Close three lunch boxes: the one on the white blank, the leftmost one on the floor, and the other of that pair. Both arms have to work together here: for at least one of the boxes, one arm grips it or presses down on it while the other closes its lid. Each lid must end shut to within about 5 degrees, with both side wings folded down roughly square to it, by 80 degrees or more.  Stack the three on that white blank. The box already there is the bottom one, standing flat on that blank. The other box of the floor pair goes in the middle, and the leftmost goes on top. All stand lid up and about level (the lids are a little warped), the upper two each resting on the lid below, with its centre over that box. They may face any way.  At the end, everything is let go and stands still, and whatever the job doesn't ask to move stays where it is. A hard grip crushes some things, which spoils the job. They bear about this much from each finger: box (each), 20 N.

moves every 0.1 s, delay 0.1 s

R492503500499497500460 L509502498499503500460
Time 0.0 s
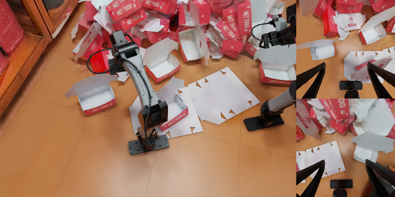C558 R646708458492589545598499520098 L473707420491589544598499521098

R484507499498494501460 L517505497499507500460
R473512499497490501466 L530509493498511500460
R465518499496487501486 L538510490498514501473
R463518499496486502493 L540508489498515501483
R462518500496486502500 L539508489498514501500
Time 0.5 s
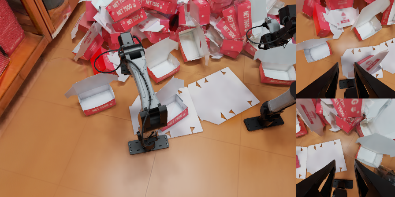C558 R637712457486591540595500533046 L485711418498591542600500505033

R461518501496486503500 L538510489498514501500
R459518500496486503500 L539512488497513501500
R458519500495485503500 L538511487497513501500
R458519499495485503500 L538511487497513501500
R459519499495485504500 L535511488497512501500
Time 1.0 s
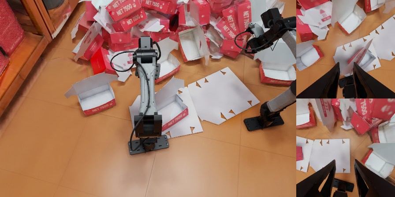C558 R622718457478592532586503550046 L503715414507592538598500481033

R458520498495485504500 L533514484496512501500
R456520498495484504500 L530516481496512501500
R457518498495484503500 L526515480497511501500
R457519497495483503500 L522517477498512501500
R457518497495483503500 L520519475498513500500
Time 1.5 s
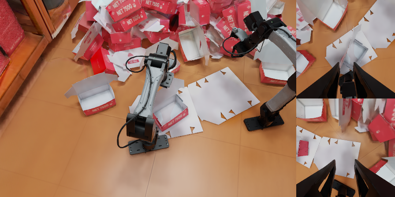C558 R606726456471594520576509565046 L516722407513595529592500460033

R458516497496483504500 L518520475498513500500
R457514497496483504500 L514523474499513500500
R455512498496482505500 L512526474499514500500
R456510499497482505500 L509527475499514500500
R456511498496482505500 L505528477498515500500
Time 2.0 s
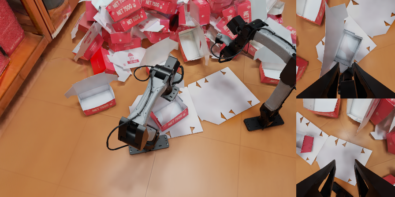C558 R591734456467594508561515578046 L521733394515597521582499443033

R456512496496482504500 L503530478498516500500
R457512495496482504500 L501532478497517500500
R459512494496483504500 L501530479497517499500
R464510494496485504500 L502525482498515499500
R470508495496487504500 L503521485498514499500
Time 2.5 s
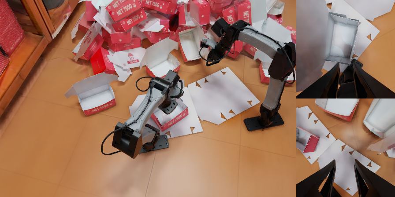C558 R576741456465594497545520587046 L520746385516598512571497429033

R474506495496488504500 L503517487499512499500
R479505494496490503500 L502514490499510498500
R484503493496492502500 L502509493499507498500
R487503492496493502500 L503508494499506498500
R489503491496493501500 L503506494499506498500
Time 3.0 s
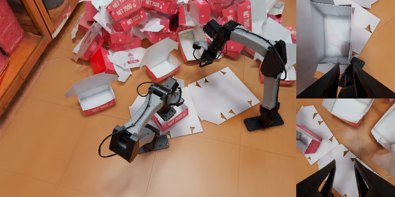C558 R569743456463593493536522591046 L520751381517598510563497422033

R489503491496493501500 L502508493498505499500
R488504491496494501500 L502508492499505499500
R489504491495494501500 L502508492499505498500
R490504491495494501500 L502507493499505498500
R492503492496495501500 L502504495499504498500
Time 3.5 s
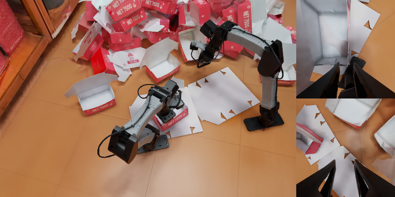C558 R566744456463592490532523592046 L519754379517598508559496419033

R495502491496496500500 L503502497499503498500
R496501491496496500500 L503501498
R496501492496497500500 L502501497
R497501492496497500500 L502501497
R497502492496497500500 L502501497
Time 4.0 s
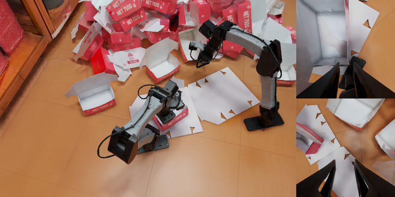C558 R565744456463592489530523592046 L520755379517598507557496418033

R498501493497498500500 L502501498
R498501495 L502500498
R499500497 L501500499
hold
hold
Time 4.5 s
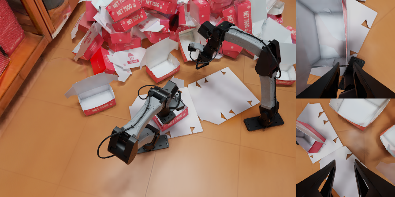C558 R564745454463592486529526592046 L520755378519598506556495418033

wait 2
L501505501
L502510502
L505518503
L507523505
L508525506
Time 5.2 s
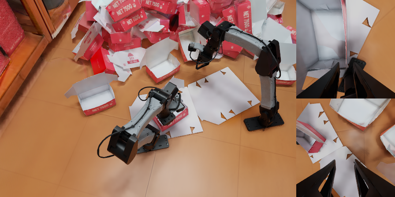C558 R564745454463592486529526592046 L521760378518598505555494417033

L508525507
L508520508502498499500
L507516508502497499500
L505509508502497499473
L504505507502498500473
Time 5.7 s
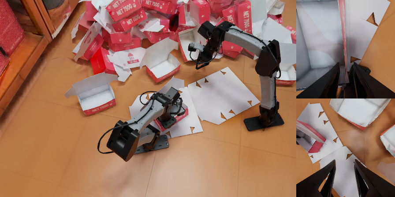C558 R564745454463592486529526592046 L523769379519598505555493417019

L502502505502498500488
L501501504
L499501503
L499501503
L499499503
L499498502
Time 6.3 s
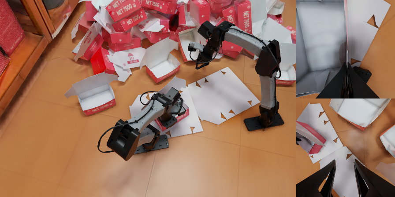C558 R564744454463592486528526592046 L524769379520598506556494417004

L499490502
L499483502
L499478502
L499476502
L498483500
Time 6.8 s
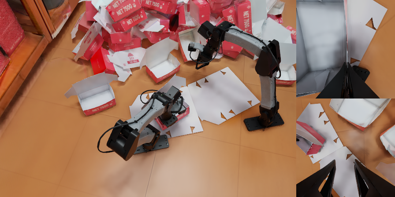C558 R564744454463592486528526592046 L524765380520598507556494418004

L497490499
L497494499
L497494500
L498494501
L498493501
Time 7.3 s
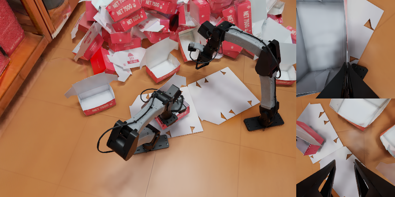C558 R564744454463592486528526592046 L523764379519598506556494418004

L499494502
L500496502
hold
hold
hold
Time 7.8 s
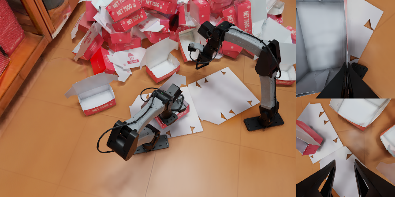C558 R564745454463592486529526592046 L523762380519598507556495418004

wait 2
L500500505500502500500
L500500510499503500500
L501501521499507499500
L502502531499511498500
L505502538499515496500
R499499500 L507501538500517494500
L508500530502516493500
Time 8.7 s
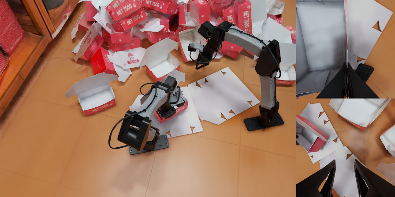C558 R564745454463592486529526592046 L521764391516599499552491415004

R496499499499499500500 L508502524502515494500
R493498499498499500500 L508502519502513494500
R492498499 L507504517500511495500
R491499499497500499500 L505507512500508495500
R492500497496500498500 L505508508500506496500
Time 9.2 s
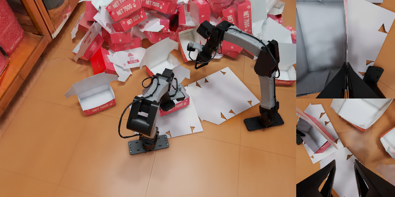C558 R562744454463592485527526593046 L522765399519598497541490410004

R493500498496501498500 L505509504500505496500
R496500498497501499500 L505510502500503496500
R499501498497501499500 L504512499500502496500
L503512497499502497500
L502513494498502497500
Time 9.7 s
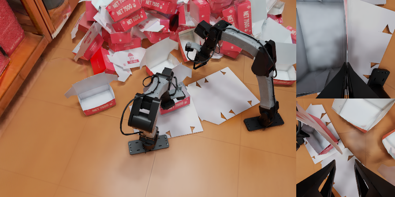C558 R561744453464592484528527592046 L523767401520598499539492408004

L503511495498502497500
L502510495497501498500
L502509494497501498500
L502508494497501498500
L502507494497501498500
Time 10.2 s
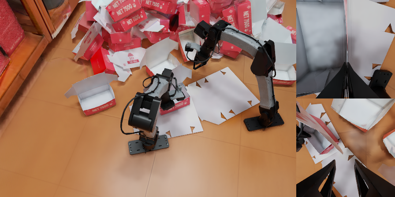C558 R561744453465592483529528592046 L523768401520598500539492408004

L502507493497501498500
L502506494497501498500
L501503496
L501503496
L500502497
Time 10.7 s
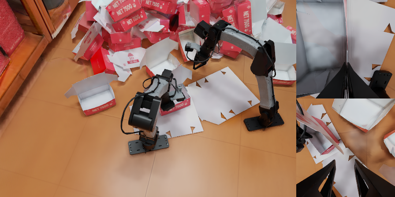C558 R561744453464592482528529592046 L524769401522598498538490408004

L500502497
L499502497
L499502497
R495500498 L499502497
R491501495501500501500 L499502497
R485506491 L499501497
R480512488502499502500 L499501497
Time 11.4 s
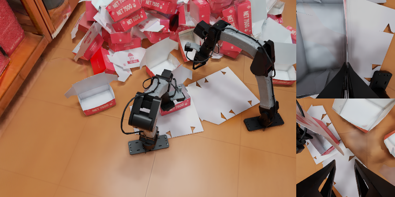C558 R559744452464592483528529592046 L524769400523597498538490408004

R481521489 L499501497
R484527492 L499501497
R488523496502502500500 L499501497
R490518498503504500500 L499501498
R493511494503510497500 L499501498
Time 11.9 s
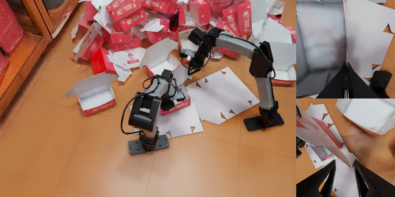C558 R553751448463591482528529591046 L524769400523597498538490408004

R496505490504515495500
R498497488505520493478
R500489489507524493478
R499481492509526494483
R500479494509526494494
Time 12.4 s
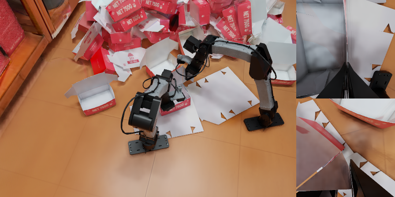C558 R551755441471595489548525584022 L524769400523597498538490408004

R501483499508521496500
R502486501507520496493
R502485502507520496493
R501484500507519496500
R499484499508519495500
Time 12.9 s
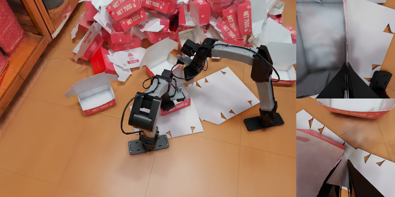C558 R550754438476597498568518571013 L524769400523597498537490408004

R499486499508520494500
R501490501507517495500
R503496503505514495500
R504501504504509496493
R503501505504506497493
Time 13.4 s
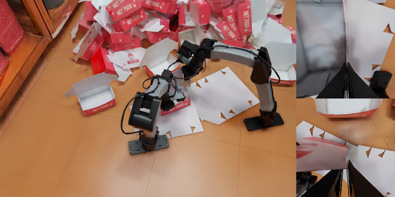C558 R548750437481598505580513559008 L524769400523597498537490408004

R502500505504503498500
R501500503503502499500
R500499503503501499500
R500499503503501499500
R500499503
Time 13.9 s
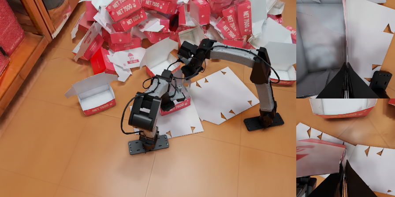C558 R549750437482598507581510557004 L524769400523597498537490408004

R500499503
R500499503
R500499503
R500499503
R500499503
R500499502
R500500502
R500499502
R500499502
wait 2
L499500499500500500527
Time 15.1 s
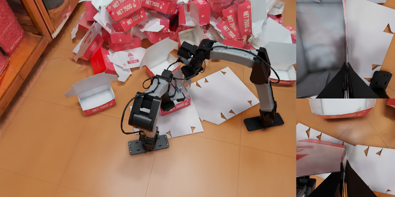C558 R549750437483598508582509557004 L524769400523597498537490408004

L499500499500500500527
L501498503501500500515
R499500498 L502496506
R499500498 L502496506
L502496506
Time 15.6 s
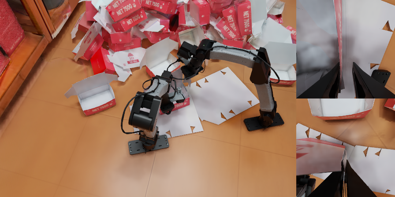C558 R549750438483598510582508557004 L523770399521598496538488408030

L502495506503500499500
L501494506503500498500
L500485506504500496500
L498477506504500494500
L496468505506499492500
L496464503506499490500
L491457502506498490500
L486452502507497490500
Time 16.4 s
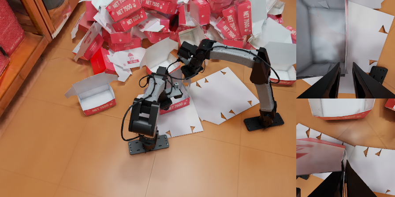C558 R549750438483598510582509557004 L519760401527596503541492409030

L480443504509496489500
L477439502510495489500
L473440504512498490476
L473445506513500492476
L474461512513505494489
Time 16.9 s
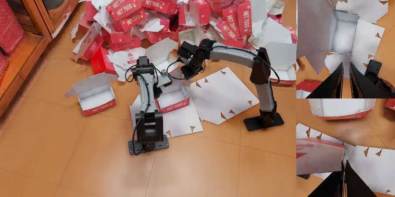C558 R549750438483598510582509557004 L505737406533592522553501415003

L476476518513508496500
L480488520512510496500
L484501526510509494500
L487509531510508492500
L489513535509507491500
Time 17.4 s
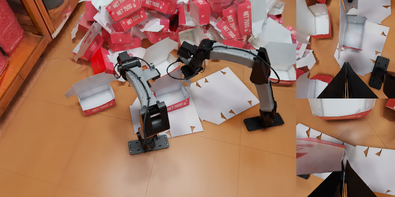C558 R549750438483598510582509557004 L495734412538589527550505413003

L494521535507505490500
L500527532505505489500
L503529528503504489500
L507528519502503490500
L511524512502503491500
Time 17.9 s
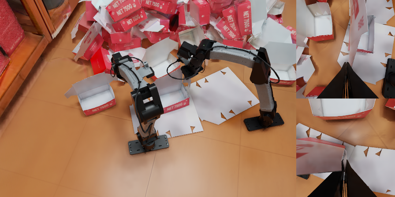C558 R549750438483598509582509557004 L492746422548585524547498412003

L514514498503502494500
L515507488504502495500
L517502480504501496500
L519497477506501497500
L522497478506501497500
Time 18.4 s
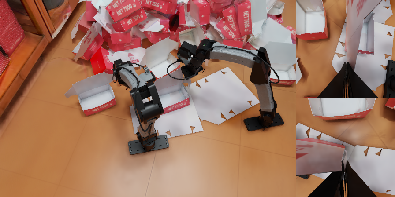C558 R549750438483598509582509557004 L496751416550584523546496412003

L524499480505501497500
L527501487503501496500
L528501493503500496500
L528501500503499496500
L527501504503498496500
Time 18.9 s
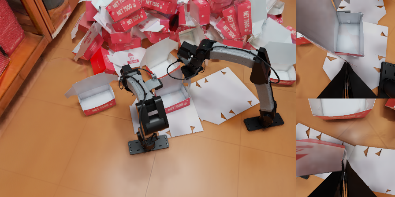C558 R549750438483598509582509557004 L504752409550583522543498410003

L524500507503497496500
L520500509502496496500
L513499508502496497500
L507499506502497497500
L502498505504498498500
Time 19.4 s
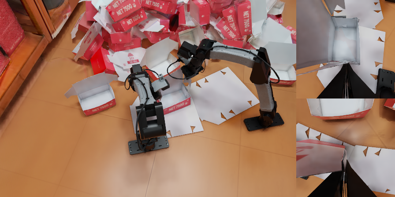C558 R549750438484598510582508557004 L512752409552583521544496410003

L500497503504499498500
L495491500504499498500
L491486497504500498500
L491482496504500498500
L495478497504502498500
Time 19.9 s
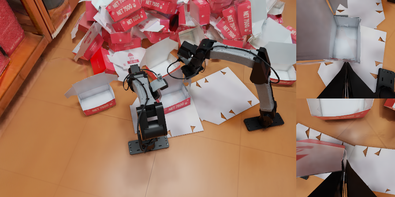C558 R549750438483598509582508557004 L509751409550583523547496412003

L501483498504503498500
L503488498503502497500
L504493499503501497500
L504493501503501497500
L503493502504501497500
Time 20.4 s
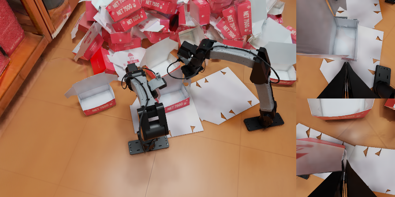C558 R549750438483598509582509557004 L508748408550583523546496411003

L503493502504501497500
L503494503504501497500
L503495502503500498500
L502497502
L501498502
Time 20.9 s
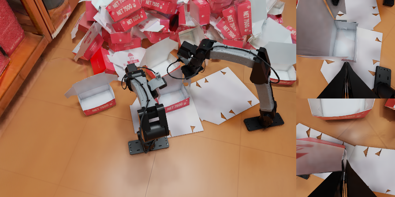C558 R549750438483598509582509557004 L509747408553581525545498411003

hold
hold
hold
R500500500500500500533 L496499503
R500500500500500500533 L494498505
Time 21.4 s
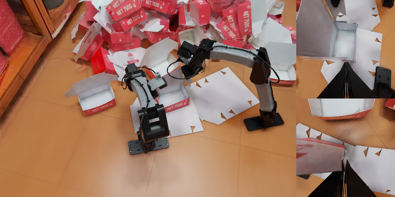C558 R549750438483598509582509557018 L509746408553581525545499411003

R501497499500500500518 L487497511
R502494498 L483497514
R505484494 L480496516
R508473490 L480496515
R510468488 L480496515499503500500
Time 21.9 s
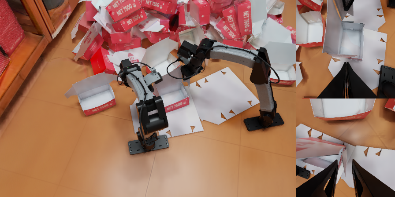C558 R548748437482598509581509557036 L502743416552581528547500412003

R512465487 L481496514498503499500
R511473485503500502500 L485498516498503499500
R510480482506500504500 L488500518498502499500
R506488477512500508500 L494502520497502499500
R499492477518500512500 L498503522497501499500
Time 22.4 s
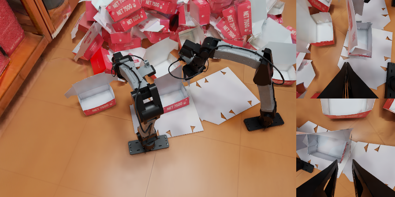C558 R550742430480597512580509560036 L495741425552581528546501411003

R491497480522500516470 L505504523497501499500
R484497485525501519470 L511504523
R479497491526502521487 L515503524
R477497494526503523500 L515503525
R475497496526503524500 L516503525
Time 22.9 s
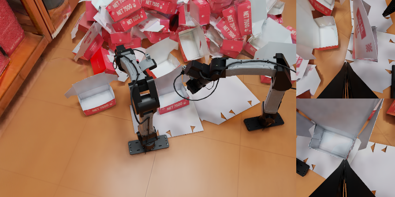C558 R548748417465588532574505567002 L499740433553581525544499410003

R475496497526503524500 L517504525
R473494498526503525500 L519505523498498500500
R474494498526503526500 L520505522498497501500
R476494499526503526500 L520506521498497501500
R477496500526503525500 L519506521498497502500
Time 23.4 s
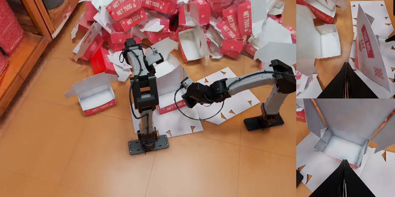C558 R541755411449570550571501571002 L507739440555580525543498410003

R482493504520504520500 L511507517498497502500
R486498506516504516500 L508508515498497503500
R490497506513504513500 L506508513498497503500
R493500505512503511500 L506508513499497503500
R497505504509503507500 L503508511499498503500
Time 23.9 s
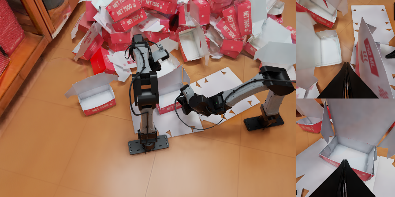C558 R535757409437547562570501571002 L514739445555580524544497410003

R501505505506503505500 L500508508499498503500
R502504506505503504500 L497509507499498504500
R503506506504503503500 L497509506499498504500
R504507505503503502500 L497509506499499504500
R505509505503502500500 L497508505499499503500
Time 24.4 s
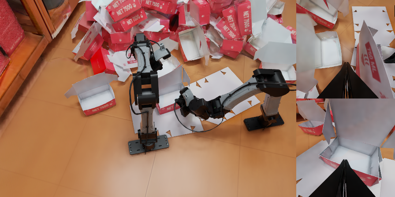C558 R533759409435542564570501571002 L515739446555580525545497411002

R506509505503502500500 L497507505
R506507504502502500500 L498504503
R506506504502503500500 L499502501
R506504504502503500500
R506504504502503500500
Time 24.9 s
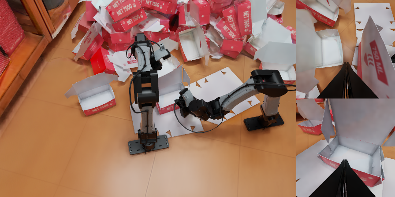C558 R533761409435541564570501571002 L514741448552582525546498411002

R506504504502502500500
R506504504502502500500
R505504504
R503502503
R502500502
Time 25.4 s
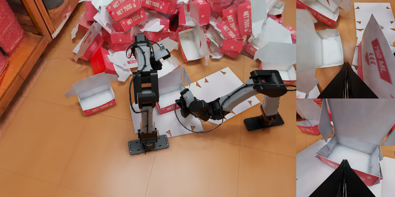C558 R534761409436540565571501570002 L514741448552582525546498411002

R501500502
R501501501
hold
hold
R501502500
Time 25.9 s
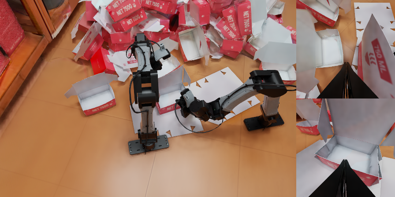C558 R535761410436540566571500570002 L514741448552582525546498411002

R501503500
R501504500
R502505499
R501505499
R501505499
R501505499
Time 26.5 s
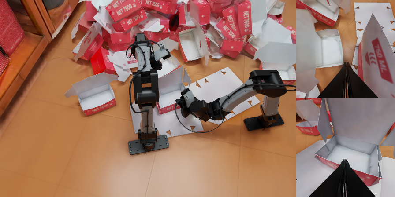C558 R535762410436539566572501570002 L514741448552582525546498411002

R501505499
R501505499
R501505499
R501505499
R501504499
R501504499
R501504499
R501504499
R501504499
R501504499
R501504499
R501504499
R501504499
R501504499
R501504499
R501503499
R501503499
R501503499
R501503499
R501503499
R501503499
R501503500
R501502500 L503499495
R501502500 L506499490
R501502500 L512497480
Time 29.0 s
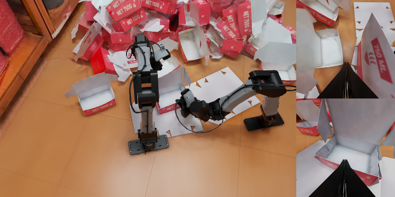C558 R535762410436539566572501569002 L515742446553582523545496411002

L515493474
R501502500 L518490471504499501500
R501502500 L518490471504498501500
R501502500 L516493472503497502500
R501502500 L514497473502497502500
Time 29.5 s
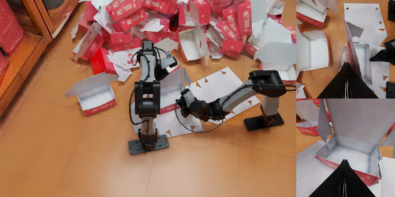C558 R535762410436539566572501569002 L523740433555581521542495410002

R501502500 L512504474502496502500
R501502500 L511508475502496503500
R501502500 L509514477503496503500
R501502499 L507517481504495503500
L502514490504495502500
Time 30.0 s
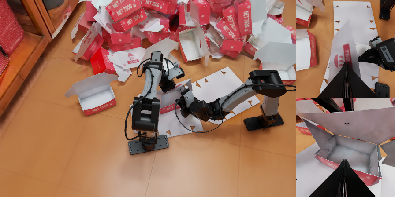C558 R535762410436539566572501569002 L531744416555581520541494409002

L499508499504495502500
R501500499 L490491514505495502500
R501498499 L483479522505496503500
R504496492 L477481534506496506530
R507495486 L475487543506496508530
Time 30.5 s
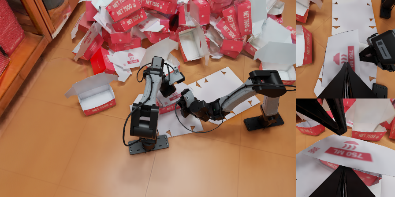C558 R535762410436539566572500569002 L529743417553581523545496411016

R507495486 L480499533504498509517
R509493483 L481510533504497511500
R510490483 L482514537506496512500
R512487480 L481517547507495513500
R511487487 L483511543508495511500
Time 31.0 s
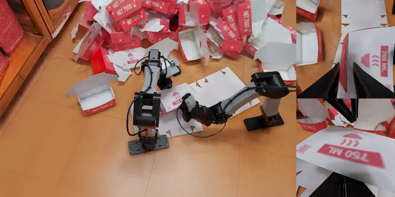C558 R538763401436542564570496572002 L524748427546586523548498412032

R510475499497502503540 L483509546510495512500
R506459509496503505540 L482510548511495513500
R505447510495502506523 L480514554511494514500
R499448509496502510500 L484510545509495511500
R497446518494501508500 L485506539509496510500
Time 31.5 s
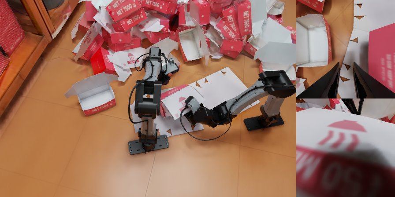C558 R545762400441552562567488574043 L520756439535590527551507414032

R497445527491499505500 L487501536509496509500
R498440533490498504500 L488502536509496509500
R498435534490495503500 L489501529507497507500
R499438530491492501500 L491498522506497506500
R501443529492491499500 L492495518506498504500
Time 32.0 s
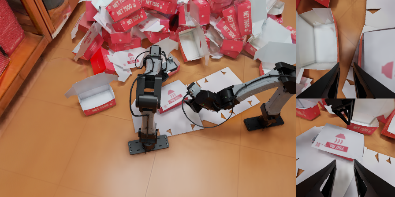C558 R549753412447565554565491575043 L518759445529591531552512415032

R503444530492491498500 L494494517506498504500
R504443530492490498500 L493494517506498504500
R503442530493490498500 L494495516505498503500
R505442531493490498500 L495495514504498503500
R506444531494489497500 L497498508503499502500
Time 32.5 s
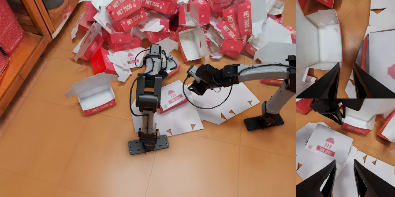C558 R554742425455580539558493581043 L517758448526590535552517417033

R506450530494490496500 L498500503
R506458528495490495500
R506464524496490496500
R506465521497491498500 L500501498
R504466519499493500500 L500502498
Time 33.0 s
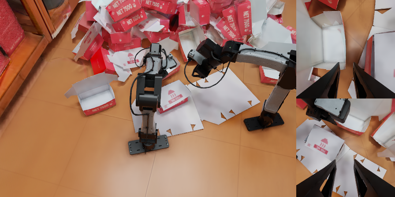C558 R558732436464590525550496586043 L516757450525590537553519417033

R501467517500494502500 L500502498
R499470514502495504500 L501502498
R498471514503496505500 L500502498
R497471514504497506500 L500502498
R495469517505498507500 L500501498
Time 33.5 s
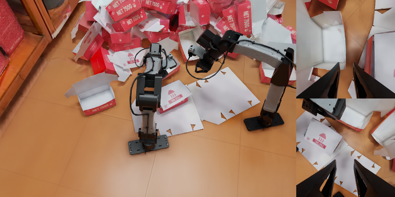C558 R561730438470594517545498589043 L516757450525590537553519417033

R494469518505498507500 L500501498
R494470518505498507500
R494471517506498507500
R494474514506499507500
R493475513507499508500
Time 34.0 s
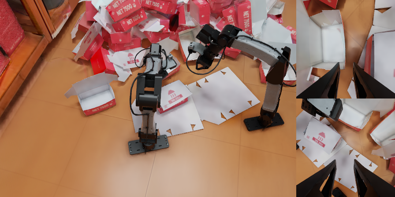C558 R562727440473595514543499590043 L516758449525590536553519417033

R492475512507500509500
R492476513507500510500
R491475514508501511500
R490475514508501511500
R490476513508500510500
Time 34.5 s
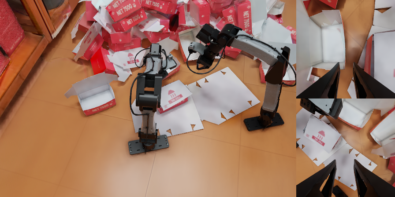C558 R562727441473595514543499590043 L516758449525590536553519417033

R491478509507500509500
R495483506505500507500
R499488503503500504500
R501492501502500502500
R501496500
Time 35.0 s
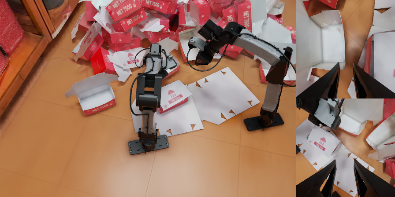C558 R559722444465592519543497590043 L516758449525590536553519417033

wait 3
L502504503
L503508506
L505516511
R501502499 L508524515
R501502499 L509529516
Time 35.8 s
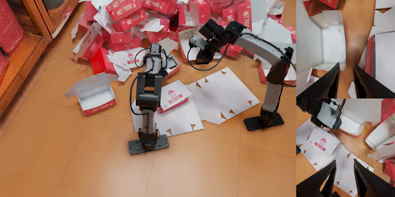C558 R559721444465591520543497590043 L516760451525590536553519417033

R501502499 L509529516
R501502499 L509522514
R501502499 L507517513
R501502499 L505511510501498500474
L503508507501498500474
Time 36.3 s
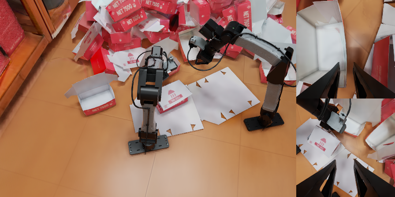C558 R559721444465591520543497590043 L518767454526590536552518417019

R501502500 L503506505500498501487
R501502500 L503506504
R501502499 L502506504
L502506504
L501501503
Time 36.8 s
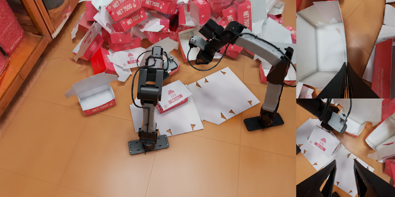C558 R559721444465591520543497590043 L519767455526590536553518417004

L501497503
L501482503
L501468502
L500451503
L499441501
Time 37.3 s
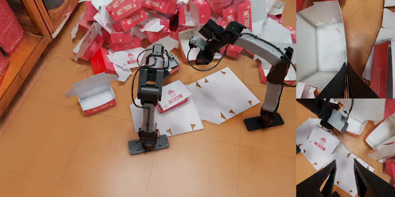C558 R560722444465592519543497590043 L519762456525590536553518417004

L499445498
L498453494
L498469494
L499477496
L500481499503500500500
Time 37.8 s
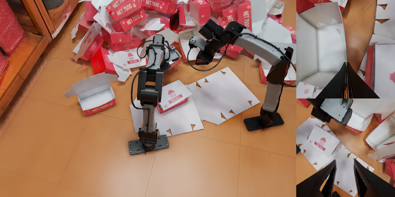C558 R560722444465592519543497590043 L519751456525591533554516417004

L500481500504500500500
L500481501504500500500
L500481502505500500500
L500483503505500500500
L500487504504500500500
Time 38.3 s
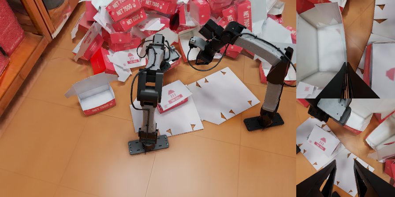C558 R560722444465592519543497590043 L519749454524591533554516417004

L501491506504500499500
L502494507504501499500
L502496506503501499500
L501496506503501499500
L502496505503501499500
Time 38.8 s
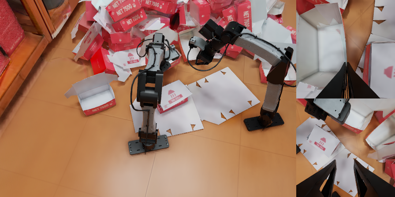C558 R560722444465592519543497590043 L519747454524591534554517417004

L501497505
L501498504
L501499502
hold
L501501498
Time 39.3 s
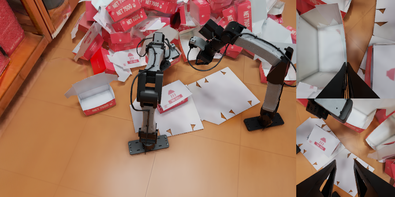C558 R560722444465592519543497590044 L519747456524590537554519418004

L501501497
L501501497
L500502497
L500502497
L499502497
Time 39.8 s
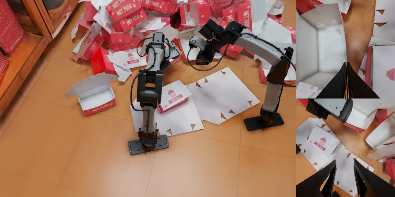C558 R560721444465592519543497590044 L519746456525589537553519418004

L500502497
L499502498
L501496490
L501491483500500500500
L502484471501501500500
L504482462501501499500
L504486459499502499500
L504495455497501500500
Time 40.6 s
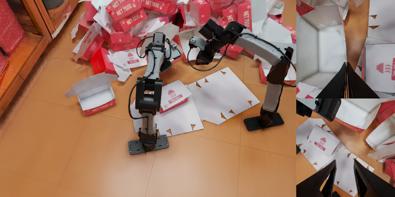C558 R560721444465592519543497590044 L521735448528585544552526418004

L502507450495501501500
L502514446493501501500
L501516446493500501500
L501517449494499501500
L501520449494499501500
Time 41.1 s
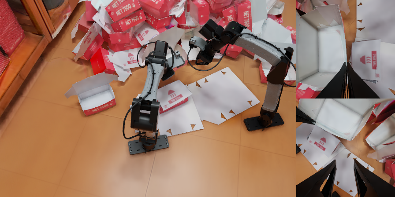C558 R560721444465592519543497590044 L523731432532582547548529417004

L498521463493497502500
L496524465493497502500
L496529464494496503500
L497533456494497503500
L495526468495496503500
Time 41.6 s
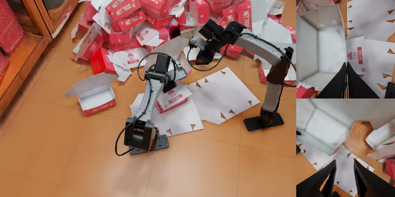C558 R560721444465592519543497590044 L526734414536581547545529415004

L494528472495495503500
L494535471495495504500
L494537475494495504500
L493533484495495504500
L492530495495493504500
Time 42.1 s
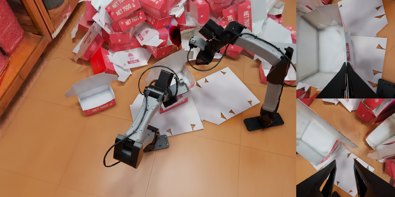C558 R560721444465592519543497590044 L528738403539578549543531415004

L492534499495494505500
L492533501495494505500
L493528503497495504500
L494525504498495503500
L494523503498495503500
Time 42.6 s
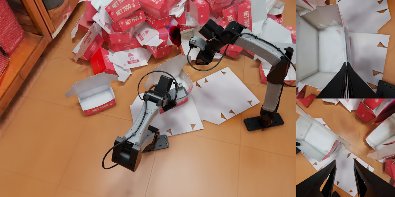C558 R560721444465592519543497590044 L527746402537580547544530415004

L494520502498495503500
R496499501 L493517500497495503500
R493499501501498500500 L492515498497496504500
R489498501501497500500 L492515496496496504500
R486498503502497500500 L491515495496496504500
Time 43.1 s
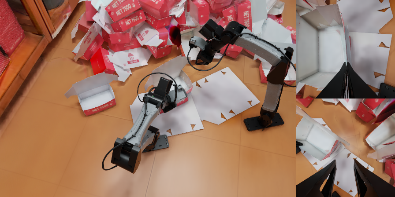C558 R560721444464591520543497590044 L527747402538579549545531416004

R484501502501496499500 L491517494495496505500
R484507502501495498500 L491518494495496505500
R486510501500496497500 L491519494494496505500
R486509501500496497500 L490519493493495505500
R485506501501496497500 L489518492493495505500
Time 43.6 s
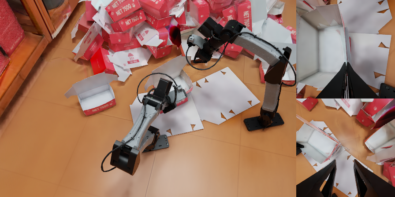C558 R556719444463591520540496591044 L527747401538577550545532416004

R487506502501496498500 L490518493493495505500
R491509501500497497500 L490518494493495505500
R494510501499498497500 L491518495493496506500
R494510501499498497500 L491518496494496506500
R493509502 L491518496494496506500
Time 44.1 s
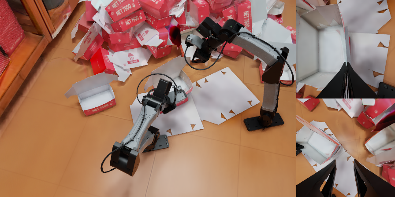C558 R555718444463590520538495592044 L526747400538578550545531416004

R493509502 L491518497494495505500
R494508501 L492516497494496505500
R497505499 L494512497495497503500
L497506499498499502500
L498503499
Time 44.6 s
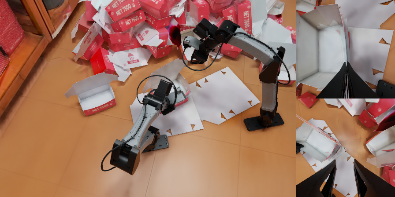C558 R553721444464592519537495593044 L525751400533581547547529417004

L499502499
L499502499
L500502499
L500502499
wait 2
R498501501500497500500 L499501499
R496502502501494500500
R491504503501487500500 L500500499
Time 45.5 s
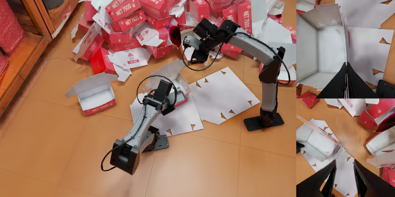C558 R553720444464591519535494594044 L524751400533582547547530417004

R488506504501481500500
R485509504500478500500
R485512502500477500500 L499500499
R487518503499482500500
R487523502499487500500
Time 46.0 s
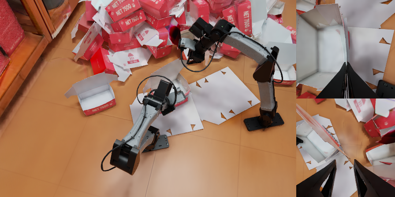C558 R547724446462591513512491599044 L524751400533582547547530417004

R486524502499493501500
R486527502499496501500
R490522499499503502500
R493516496499509503500
R496508491500516503500
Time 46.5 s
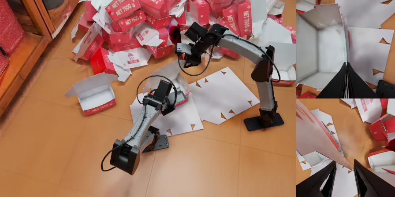C558 R545734446464593510509492599044 L524751400533582547547530417004

R499495487503523505500
R501486486504527506480
R503487486504529507480
R501487492504531507484
R502488495504533507494
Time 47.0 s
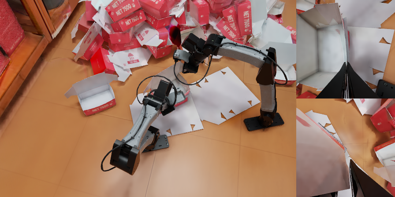C558 R544736438467592521533490594022 L524751400533582547547530417004

R500488497504534507500
R501490496504533507500
R502490499504525506500
R502492500503524505493
R502493501503524504493
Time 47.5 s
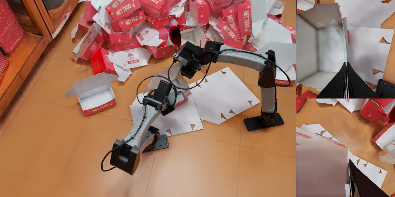C558 R542735435472590534560489579016 L524751399533582547546530417004

R501494501503523503500
R499498500503523502500
R501503500502525501500
R503504501502522500500
R504503501502518500500
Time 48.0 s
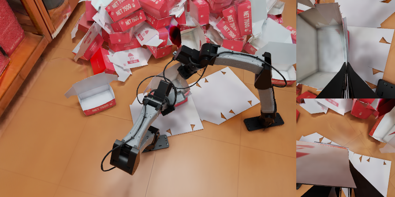C558 R540733433478588543578489562013 L524751399533582547546529416004

R505502502502512500493
R505502503501508500493
R503501503501505500500
R500502501500503501500 L501499501
R500501501500503501500 L501499501
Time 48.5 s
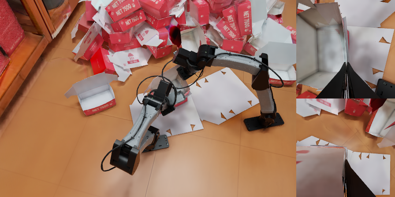C558 R541733433482587545583488555002 L524751399532582547546529416004

L501499501
R500501501 L501499501
R500501502 L501499501
L501499501
L501499501
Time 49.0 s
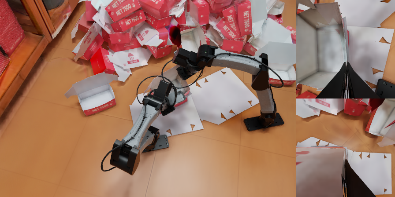C558 R541733433482587545584489553002 L524751399532582547546529416004

L501499501
L502499501
L502499501
L501499501
hold
hold
L502499501
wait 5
L501499501500500500527
L500499501500500500527
L499499501500499500516
R501498499 L499497502
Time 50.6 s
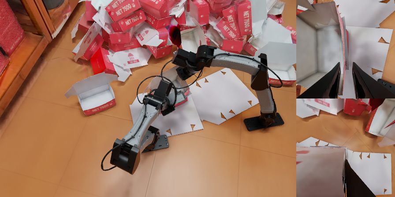C558 R541734434483587546584488553002 L525752399533583545546528416030

R501497499 L499497501
R501497499 L499497502
R501497499 L498497501
R501498499 L498497501
R501498499 L496489498
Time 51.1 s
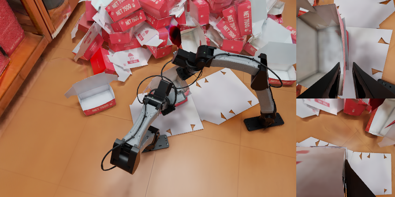C558 R541734434483587546584488553002 L525751399533582546546528416031

R501498499 L494482496
R501498499 L492475493
R501498499 L490474491
R501498499 L479473491499500502500
R501498499 L471472492498500502500
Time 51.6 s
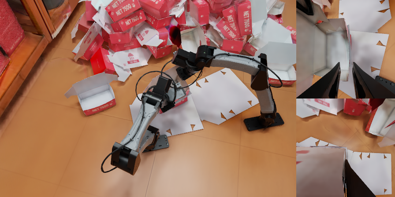C558 R541734434483587546584488553002 L522739400533580550549531419031

R501498499 L463466493498502503500
R501498499 L463462491498506503500
R501498499 L470460493497509502476
R501498500 L480461493498512501476
R501498500 L487475499499514500488
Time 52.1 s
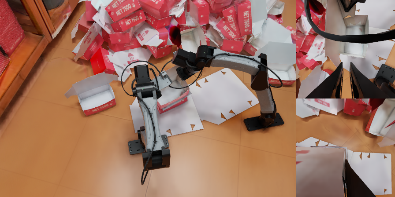C558 R541734434483587546584488553002 L502719402522579557556537426004

R501498500 L488488505501512499500
R501498499 L484508508500510498500
L480517512501508497505
L477522515502507497505
L487519511502507497500
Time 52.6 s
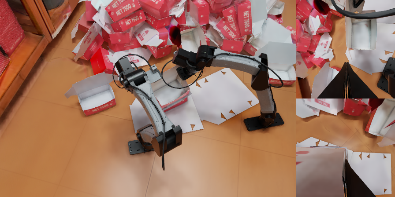C558 R541733434483587546584489553002 L491718406523579557553539424002

L487520515503507497500
L484521518504506497500
L479526520503504496500
L484531524503503497500
L491534528503503497500
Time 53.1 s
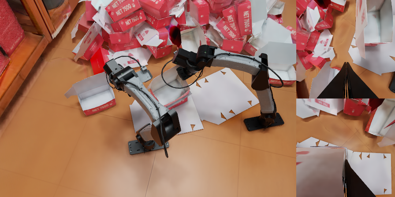C558 R541733434483587546584489553002 L482727413526579556552538423002

L497528523503503498500
L504519515503502498500
L509514507502501497500
L518513494501500497500
L525510485500500497500
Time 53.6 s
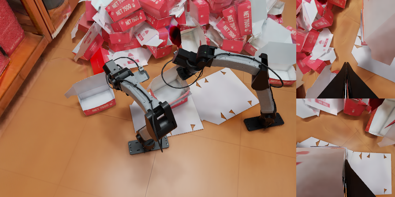C558 R541733434483587546584489553002 L481735419526578557550540423002

L528507479500500497500
L528507477498499497500
L528512475496499496500
L529515473495499495500
L529516474494498495500
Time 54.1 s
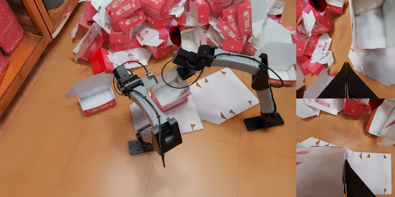C558 R541733434483587546584489553002 L492734412526575561548545424002

L529517475494498495500
L529517481493498495500
L527519486493497495500
L525517493493496496500
L520517500494494497500
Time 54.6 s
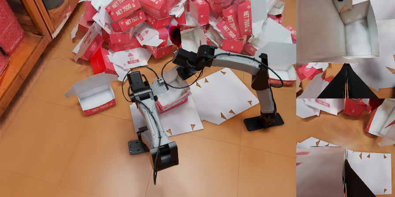C558 R541733433483587546584489553002 L505736406530575559545543422002

L514512504496493498500
L510509507498493498500
R496500498 L506507506499494498500
R495500497 L505506505500496498500
R494500496 L502505503500498497500
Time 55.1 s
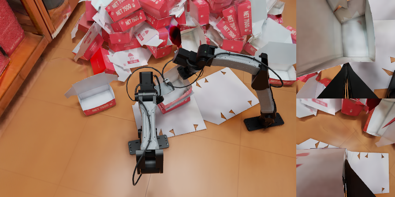C558 R543733435485587547584487552002 L509738406526578558549541423002

R495500496 L500504502
R495500497 L495498498
R495500497 L493492494501502497500
R497500498 L495488493500503498500
L500486492500505498500
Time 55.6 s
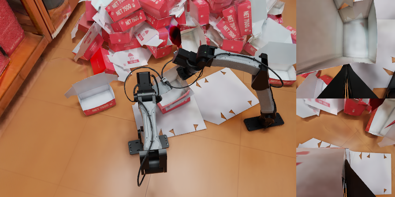C558 R541733433481587545583490554002 L505736406523577559553541426002

R503500504 L505491494500506498500
R504500504 L506498495499505497500
R504500504 L506504495497504497500
R504500504 L505504496497503497500
R504500504 L504504497498503498500
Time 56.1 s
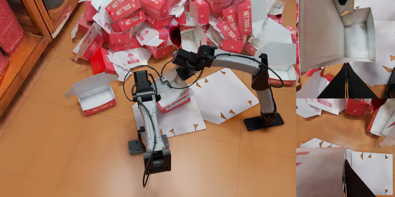C558 R540733433481587545583490554002 L505733405525576560551542425002

R504500504 L504504498498503498500
R503500503 L503503498498502498500
R503500502 L503503498
R502500501 L502502499
hold
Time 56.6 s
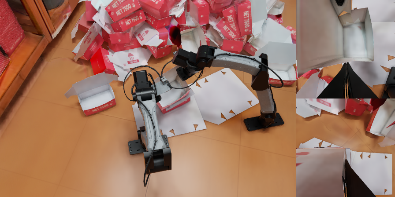C558 R541733433482587545583489554002 L506734405528576558550540423002

hold
hold
hold
hold
hold
R500500500500500500534 L493497502
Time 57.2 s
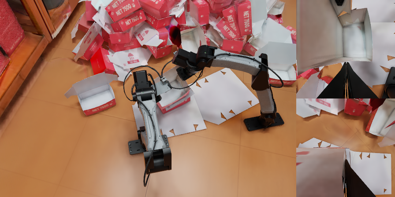C558 R541733433482587546584489554002 L506733405528576558550540423002

R500500500500500500534 L486494505
R500499499500500500519 L475486510
R501497497 L470478514
R501497496 L474478512503504501500
R503490491 L480476515503506501500
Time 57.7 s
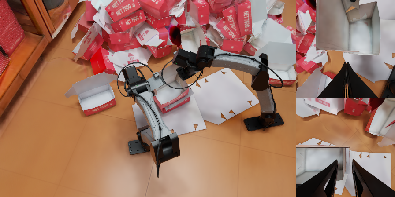C558 R542733433483587546584488553036 L495729409525578558555538426002

R505484486 L484475517502507500500
R505481483 L487474517502505500500
R506477480 L500477522502504500500
R508474479 L515481524
R508477485 L516484517
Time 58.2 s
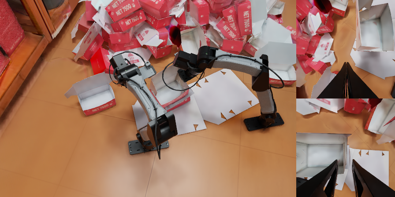C558 R543730428485588545584487553036 L492722418530578556549537421002

R512480493 L518488518502497501500
R517485501 L521495517500494501500
R517488504 L524496517500495501500
R525491511 L520498512501493501500
R531492519 L514499509502492502500
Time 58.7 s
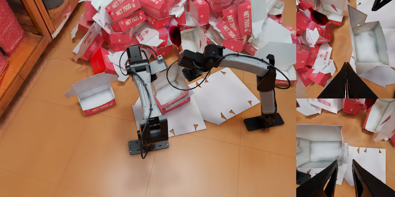C558 R548725427484587546584488553036 L504720423533578553546537419002

R526494516 L507500506502492502500
R515492511500497503500 L507503494502493502500
R505494505500496503500 L507505484502493501500
R500500500499496502500 L511509475502494501500
R498500498498496501500 L515510473502495501500
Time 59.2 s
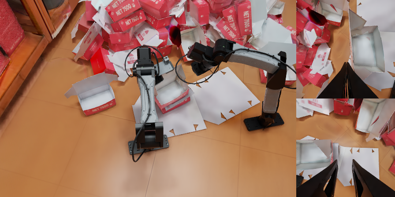C558 R557723433485587548585487551036 L511722419531578554547537420002

R497500498498497502500 L513514475502495501500
R498499498498497502500 L511517479502494501500
R498499498498497502500 L503511486502493501500
R498499497498497502500 L498502493503493501500
R498499497499498502500 L490488498503493501500
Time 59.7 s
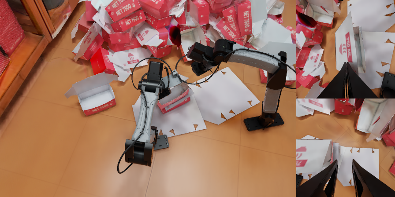C558 R557724433484587547584487552036 L518727408532577555546538420003

R499498498 L487483499502494502500
L487479498502495502500
L488479498502497501500
L490485497
L493489496
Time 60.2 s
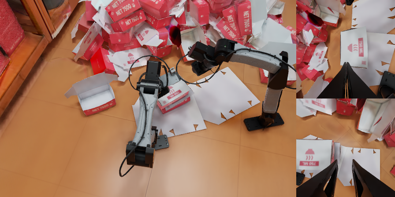C558 R557723432482587546584489554036 L514720407528577558551539424003

L496490496
L496489497
L495488498
L496488498
L497491498
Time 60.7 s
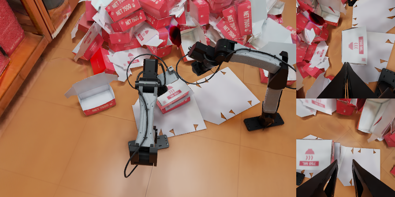C558 R557723432482587546584489554036 L512717406528577557551539423003

L498494499
L499496499
L499496500
L499495501
L499495501
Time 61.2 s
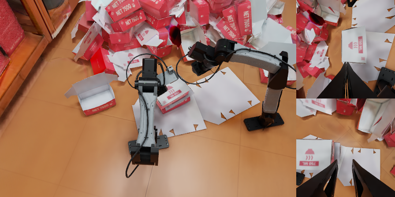C558 R557723432482587546584489554036 L512717405528577557550538423003

L499495501
L499497501
hold
hold
hold
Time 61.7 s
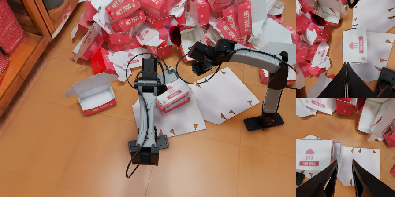C558 R557723432482587546584489554036 L512716405528577558550540423003

L493504500499497499500
L486509500498495497500
L477519499496491495500
L475530497493490493500
L480532495493492493500
L486535495494493492500
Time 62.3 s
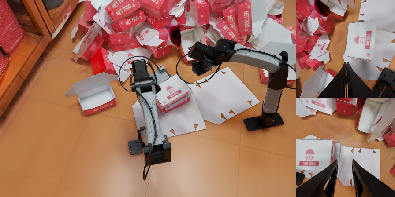C558 R557723432482587546584489554036 L501722406522578558565533431003

L490538495494492491500
L491539496495492491500
L491539499496490491500
L490539501497489492500
L491538502497489492500
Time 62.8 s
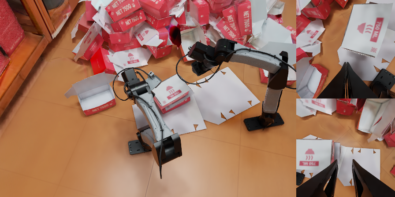C558 R557723432482587546584489554036 L496737404523581553577519439003

L489539502497487492500
L488539503497486491500
L488539503496486492500
L488541503496486491500
L488542503496486491500
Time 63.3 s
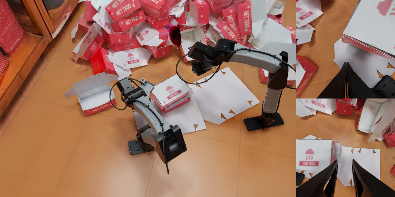C558 R557723432482587546584489554036 L491753404522583551587507452003

L488541502496486491500
L489541502496487492500
L489541503497487493500
L492534503498489494500
L494530503499492496500
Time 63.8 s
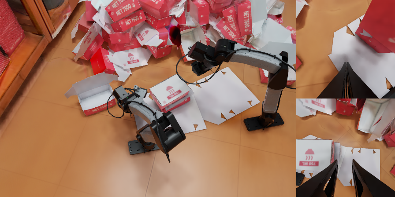C558 R557723432482587546584489554036 L487768403522585548594495466003

L496526504501495498500
L498520503502496499500
L500518501
L501516501
L502514499
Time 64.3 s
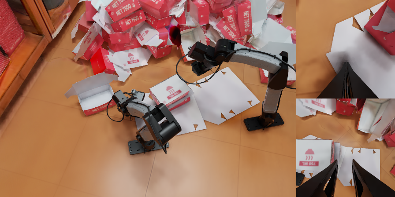C558 R557723432482587546584489554036 L485777404521585548596493471003

L503512498
L501508497
L499507495
L498507492
L497507491
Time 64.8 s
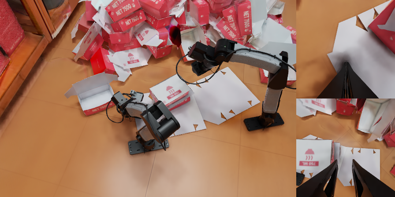C558 R557723432482587546584489554036 L483778405521583551596492473003

L497507491497501500500
L496507490496501500500
L495507489496501500500
L497507489496501500500
L500507490495501500500
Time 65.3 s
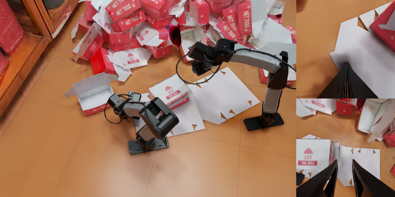C558 R557723432482587546584489554036 L480778404521582553596492473003

L503507491495501500500
L503507491495501499500
L503507491495501499500
L504507491495500499500
L504507491495500499500
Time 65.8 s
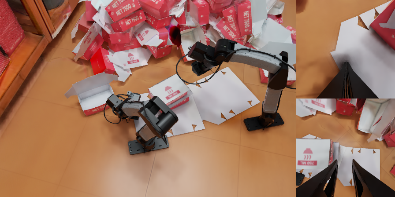C558 R557723432482587546584489554036 L480778404522583552596493472003

L504506492496499499500
L503506492496499500500
L503506493496499499500
L503505493497499499500
L504505494497500499500
L503505493497500499500
L503506493497500499500
L501506492497499499500
L499507491497499499500
L497507490497499499500
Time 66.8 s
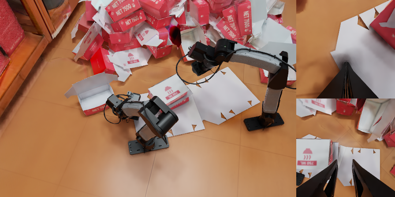C558 R557723432482587546584489554036 L479778403521583552596493472003

L496506490497500499500
L496505492497500499500
L496504493497501500500
L496504494497501500500
L497504494497500501500
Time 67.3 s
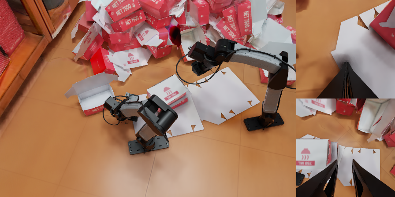C558 R557723432482587546584489554036 L478778402522582553596493472003

L498504495497500501500
L498505495497500501500
L499506495496500500500
L499505495496499500500
L498504495497499500500
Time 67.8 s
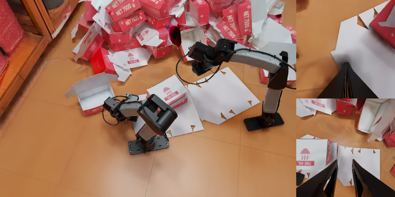C558 R557723432482587546584489554036 L478778402522582553596493471003

L498504495497499501500
L498505495496499500500
L499505496496499500500
L499505495496499500500
R500498502500497500510 L498500496497499501500
R499496503501495500510 L498496497496499500500
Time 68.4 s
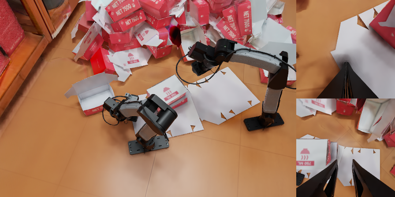C558 R557723432482587546584489554040 L478778402522582553596493471003

R499492507502489500506 L493485493496497500530
R499487511502484501500 L487474491497494500530
R498483511502482503500 L477465490501491501516
R496481510502481504500 L471459492505490502500
R493483506502481504500 L472460493507490502500
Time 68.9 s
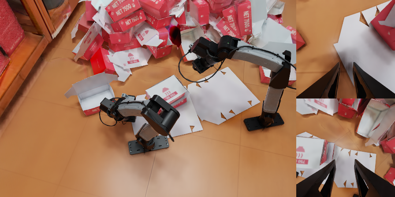C558 R559720437478586546575485564046 L471772395516586548598491483032

R491486505502481503500 L471463494508490502500
R491487506501481503500 L469464495508490502500
R492487506501482503500 L467465498509490502500
R492484507501482504500 L461472502510490503500
R491481506502481505500 L458479504510490503500
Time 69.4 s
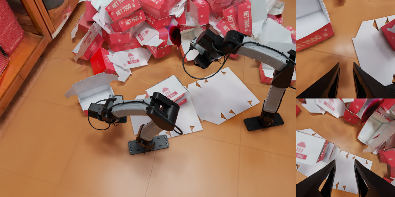C558 R559718441471586542562483577046 L459763389506586550600492501032

R490478506502481506500 L455482506511490503500
R490475506503481507500 L449483510511489505500
R489473506503481508500 L444482513512488507500
R490474505503481508500 L441483515512487508500
R489474505503481508500 L439482517512486508500
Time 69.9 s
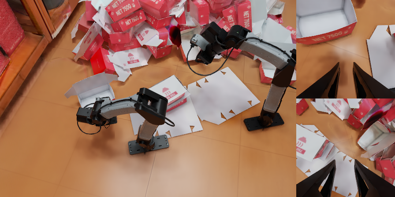C558 R559714445464585538547482586046 L445763387500586552598490516032

R489474505503481507500 L437482520512485508500
R489474505503481507500 L437481522512485508500
R490478505503481506500 L441482525512486508500
R491487503501483504500 L447481526511488508500
R491493501500485502500 L454481525510490508500
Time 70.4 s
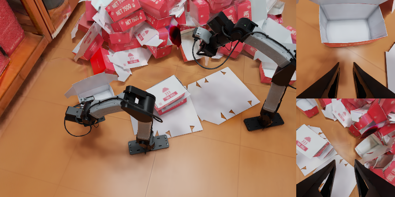C558 R559706448453581535532479592046 L428764390489584554594491534032

R489495500499486502500 L459481524509491508500
R488497501499488502500 L463482521508493508500
R489500501498491502500 L469483518508495508500
R490501500498492502500 L471483517508496507500
R490500500498493502500 L474483516508497507500
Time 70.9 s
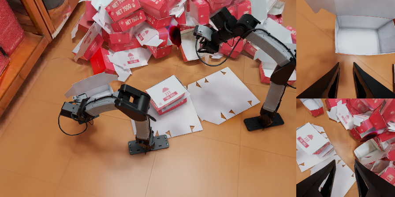C558 R559704449450581531523478595046 L420763393483583554590491542032

R490499501498493502500 L474482517507497508500
R490499501498493502500 L474482517507498508500
R490500501498493502500 L474482518507498508500
R490501500498494502500 L474482517507498508500
R490501500498495502500 L477483516507499508500
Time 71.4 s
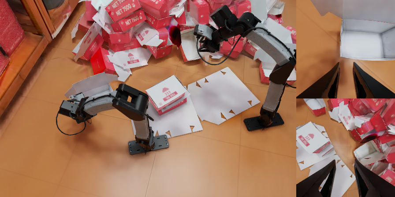C558 R559703450449581529519478595046 L417763394480582553588491546032

R490501500498496502500 L480482515507500507500
R490501500498496503500 L482482514507501507500
R490502500498497503500 L483482514507501507500
R490502500498497503500 L484483513507501507500
R491502501498497502500 L484483513507502507500
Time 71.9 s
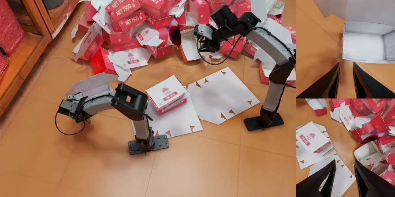C558 R559703449448581528518478596046 L416763395479582553588492548032

R492501502499498502500 L486484512506502507500
R495499502 L491488510505502505500
R498497500 L497494507504501502500
R499496500 L500497504
R501497500 L500499502
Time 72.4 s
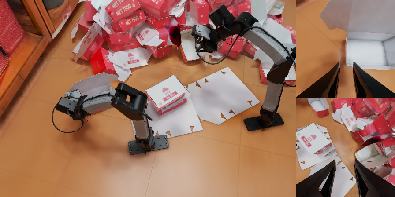C558 R556704450446580525516480597046 L412759398475578558588495546032

R501498499 L501500500
R501498499
R501498499
R501498499
R501498499
R502498500
R502498500
R501498500
R501498499
R501498499
R502498500
R502498500
R501498500
R501498499
R501498500 L498505503
R501499500 L496509506
L491517512
L486523516
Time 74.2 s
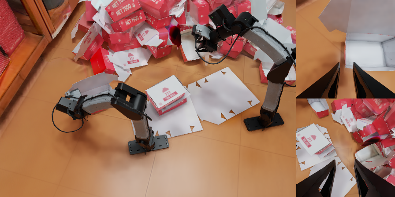C558 R556704450446580526516480597046 L412761400476577558589493545032

L484524517
L484522517
L484515514500499504500
L485512511500498504500
L487508506499498503474
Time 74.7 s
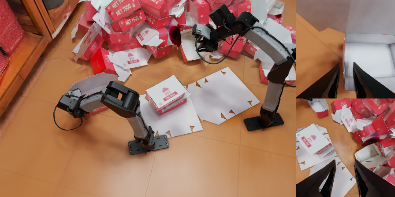C558 R557703450446580526516479597046 L409769406478578559590492544032

L490506502499498502474
L492505500499498502488
L493504499
L493504499
L494504499
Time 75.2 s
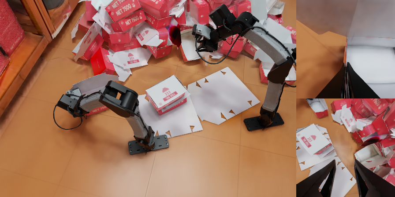C558 R557703450446580526516479597046 L408770407477577559589493544005

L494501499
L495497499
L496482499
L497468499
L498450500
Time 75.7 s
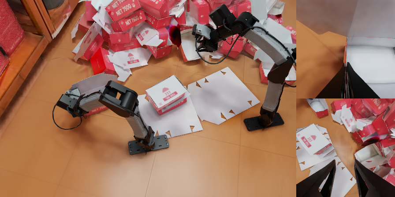C558 R557703450446580526516479597046 L406768407475578558589494546005

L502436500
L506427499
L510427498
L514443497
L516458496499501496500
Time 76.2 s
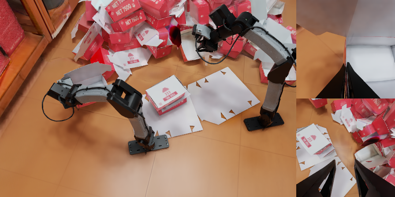C558 R557703450446580526516479597046 L402745408471576558589498546004

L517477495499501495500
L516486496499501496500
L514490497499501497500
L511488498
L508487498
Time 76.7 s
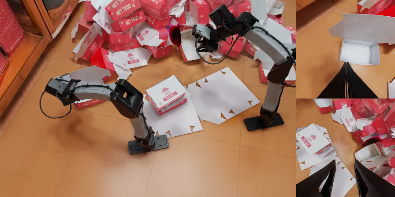C558 R557704450446580526516479597046 L404742407475578557588494547003

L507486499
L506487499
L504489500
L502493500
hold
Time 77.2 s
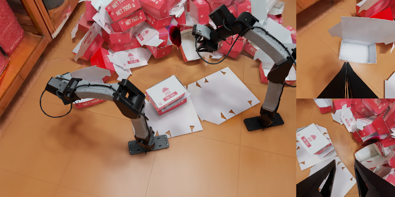C558 R557704450446580526516479597046 L406738407475578557588495546003

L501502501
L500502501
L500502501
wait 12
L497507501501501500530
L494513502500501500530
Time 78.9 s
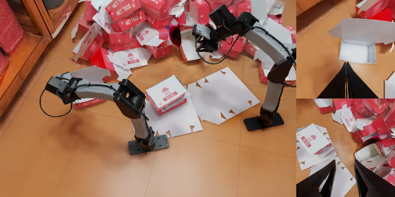C558 R557704450446580526516479597046 L406738407475578558589495546016

L487526504500503499517
L481537505500504499500
L484532504500504499500
L485529504500504500500
L485522504500503501500
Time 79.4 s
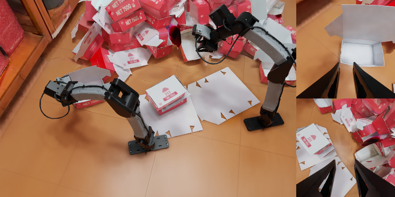C558 R557704450446580526516479597046 L402748409479578559591493542032

L484522504500503501500
L487519502
L488515502
L489510502
L490510502501501502500
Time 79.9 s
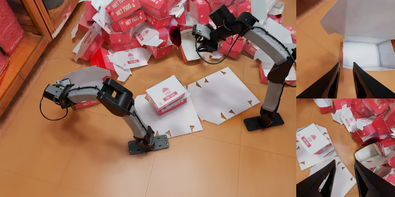C558 R557704450446580526516479597046 L398756411480578559592494539032

L492511502
L493512502
L495511501
L496512501
L497512501
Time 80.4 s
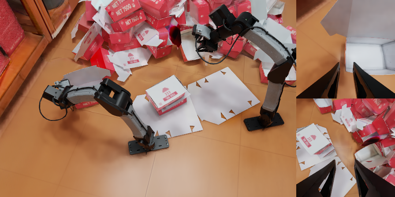C558 R557704450446580526516479597046 L396758412479577560592495538032

L499512501
L500512500
L501510499
L500509498
L500509498
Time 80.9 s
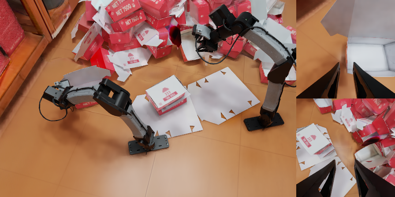C558 R557704450446580526516479597046 L395759412478577560592496538032

L501509498
L501508499
L501504499
hold
hold
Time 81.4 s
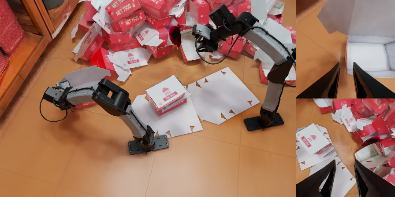C558 R557704450446580526516479597046 L396761412480578560592494538032

hold
L500504503
L499507505
L496515509
L494520512
L495516510
L495514510
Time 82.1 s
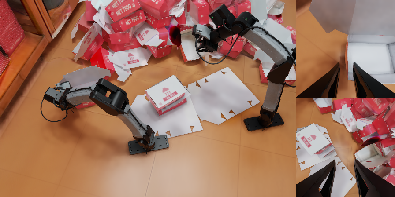C558 R557704450446580526516479597046 L395766414481578560592494537032

L493510509
L492509508
L494509506
L494506504
L494505501499497501474
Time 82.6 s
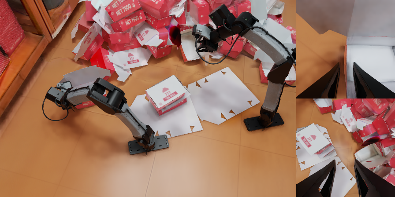C558 R557704450446580526516479597046 L394770418481577561593493537032

L495504500498497501474
L496504498498498501487
L496504497498498500500
L496504497498498501500
L496504497498498501500
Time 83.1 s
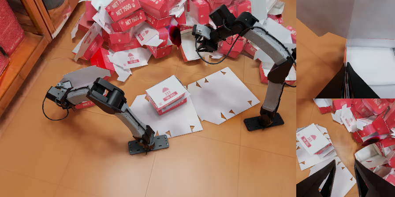C558 R557704450446580526516479597046 L394770419481577561593493537005

L496504498498498501500
L497504497
L497503497
L498503497
L498498498
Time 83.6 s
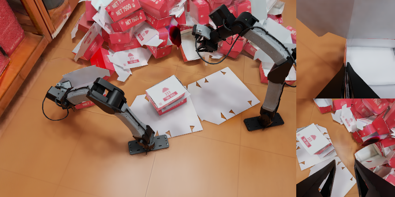C558 R557704450446580526516479597046 L393770419480577561592494538005

L499494498
L499490499
L499487499
L499487498
L499488498
L499488499
L499489499
L499488500
L499488499
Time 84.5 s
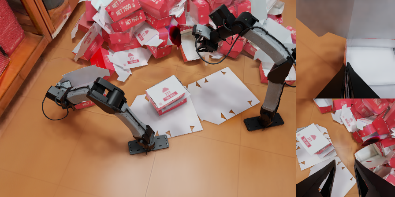C558 R557704450446580526516479597046 L393770419480578560592494539005

L500489500
L500490501
L500490502
L500490502
L500491502
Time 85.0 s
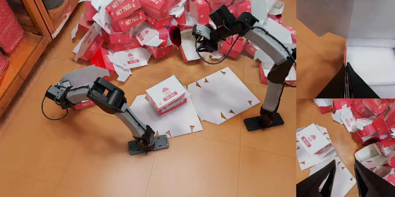C558 R557704450446580526516479597046 L393770418481579558592494539005

L499491502
L499492502
L500495502
L500498502
L500499502
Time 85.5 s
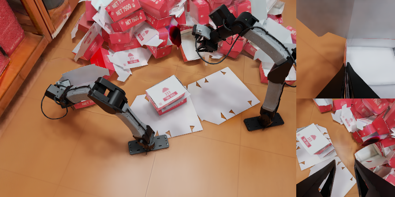C558 R557704450446580526516479597046 L393767418479578559592495539005

L500499502
L500500502
L500500502
hold
hold
hold
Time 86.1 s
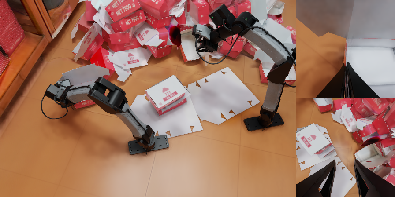C558 R557704450446580526516479597046 L393767419480578559592494539005

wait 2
L507495499
L514489497500499499500
L525480494
L535475490500497497500
L541476489500497495500
L543479489499496494500
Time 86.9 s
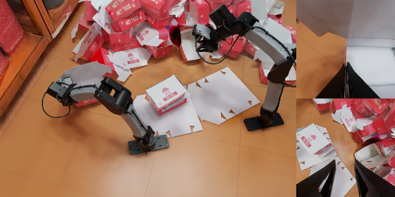C558 R557704450446580526516479597046 L400756417476575561592497539005

L543483488499496493500
L544486487498495492500
L534495488498496492500
L534495488497496492500
L536495488497495492500
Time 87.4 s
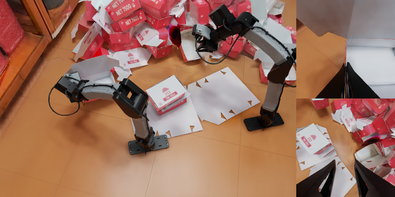C558 R557704450446580526516479597046 L411745415475574563591496541005

L543492487497495491500
L534495488497495493500
L534497489497495493500
L538503489496494492500
L546503489495494491500
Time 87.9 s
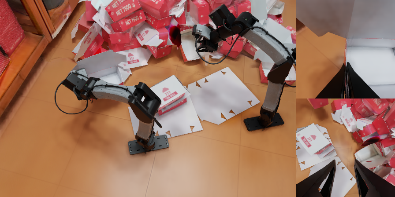C558 R557704450446580526516479597046 L424736414476573564590493542004

L535504490496495492500
L533503490496494493500
L535507490495493492500
L543507490495493492500
L534507491495494493500
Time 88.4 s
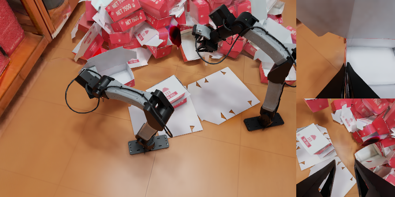C558 R557704450446580526516479597046 L440731413477573564590490543004

L532508490496493494500
L534512490495492493500
L541512490494492493500
L531510491495493494500
L528511490495491494500
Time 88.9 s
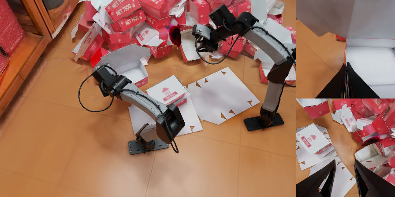C558 R557704450446580526516479597046 L456726414479572566590488542004

L529514490494490493500
L537514491494491493500
L526512491494491495500
L523513489494489496500
L525515488494488496500
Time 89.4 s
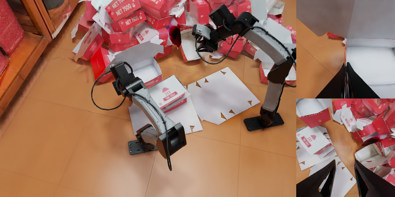C558 R557704450446580526516479597046 L470724413480572566589485543004

L533515489494488496500
L520513488494488497500
L516514486494486498500
L515514484494484499500
L527514484495487499500
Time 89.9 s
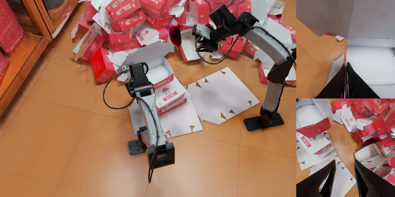C558 R557704450446580526516479597046 L487724412484573566588481543004

L514513485496486500500
L509513484497483502500
L510513485497481503500
L517513485497485503500
R498500499499500501500 L506516488498483504500
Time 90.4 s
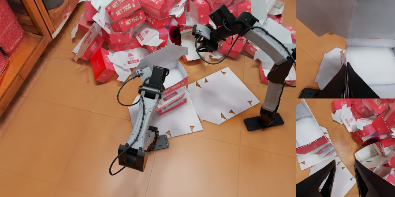C558 R557704450446580526516479597046 L504727407489576564589478541004

R495500498498499501500 L495516492500481505500
R488500496496498503500 L488516496501483506500
R483500494495498505500 L485519498500487507500
R481501494494498506500 L483519499500490508500
R484500495495499505500 L484514500500492508500
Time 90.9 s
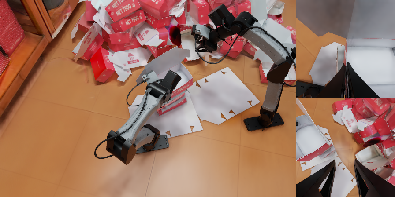C558 R555704449445580524515482597046 L506731404484577562584477550004

R483499495496499505500 L486510501501493507500
R482499495496498505500 L488508502502494507500
R481498495497498506500 L488509502502494507500
R481497495497498506500 L488510502501495507500
R483496496497499506500 L488509502501495507500
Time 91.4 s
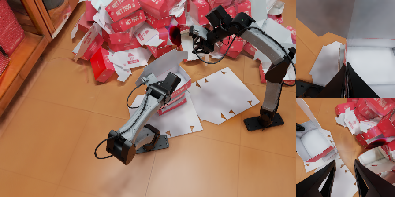C558 R551704448441579520515487598046 L505734404482577561582478552004

R486498496497499505500 L488509502501495507500
R487499498498499504500 L489509502501496507500
R489499498498499503500 L489508502501496507500
R490500498 L489506502501496507500
R491500498 L489505502501496507500
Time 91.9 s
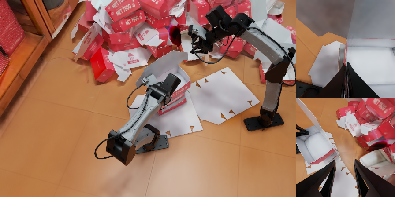C558 R550704447439577518515488598046 L505735404482577561582478552004

R491499498 L489505501501496507500
R493498498 L489505501501496507500
R495497499 L490504501501496506500
R498497500 L492501501501497504500
R499498501 L495500501501498503500
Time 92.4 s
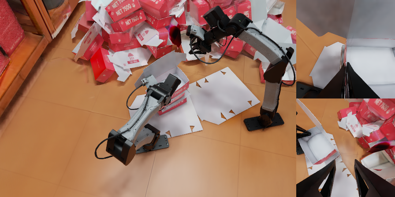C558 R548704447438577517514490599046 L503736404478576561582481554004

L497501501
hold
hold
hold
hold
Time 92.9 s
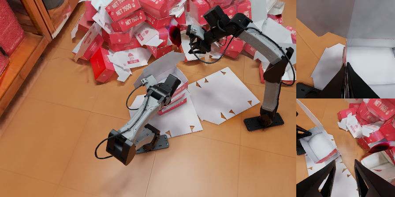C558 R547704447438576517514490599046 L502736405475575561582482555004

hold
R497502496500502500500
R493505493500503501500
R486511489501505501500 L500501500
R484516488501507501500 L500502500
R483514495502507502500 L501502499
R484509503504507503500 L501502499
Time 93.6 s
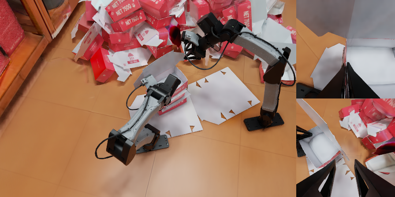C558 R541712442439578515516493598046 L502737405475575561581482555004

R487505509504507504500 L501502499
R488509510504506503500 L501502499
R493511503503509501500 L501502499
R497510497504513500500 L501502499
R500506490504520500481 L500502498
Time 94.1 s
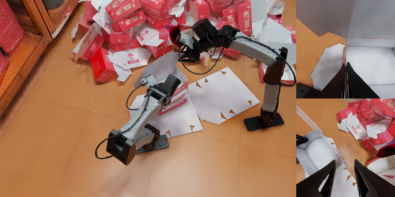C558 R536715442439576522523491597046 L502737405475575562581482555004

R504498488506524502481 L500502498
R506489490507528504489 L500502498
R509482494509531506500 L500501498
R509481499509532506493 L499501498
R510485500509532505494 L499501498
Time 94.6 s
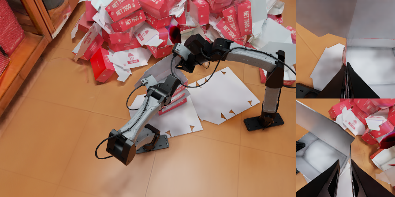C558 R533719434447575540547486587025 L502737405475575562581482555004

R511487504507525504500 L499501498
R509490505506524503492
R508494507506523501492
R506499505506523500495
R506503501506522499500
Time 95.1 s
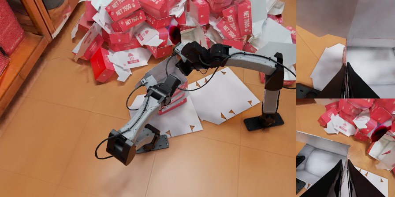C558 R532715432455569556568485572014 L502737405475575562581482556004

R505503500505522499500
R505503500504518499500
R506503500503513498500
R507504499502509498500
R506503499502506498492
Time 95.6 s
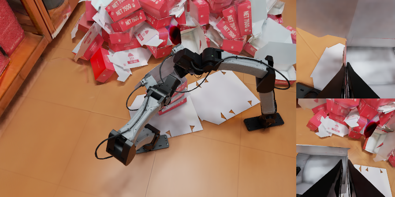C558 R532715432466567566580484558014 L502737405474575561581482556004

R506502500502504498492
R504502499502502498500
R501503497
R501503497
R501503498
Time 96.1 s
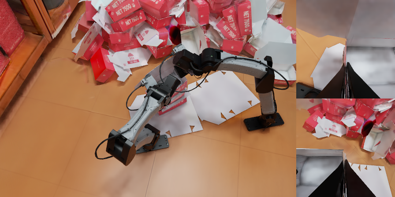C558 R533715432469566568582483554002 L502737405474575561581482556005

R501503498
R500502498
R500502498
R500502499
R500502498
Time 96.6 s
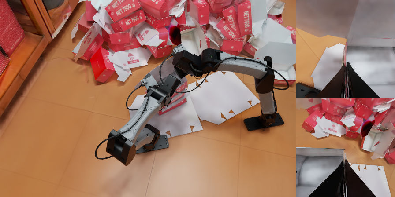C558 R534715432470566569582481553002 L502737405474575561581482555005

R500502499
R499502499
R499502499
R499502499
R499502499
R499502499
hold
L501500501500499500526
L501500501500499500526
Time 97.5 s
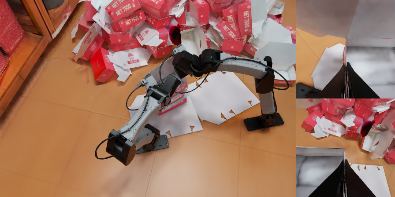C558 R533716432470566568582482554002 L502737404475576561582482555015

L500498501502499500516
R502498505 L499494501504498500500
R503497506 L499485498509497501500
R503497506 L499477496514496502500
R503496506 L497468494517494502500
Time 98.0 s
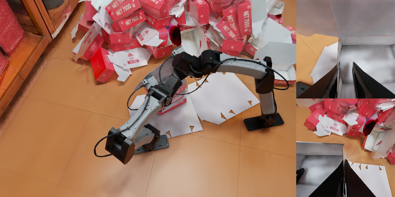C558 R533717430469567567581482556002 L505737403477575562583483552030

R503496506 L494461496520492500500
R502496504 L490462498514494495500
R501496503 L487466499507498491500
R501496502 L486470499499502487500
R501496502 L492476496492509486500
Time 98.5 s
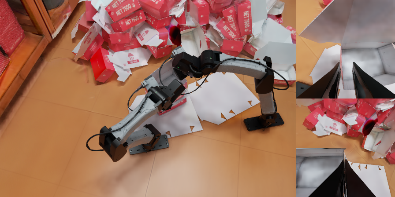C558 R533717430469567567581481555002 L501727400478570568579472554031

R501496502 L500481496488516486476
R501496502 L508482496488522484476
R501496502 L504480496492523487489
R501496502 L500478497494522490500
R501496501 L491477497499518497500
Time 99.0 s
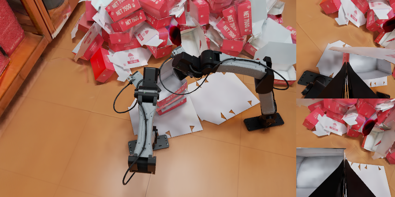C558 R533717431469567568581481555002 L494721398494583556575467557003

R501497501 L484475498504514502500
R500497501 L482477499507511505500
L477476502509508506500
L473476507510506506500
L479480508509506506500
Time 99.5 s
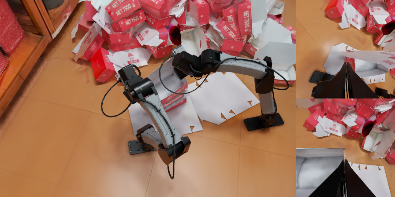C558 R533715431469566568582482555002 L483714396493581558575466557003

L489490520508508499500
L496498531508508493500
L498506541507506487500
L498512547507504484500
L498510539506502486500
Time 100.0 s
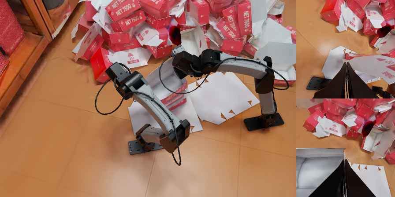C558 R533715431469566568582482555002 L480718405507580560574455551003

L499507536505502488500
L501507535504503489500
L506505522504503492500
L508503509503501495500
L511499493504500498500
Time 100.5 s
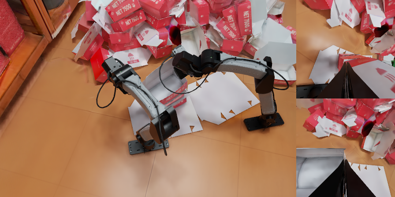C558 R533715431469566568582482555002 L481725414522579557567445550003

L514497484505500500500
L517497477505500500500
L518499474503500500500
L521501477
L524503480
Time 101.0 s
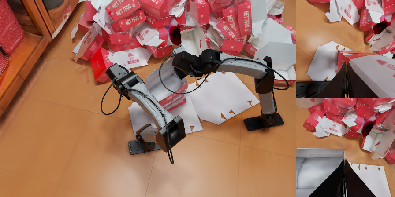C558 R533715431469566568582482555002 L487725405521578559567444549003

L527503487
L527502492
L523501499
L518500505501496500500
L510500510501494501500
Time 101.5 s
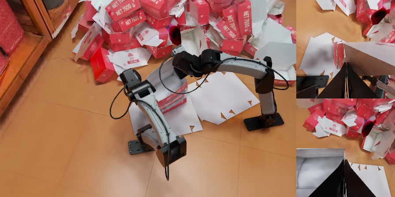C558 R533715431469566568582482555002 L500726400526577558570444544003

L506497511503492502500
R498501498 L501494511504492501500
R497500497 L498494510505493500500
R497500496 L496492509505495499500
R497500497 L494491508506497500500
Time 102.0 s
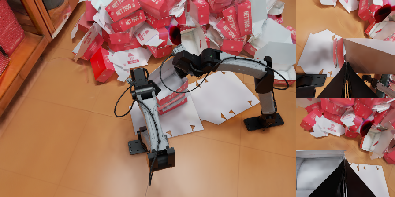C558 R534716433471566569582480553003 L503727401523580556569446549003

R497501497 L492487505506498501500
R497500497 L491485503506499501500
R498500498 L492483501506500501500
L494482500505502501500
L497485501504503501500
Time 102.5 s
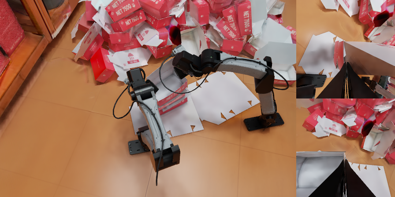C558 R533716431469566568582482555002 L500725400521578559566445550003

L498486501504503501500
L499486501504503501500
L497484501504502501500
L498484502504502501500
L499488502504501501500
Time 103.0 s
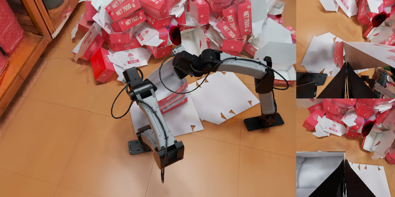C558 R533716431469566568582482555002 L499722400522578559567444549003

L500491502503501501500
L500492502503501501500
L499491503504501501500
L499491503504501501500
L499492503504500501500
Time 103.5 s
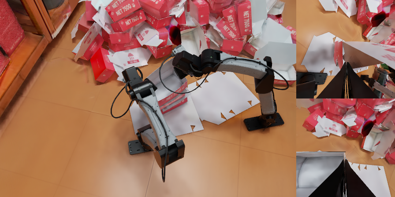C558 R533716431469566568582482555002 L499721400522578559567444548003

L499495503
L499497502
L499497502
L499498502
L499498502
L499499501
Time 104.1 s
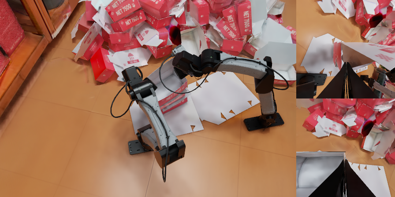C558 R533716431469566568582482555002 L499720400522577560568443547003

hold
hold
hold
R501500500500501500534 L493497503
R501500500500501500534 L487495507
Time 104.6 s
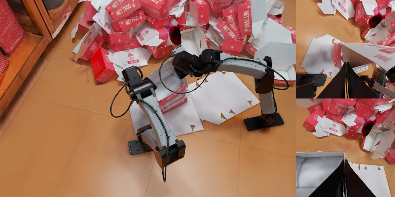C558 R533716431469567568582482554018 L498720400521576561567443547003

R501499499500500500518 L477490513
R502496498 L472488517498503500500
R503495497 L476490514498504499500
R506490491 L481488516498506499500
R508485485 L485486518498506499500
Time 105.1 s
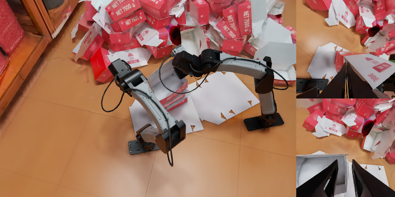C558 R533716431470567568582482554035 L486714408519576562566444550003

R508484483 L488486516499505499500
R510482480 L499484520499503498500
R513483480 L511483522498502498500
R513488486501501497500 L513486518497501497500
R515493494501501497500 L520491515497499498500
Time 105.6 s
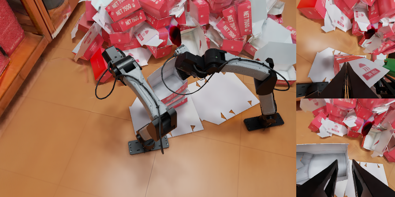C558 R535708424467566568582485555035 L486705418524575562570443543003

R518498501501501496500 L525497513496496498500
R518499504501501496500 L527498512496496499500
R528493512 L523497508498494500500
R538485519 L518497505499493501500
R535481518 L511498502499493501500
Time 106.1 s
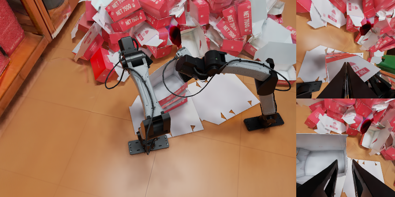C558 R540712426473568568581478554035 L497704422525576559569443544003

R527477515501499505500 L510504493498494501500
R517482508500497505500 L510509485498494501500
R511492502499496502500 L514514476498495501500
R507494499499496501500 L518517471498496501500
R504492499499497502500 L517520472497496501500
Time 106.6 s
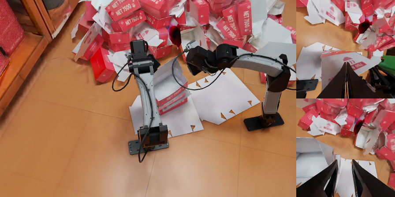C558 R547708431472567569583480552035 L505705415525575561569442544003

R505492498500498502500 L516523474497495501500
R505492498 L511524480497494502500
R506492498 L507523484497493502500
R505492498 L497511492498493502500
R504494498 L490501497498493502500
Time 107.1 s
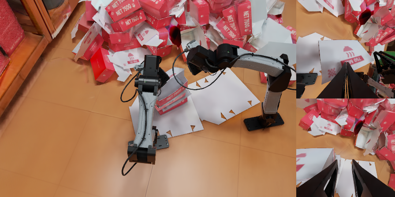C558 R548708431471566569582481553035 L513709405527575561569441542003

R502497499 L483492501498494502500
L483486500498496502500
R499503500 L485487498497499503500
R499503500 L491493496495502502500
R499502500 L494498494494503502500
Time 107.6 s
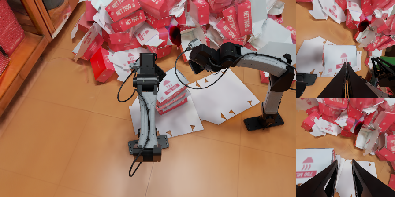C558 R549706431469566569582482554035 L507702406521573565566441546003

R499502500 L497503494495503501500
L499503494495503501500
L498502495496503501500
L496499496496502501500
L495499497496502501500
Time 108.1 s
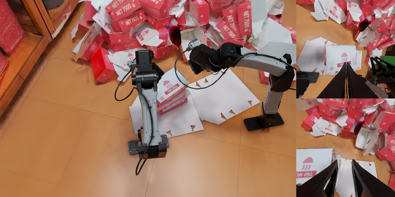C558 R549706431469566569582482554035 L505700405521574564567441546003

L496499497496502501500
L498502496496502501500
L500504496496502501500
L501506496496502500500
L500506497496502500500
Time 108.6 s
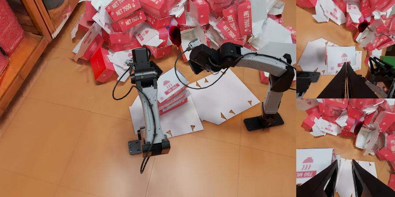C558 R549706431469566569582482554035 L504698405521574564567442546003

L500505498496501500500
L500505498496501501500
L500505498497501501500
L500504499
L499502499
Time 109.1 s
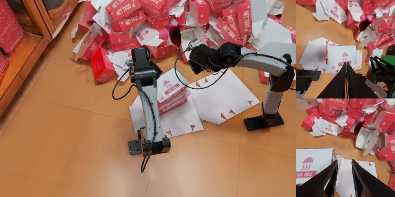C558 R549706431470566569582482554035 L504699404522576561568443547003

L499502499
hold
hold
hold
hold
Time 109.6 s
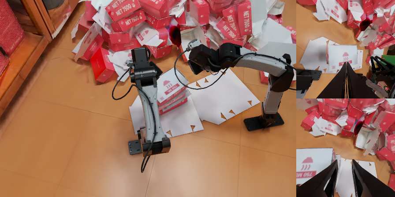C558 R548706431470566569582482554035 L504700404521576561568444547003

hold
hold
R505503500500497501535 L498501501500500500540
R511506500500494503535 L495500502501500500540
R522513499500488506518 L490500504503500500540
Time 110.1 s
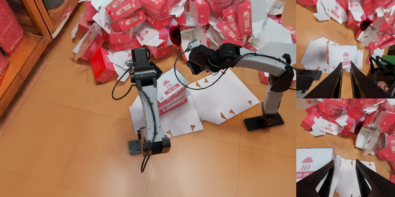C558 R549708431470567568581480555061 L503700404521576561568444547032

R531508499501483513500 L486500506504501500529
R532502498502479519500 L485501508505502500520
R525498497503476522500 L486500510506504500505
R506492496503480519500 L493499509505505499500
R500501493503478518500 L492497511506505500500
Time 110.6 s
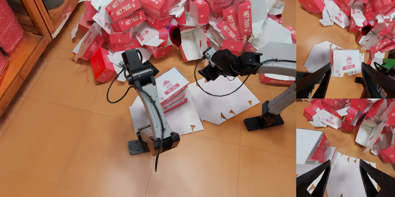C558 R568720431453565560571487569070 L496700405517575564567444548071

R500510491503476518500 L490496512507505500500
R503511490502480514500 L491497510507504500500
R503507489503480516500 L490497511507504500500
R496502488504479518500 L491497511507505500500
R499507487503480515500 L491496510507504500500
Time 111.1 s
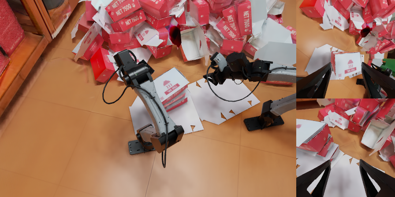C558 R572729429434558548556495583070 L491700407517572567569443544071

R499505489503482514500 L492496510507504500500
R495499488504483515500 L493496509506503499500
R497500488504484514500 L494496509506503499500
R498498489504486512500 L495496509506503499500
R497495491504487512500 L496496508505503499500
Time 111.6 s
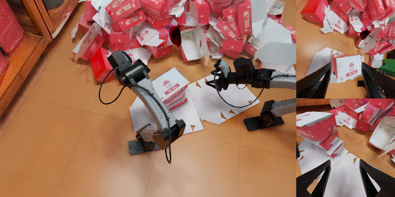C558 R575738427424553538544499590070 L488700409517570570570441542071

R496492492504490510500 L497496507505502499500
R497493492503491509500 L497496506505502499500
R498493492503491509500 L497496506505502499500
R500496493503492509500 L497497506504502499500
R501497492503492508500 L497497506504502499500
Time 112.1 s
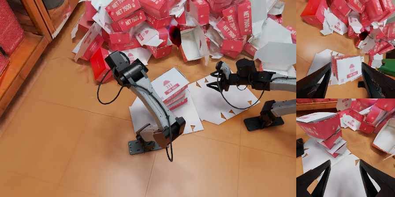C558 R575739427419548533538501593070 L486700410517568571570441540071

R499495492503492507500 L498497506504501499500
R498492493503494507500 L498497505504501499500
R497490495503495506500 L500497505504501499500
R498491495503496506500 L500497504503501499500
R498492495503496505500 L500497504503501499500
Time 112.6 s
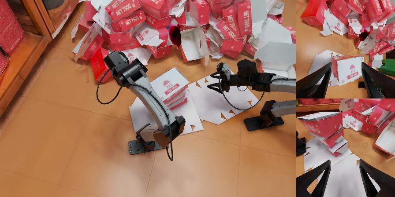C558 R575740426416546530534501594070 L485700411517568571570441539071

R499492496502497505500 L500497504503501498500
R499493497502498504500 L500497503503501498500
R499495498501498503500 L500498502
R499498499 L501499501
hold
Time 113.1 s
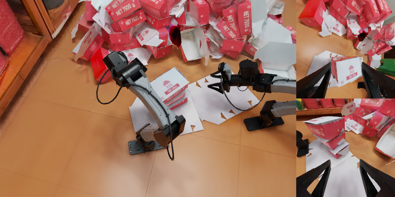C558 R575738425413541528531501595070 L485699411519566573570439537071

hold
hold
R501502500
R501502500
R501502500
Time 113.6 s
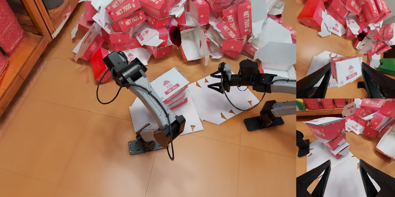C558 R575738425413541528531501595070 L485699411519565573570439537071

hold
hold
hold
hold
hold
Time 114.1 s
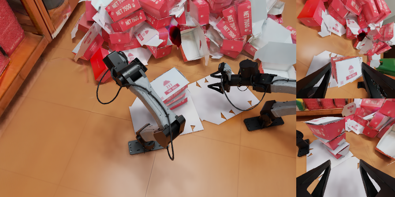C558 R575738425413541528531501595070 L485699411519565573570439537071

hold
hold
hold
hold
hold
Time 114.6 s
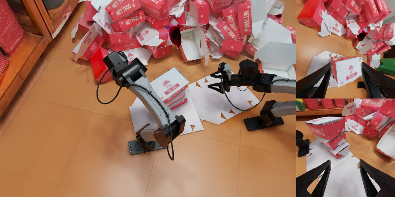C558 R575738425413541528531501595070 L485699411519565573570439537071

done
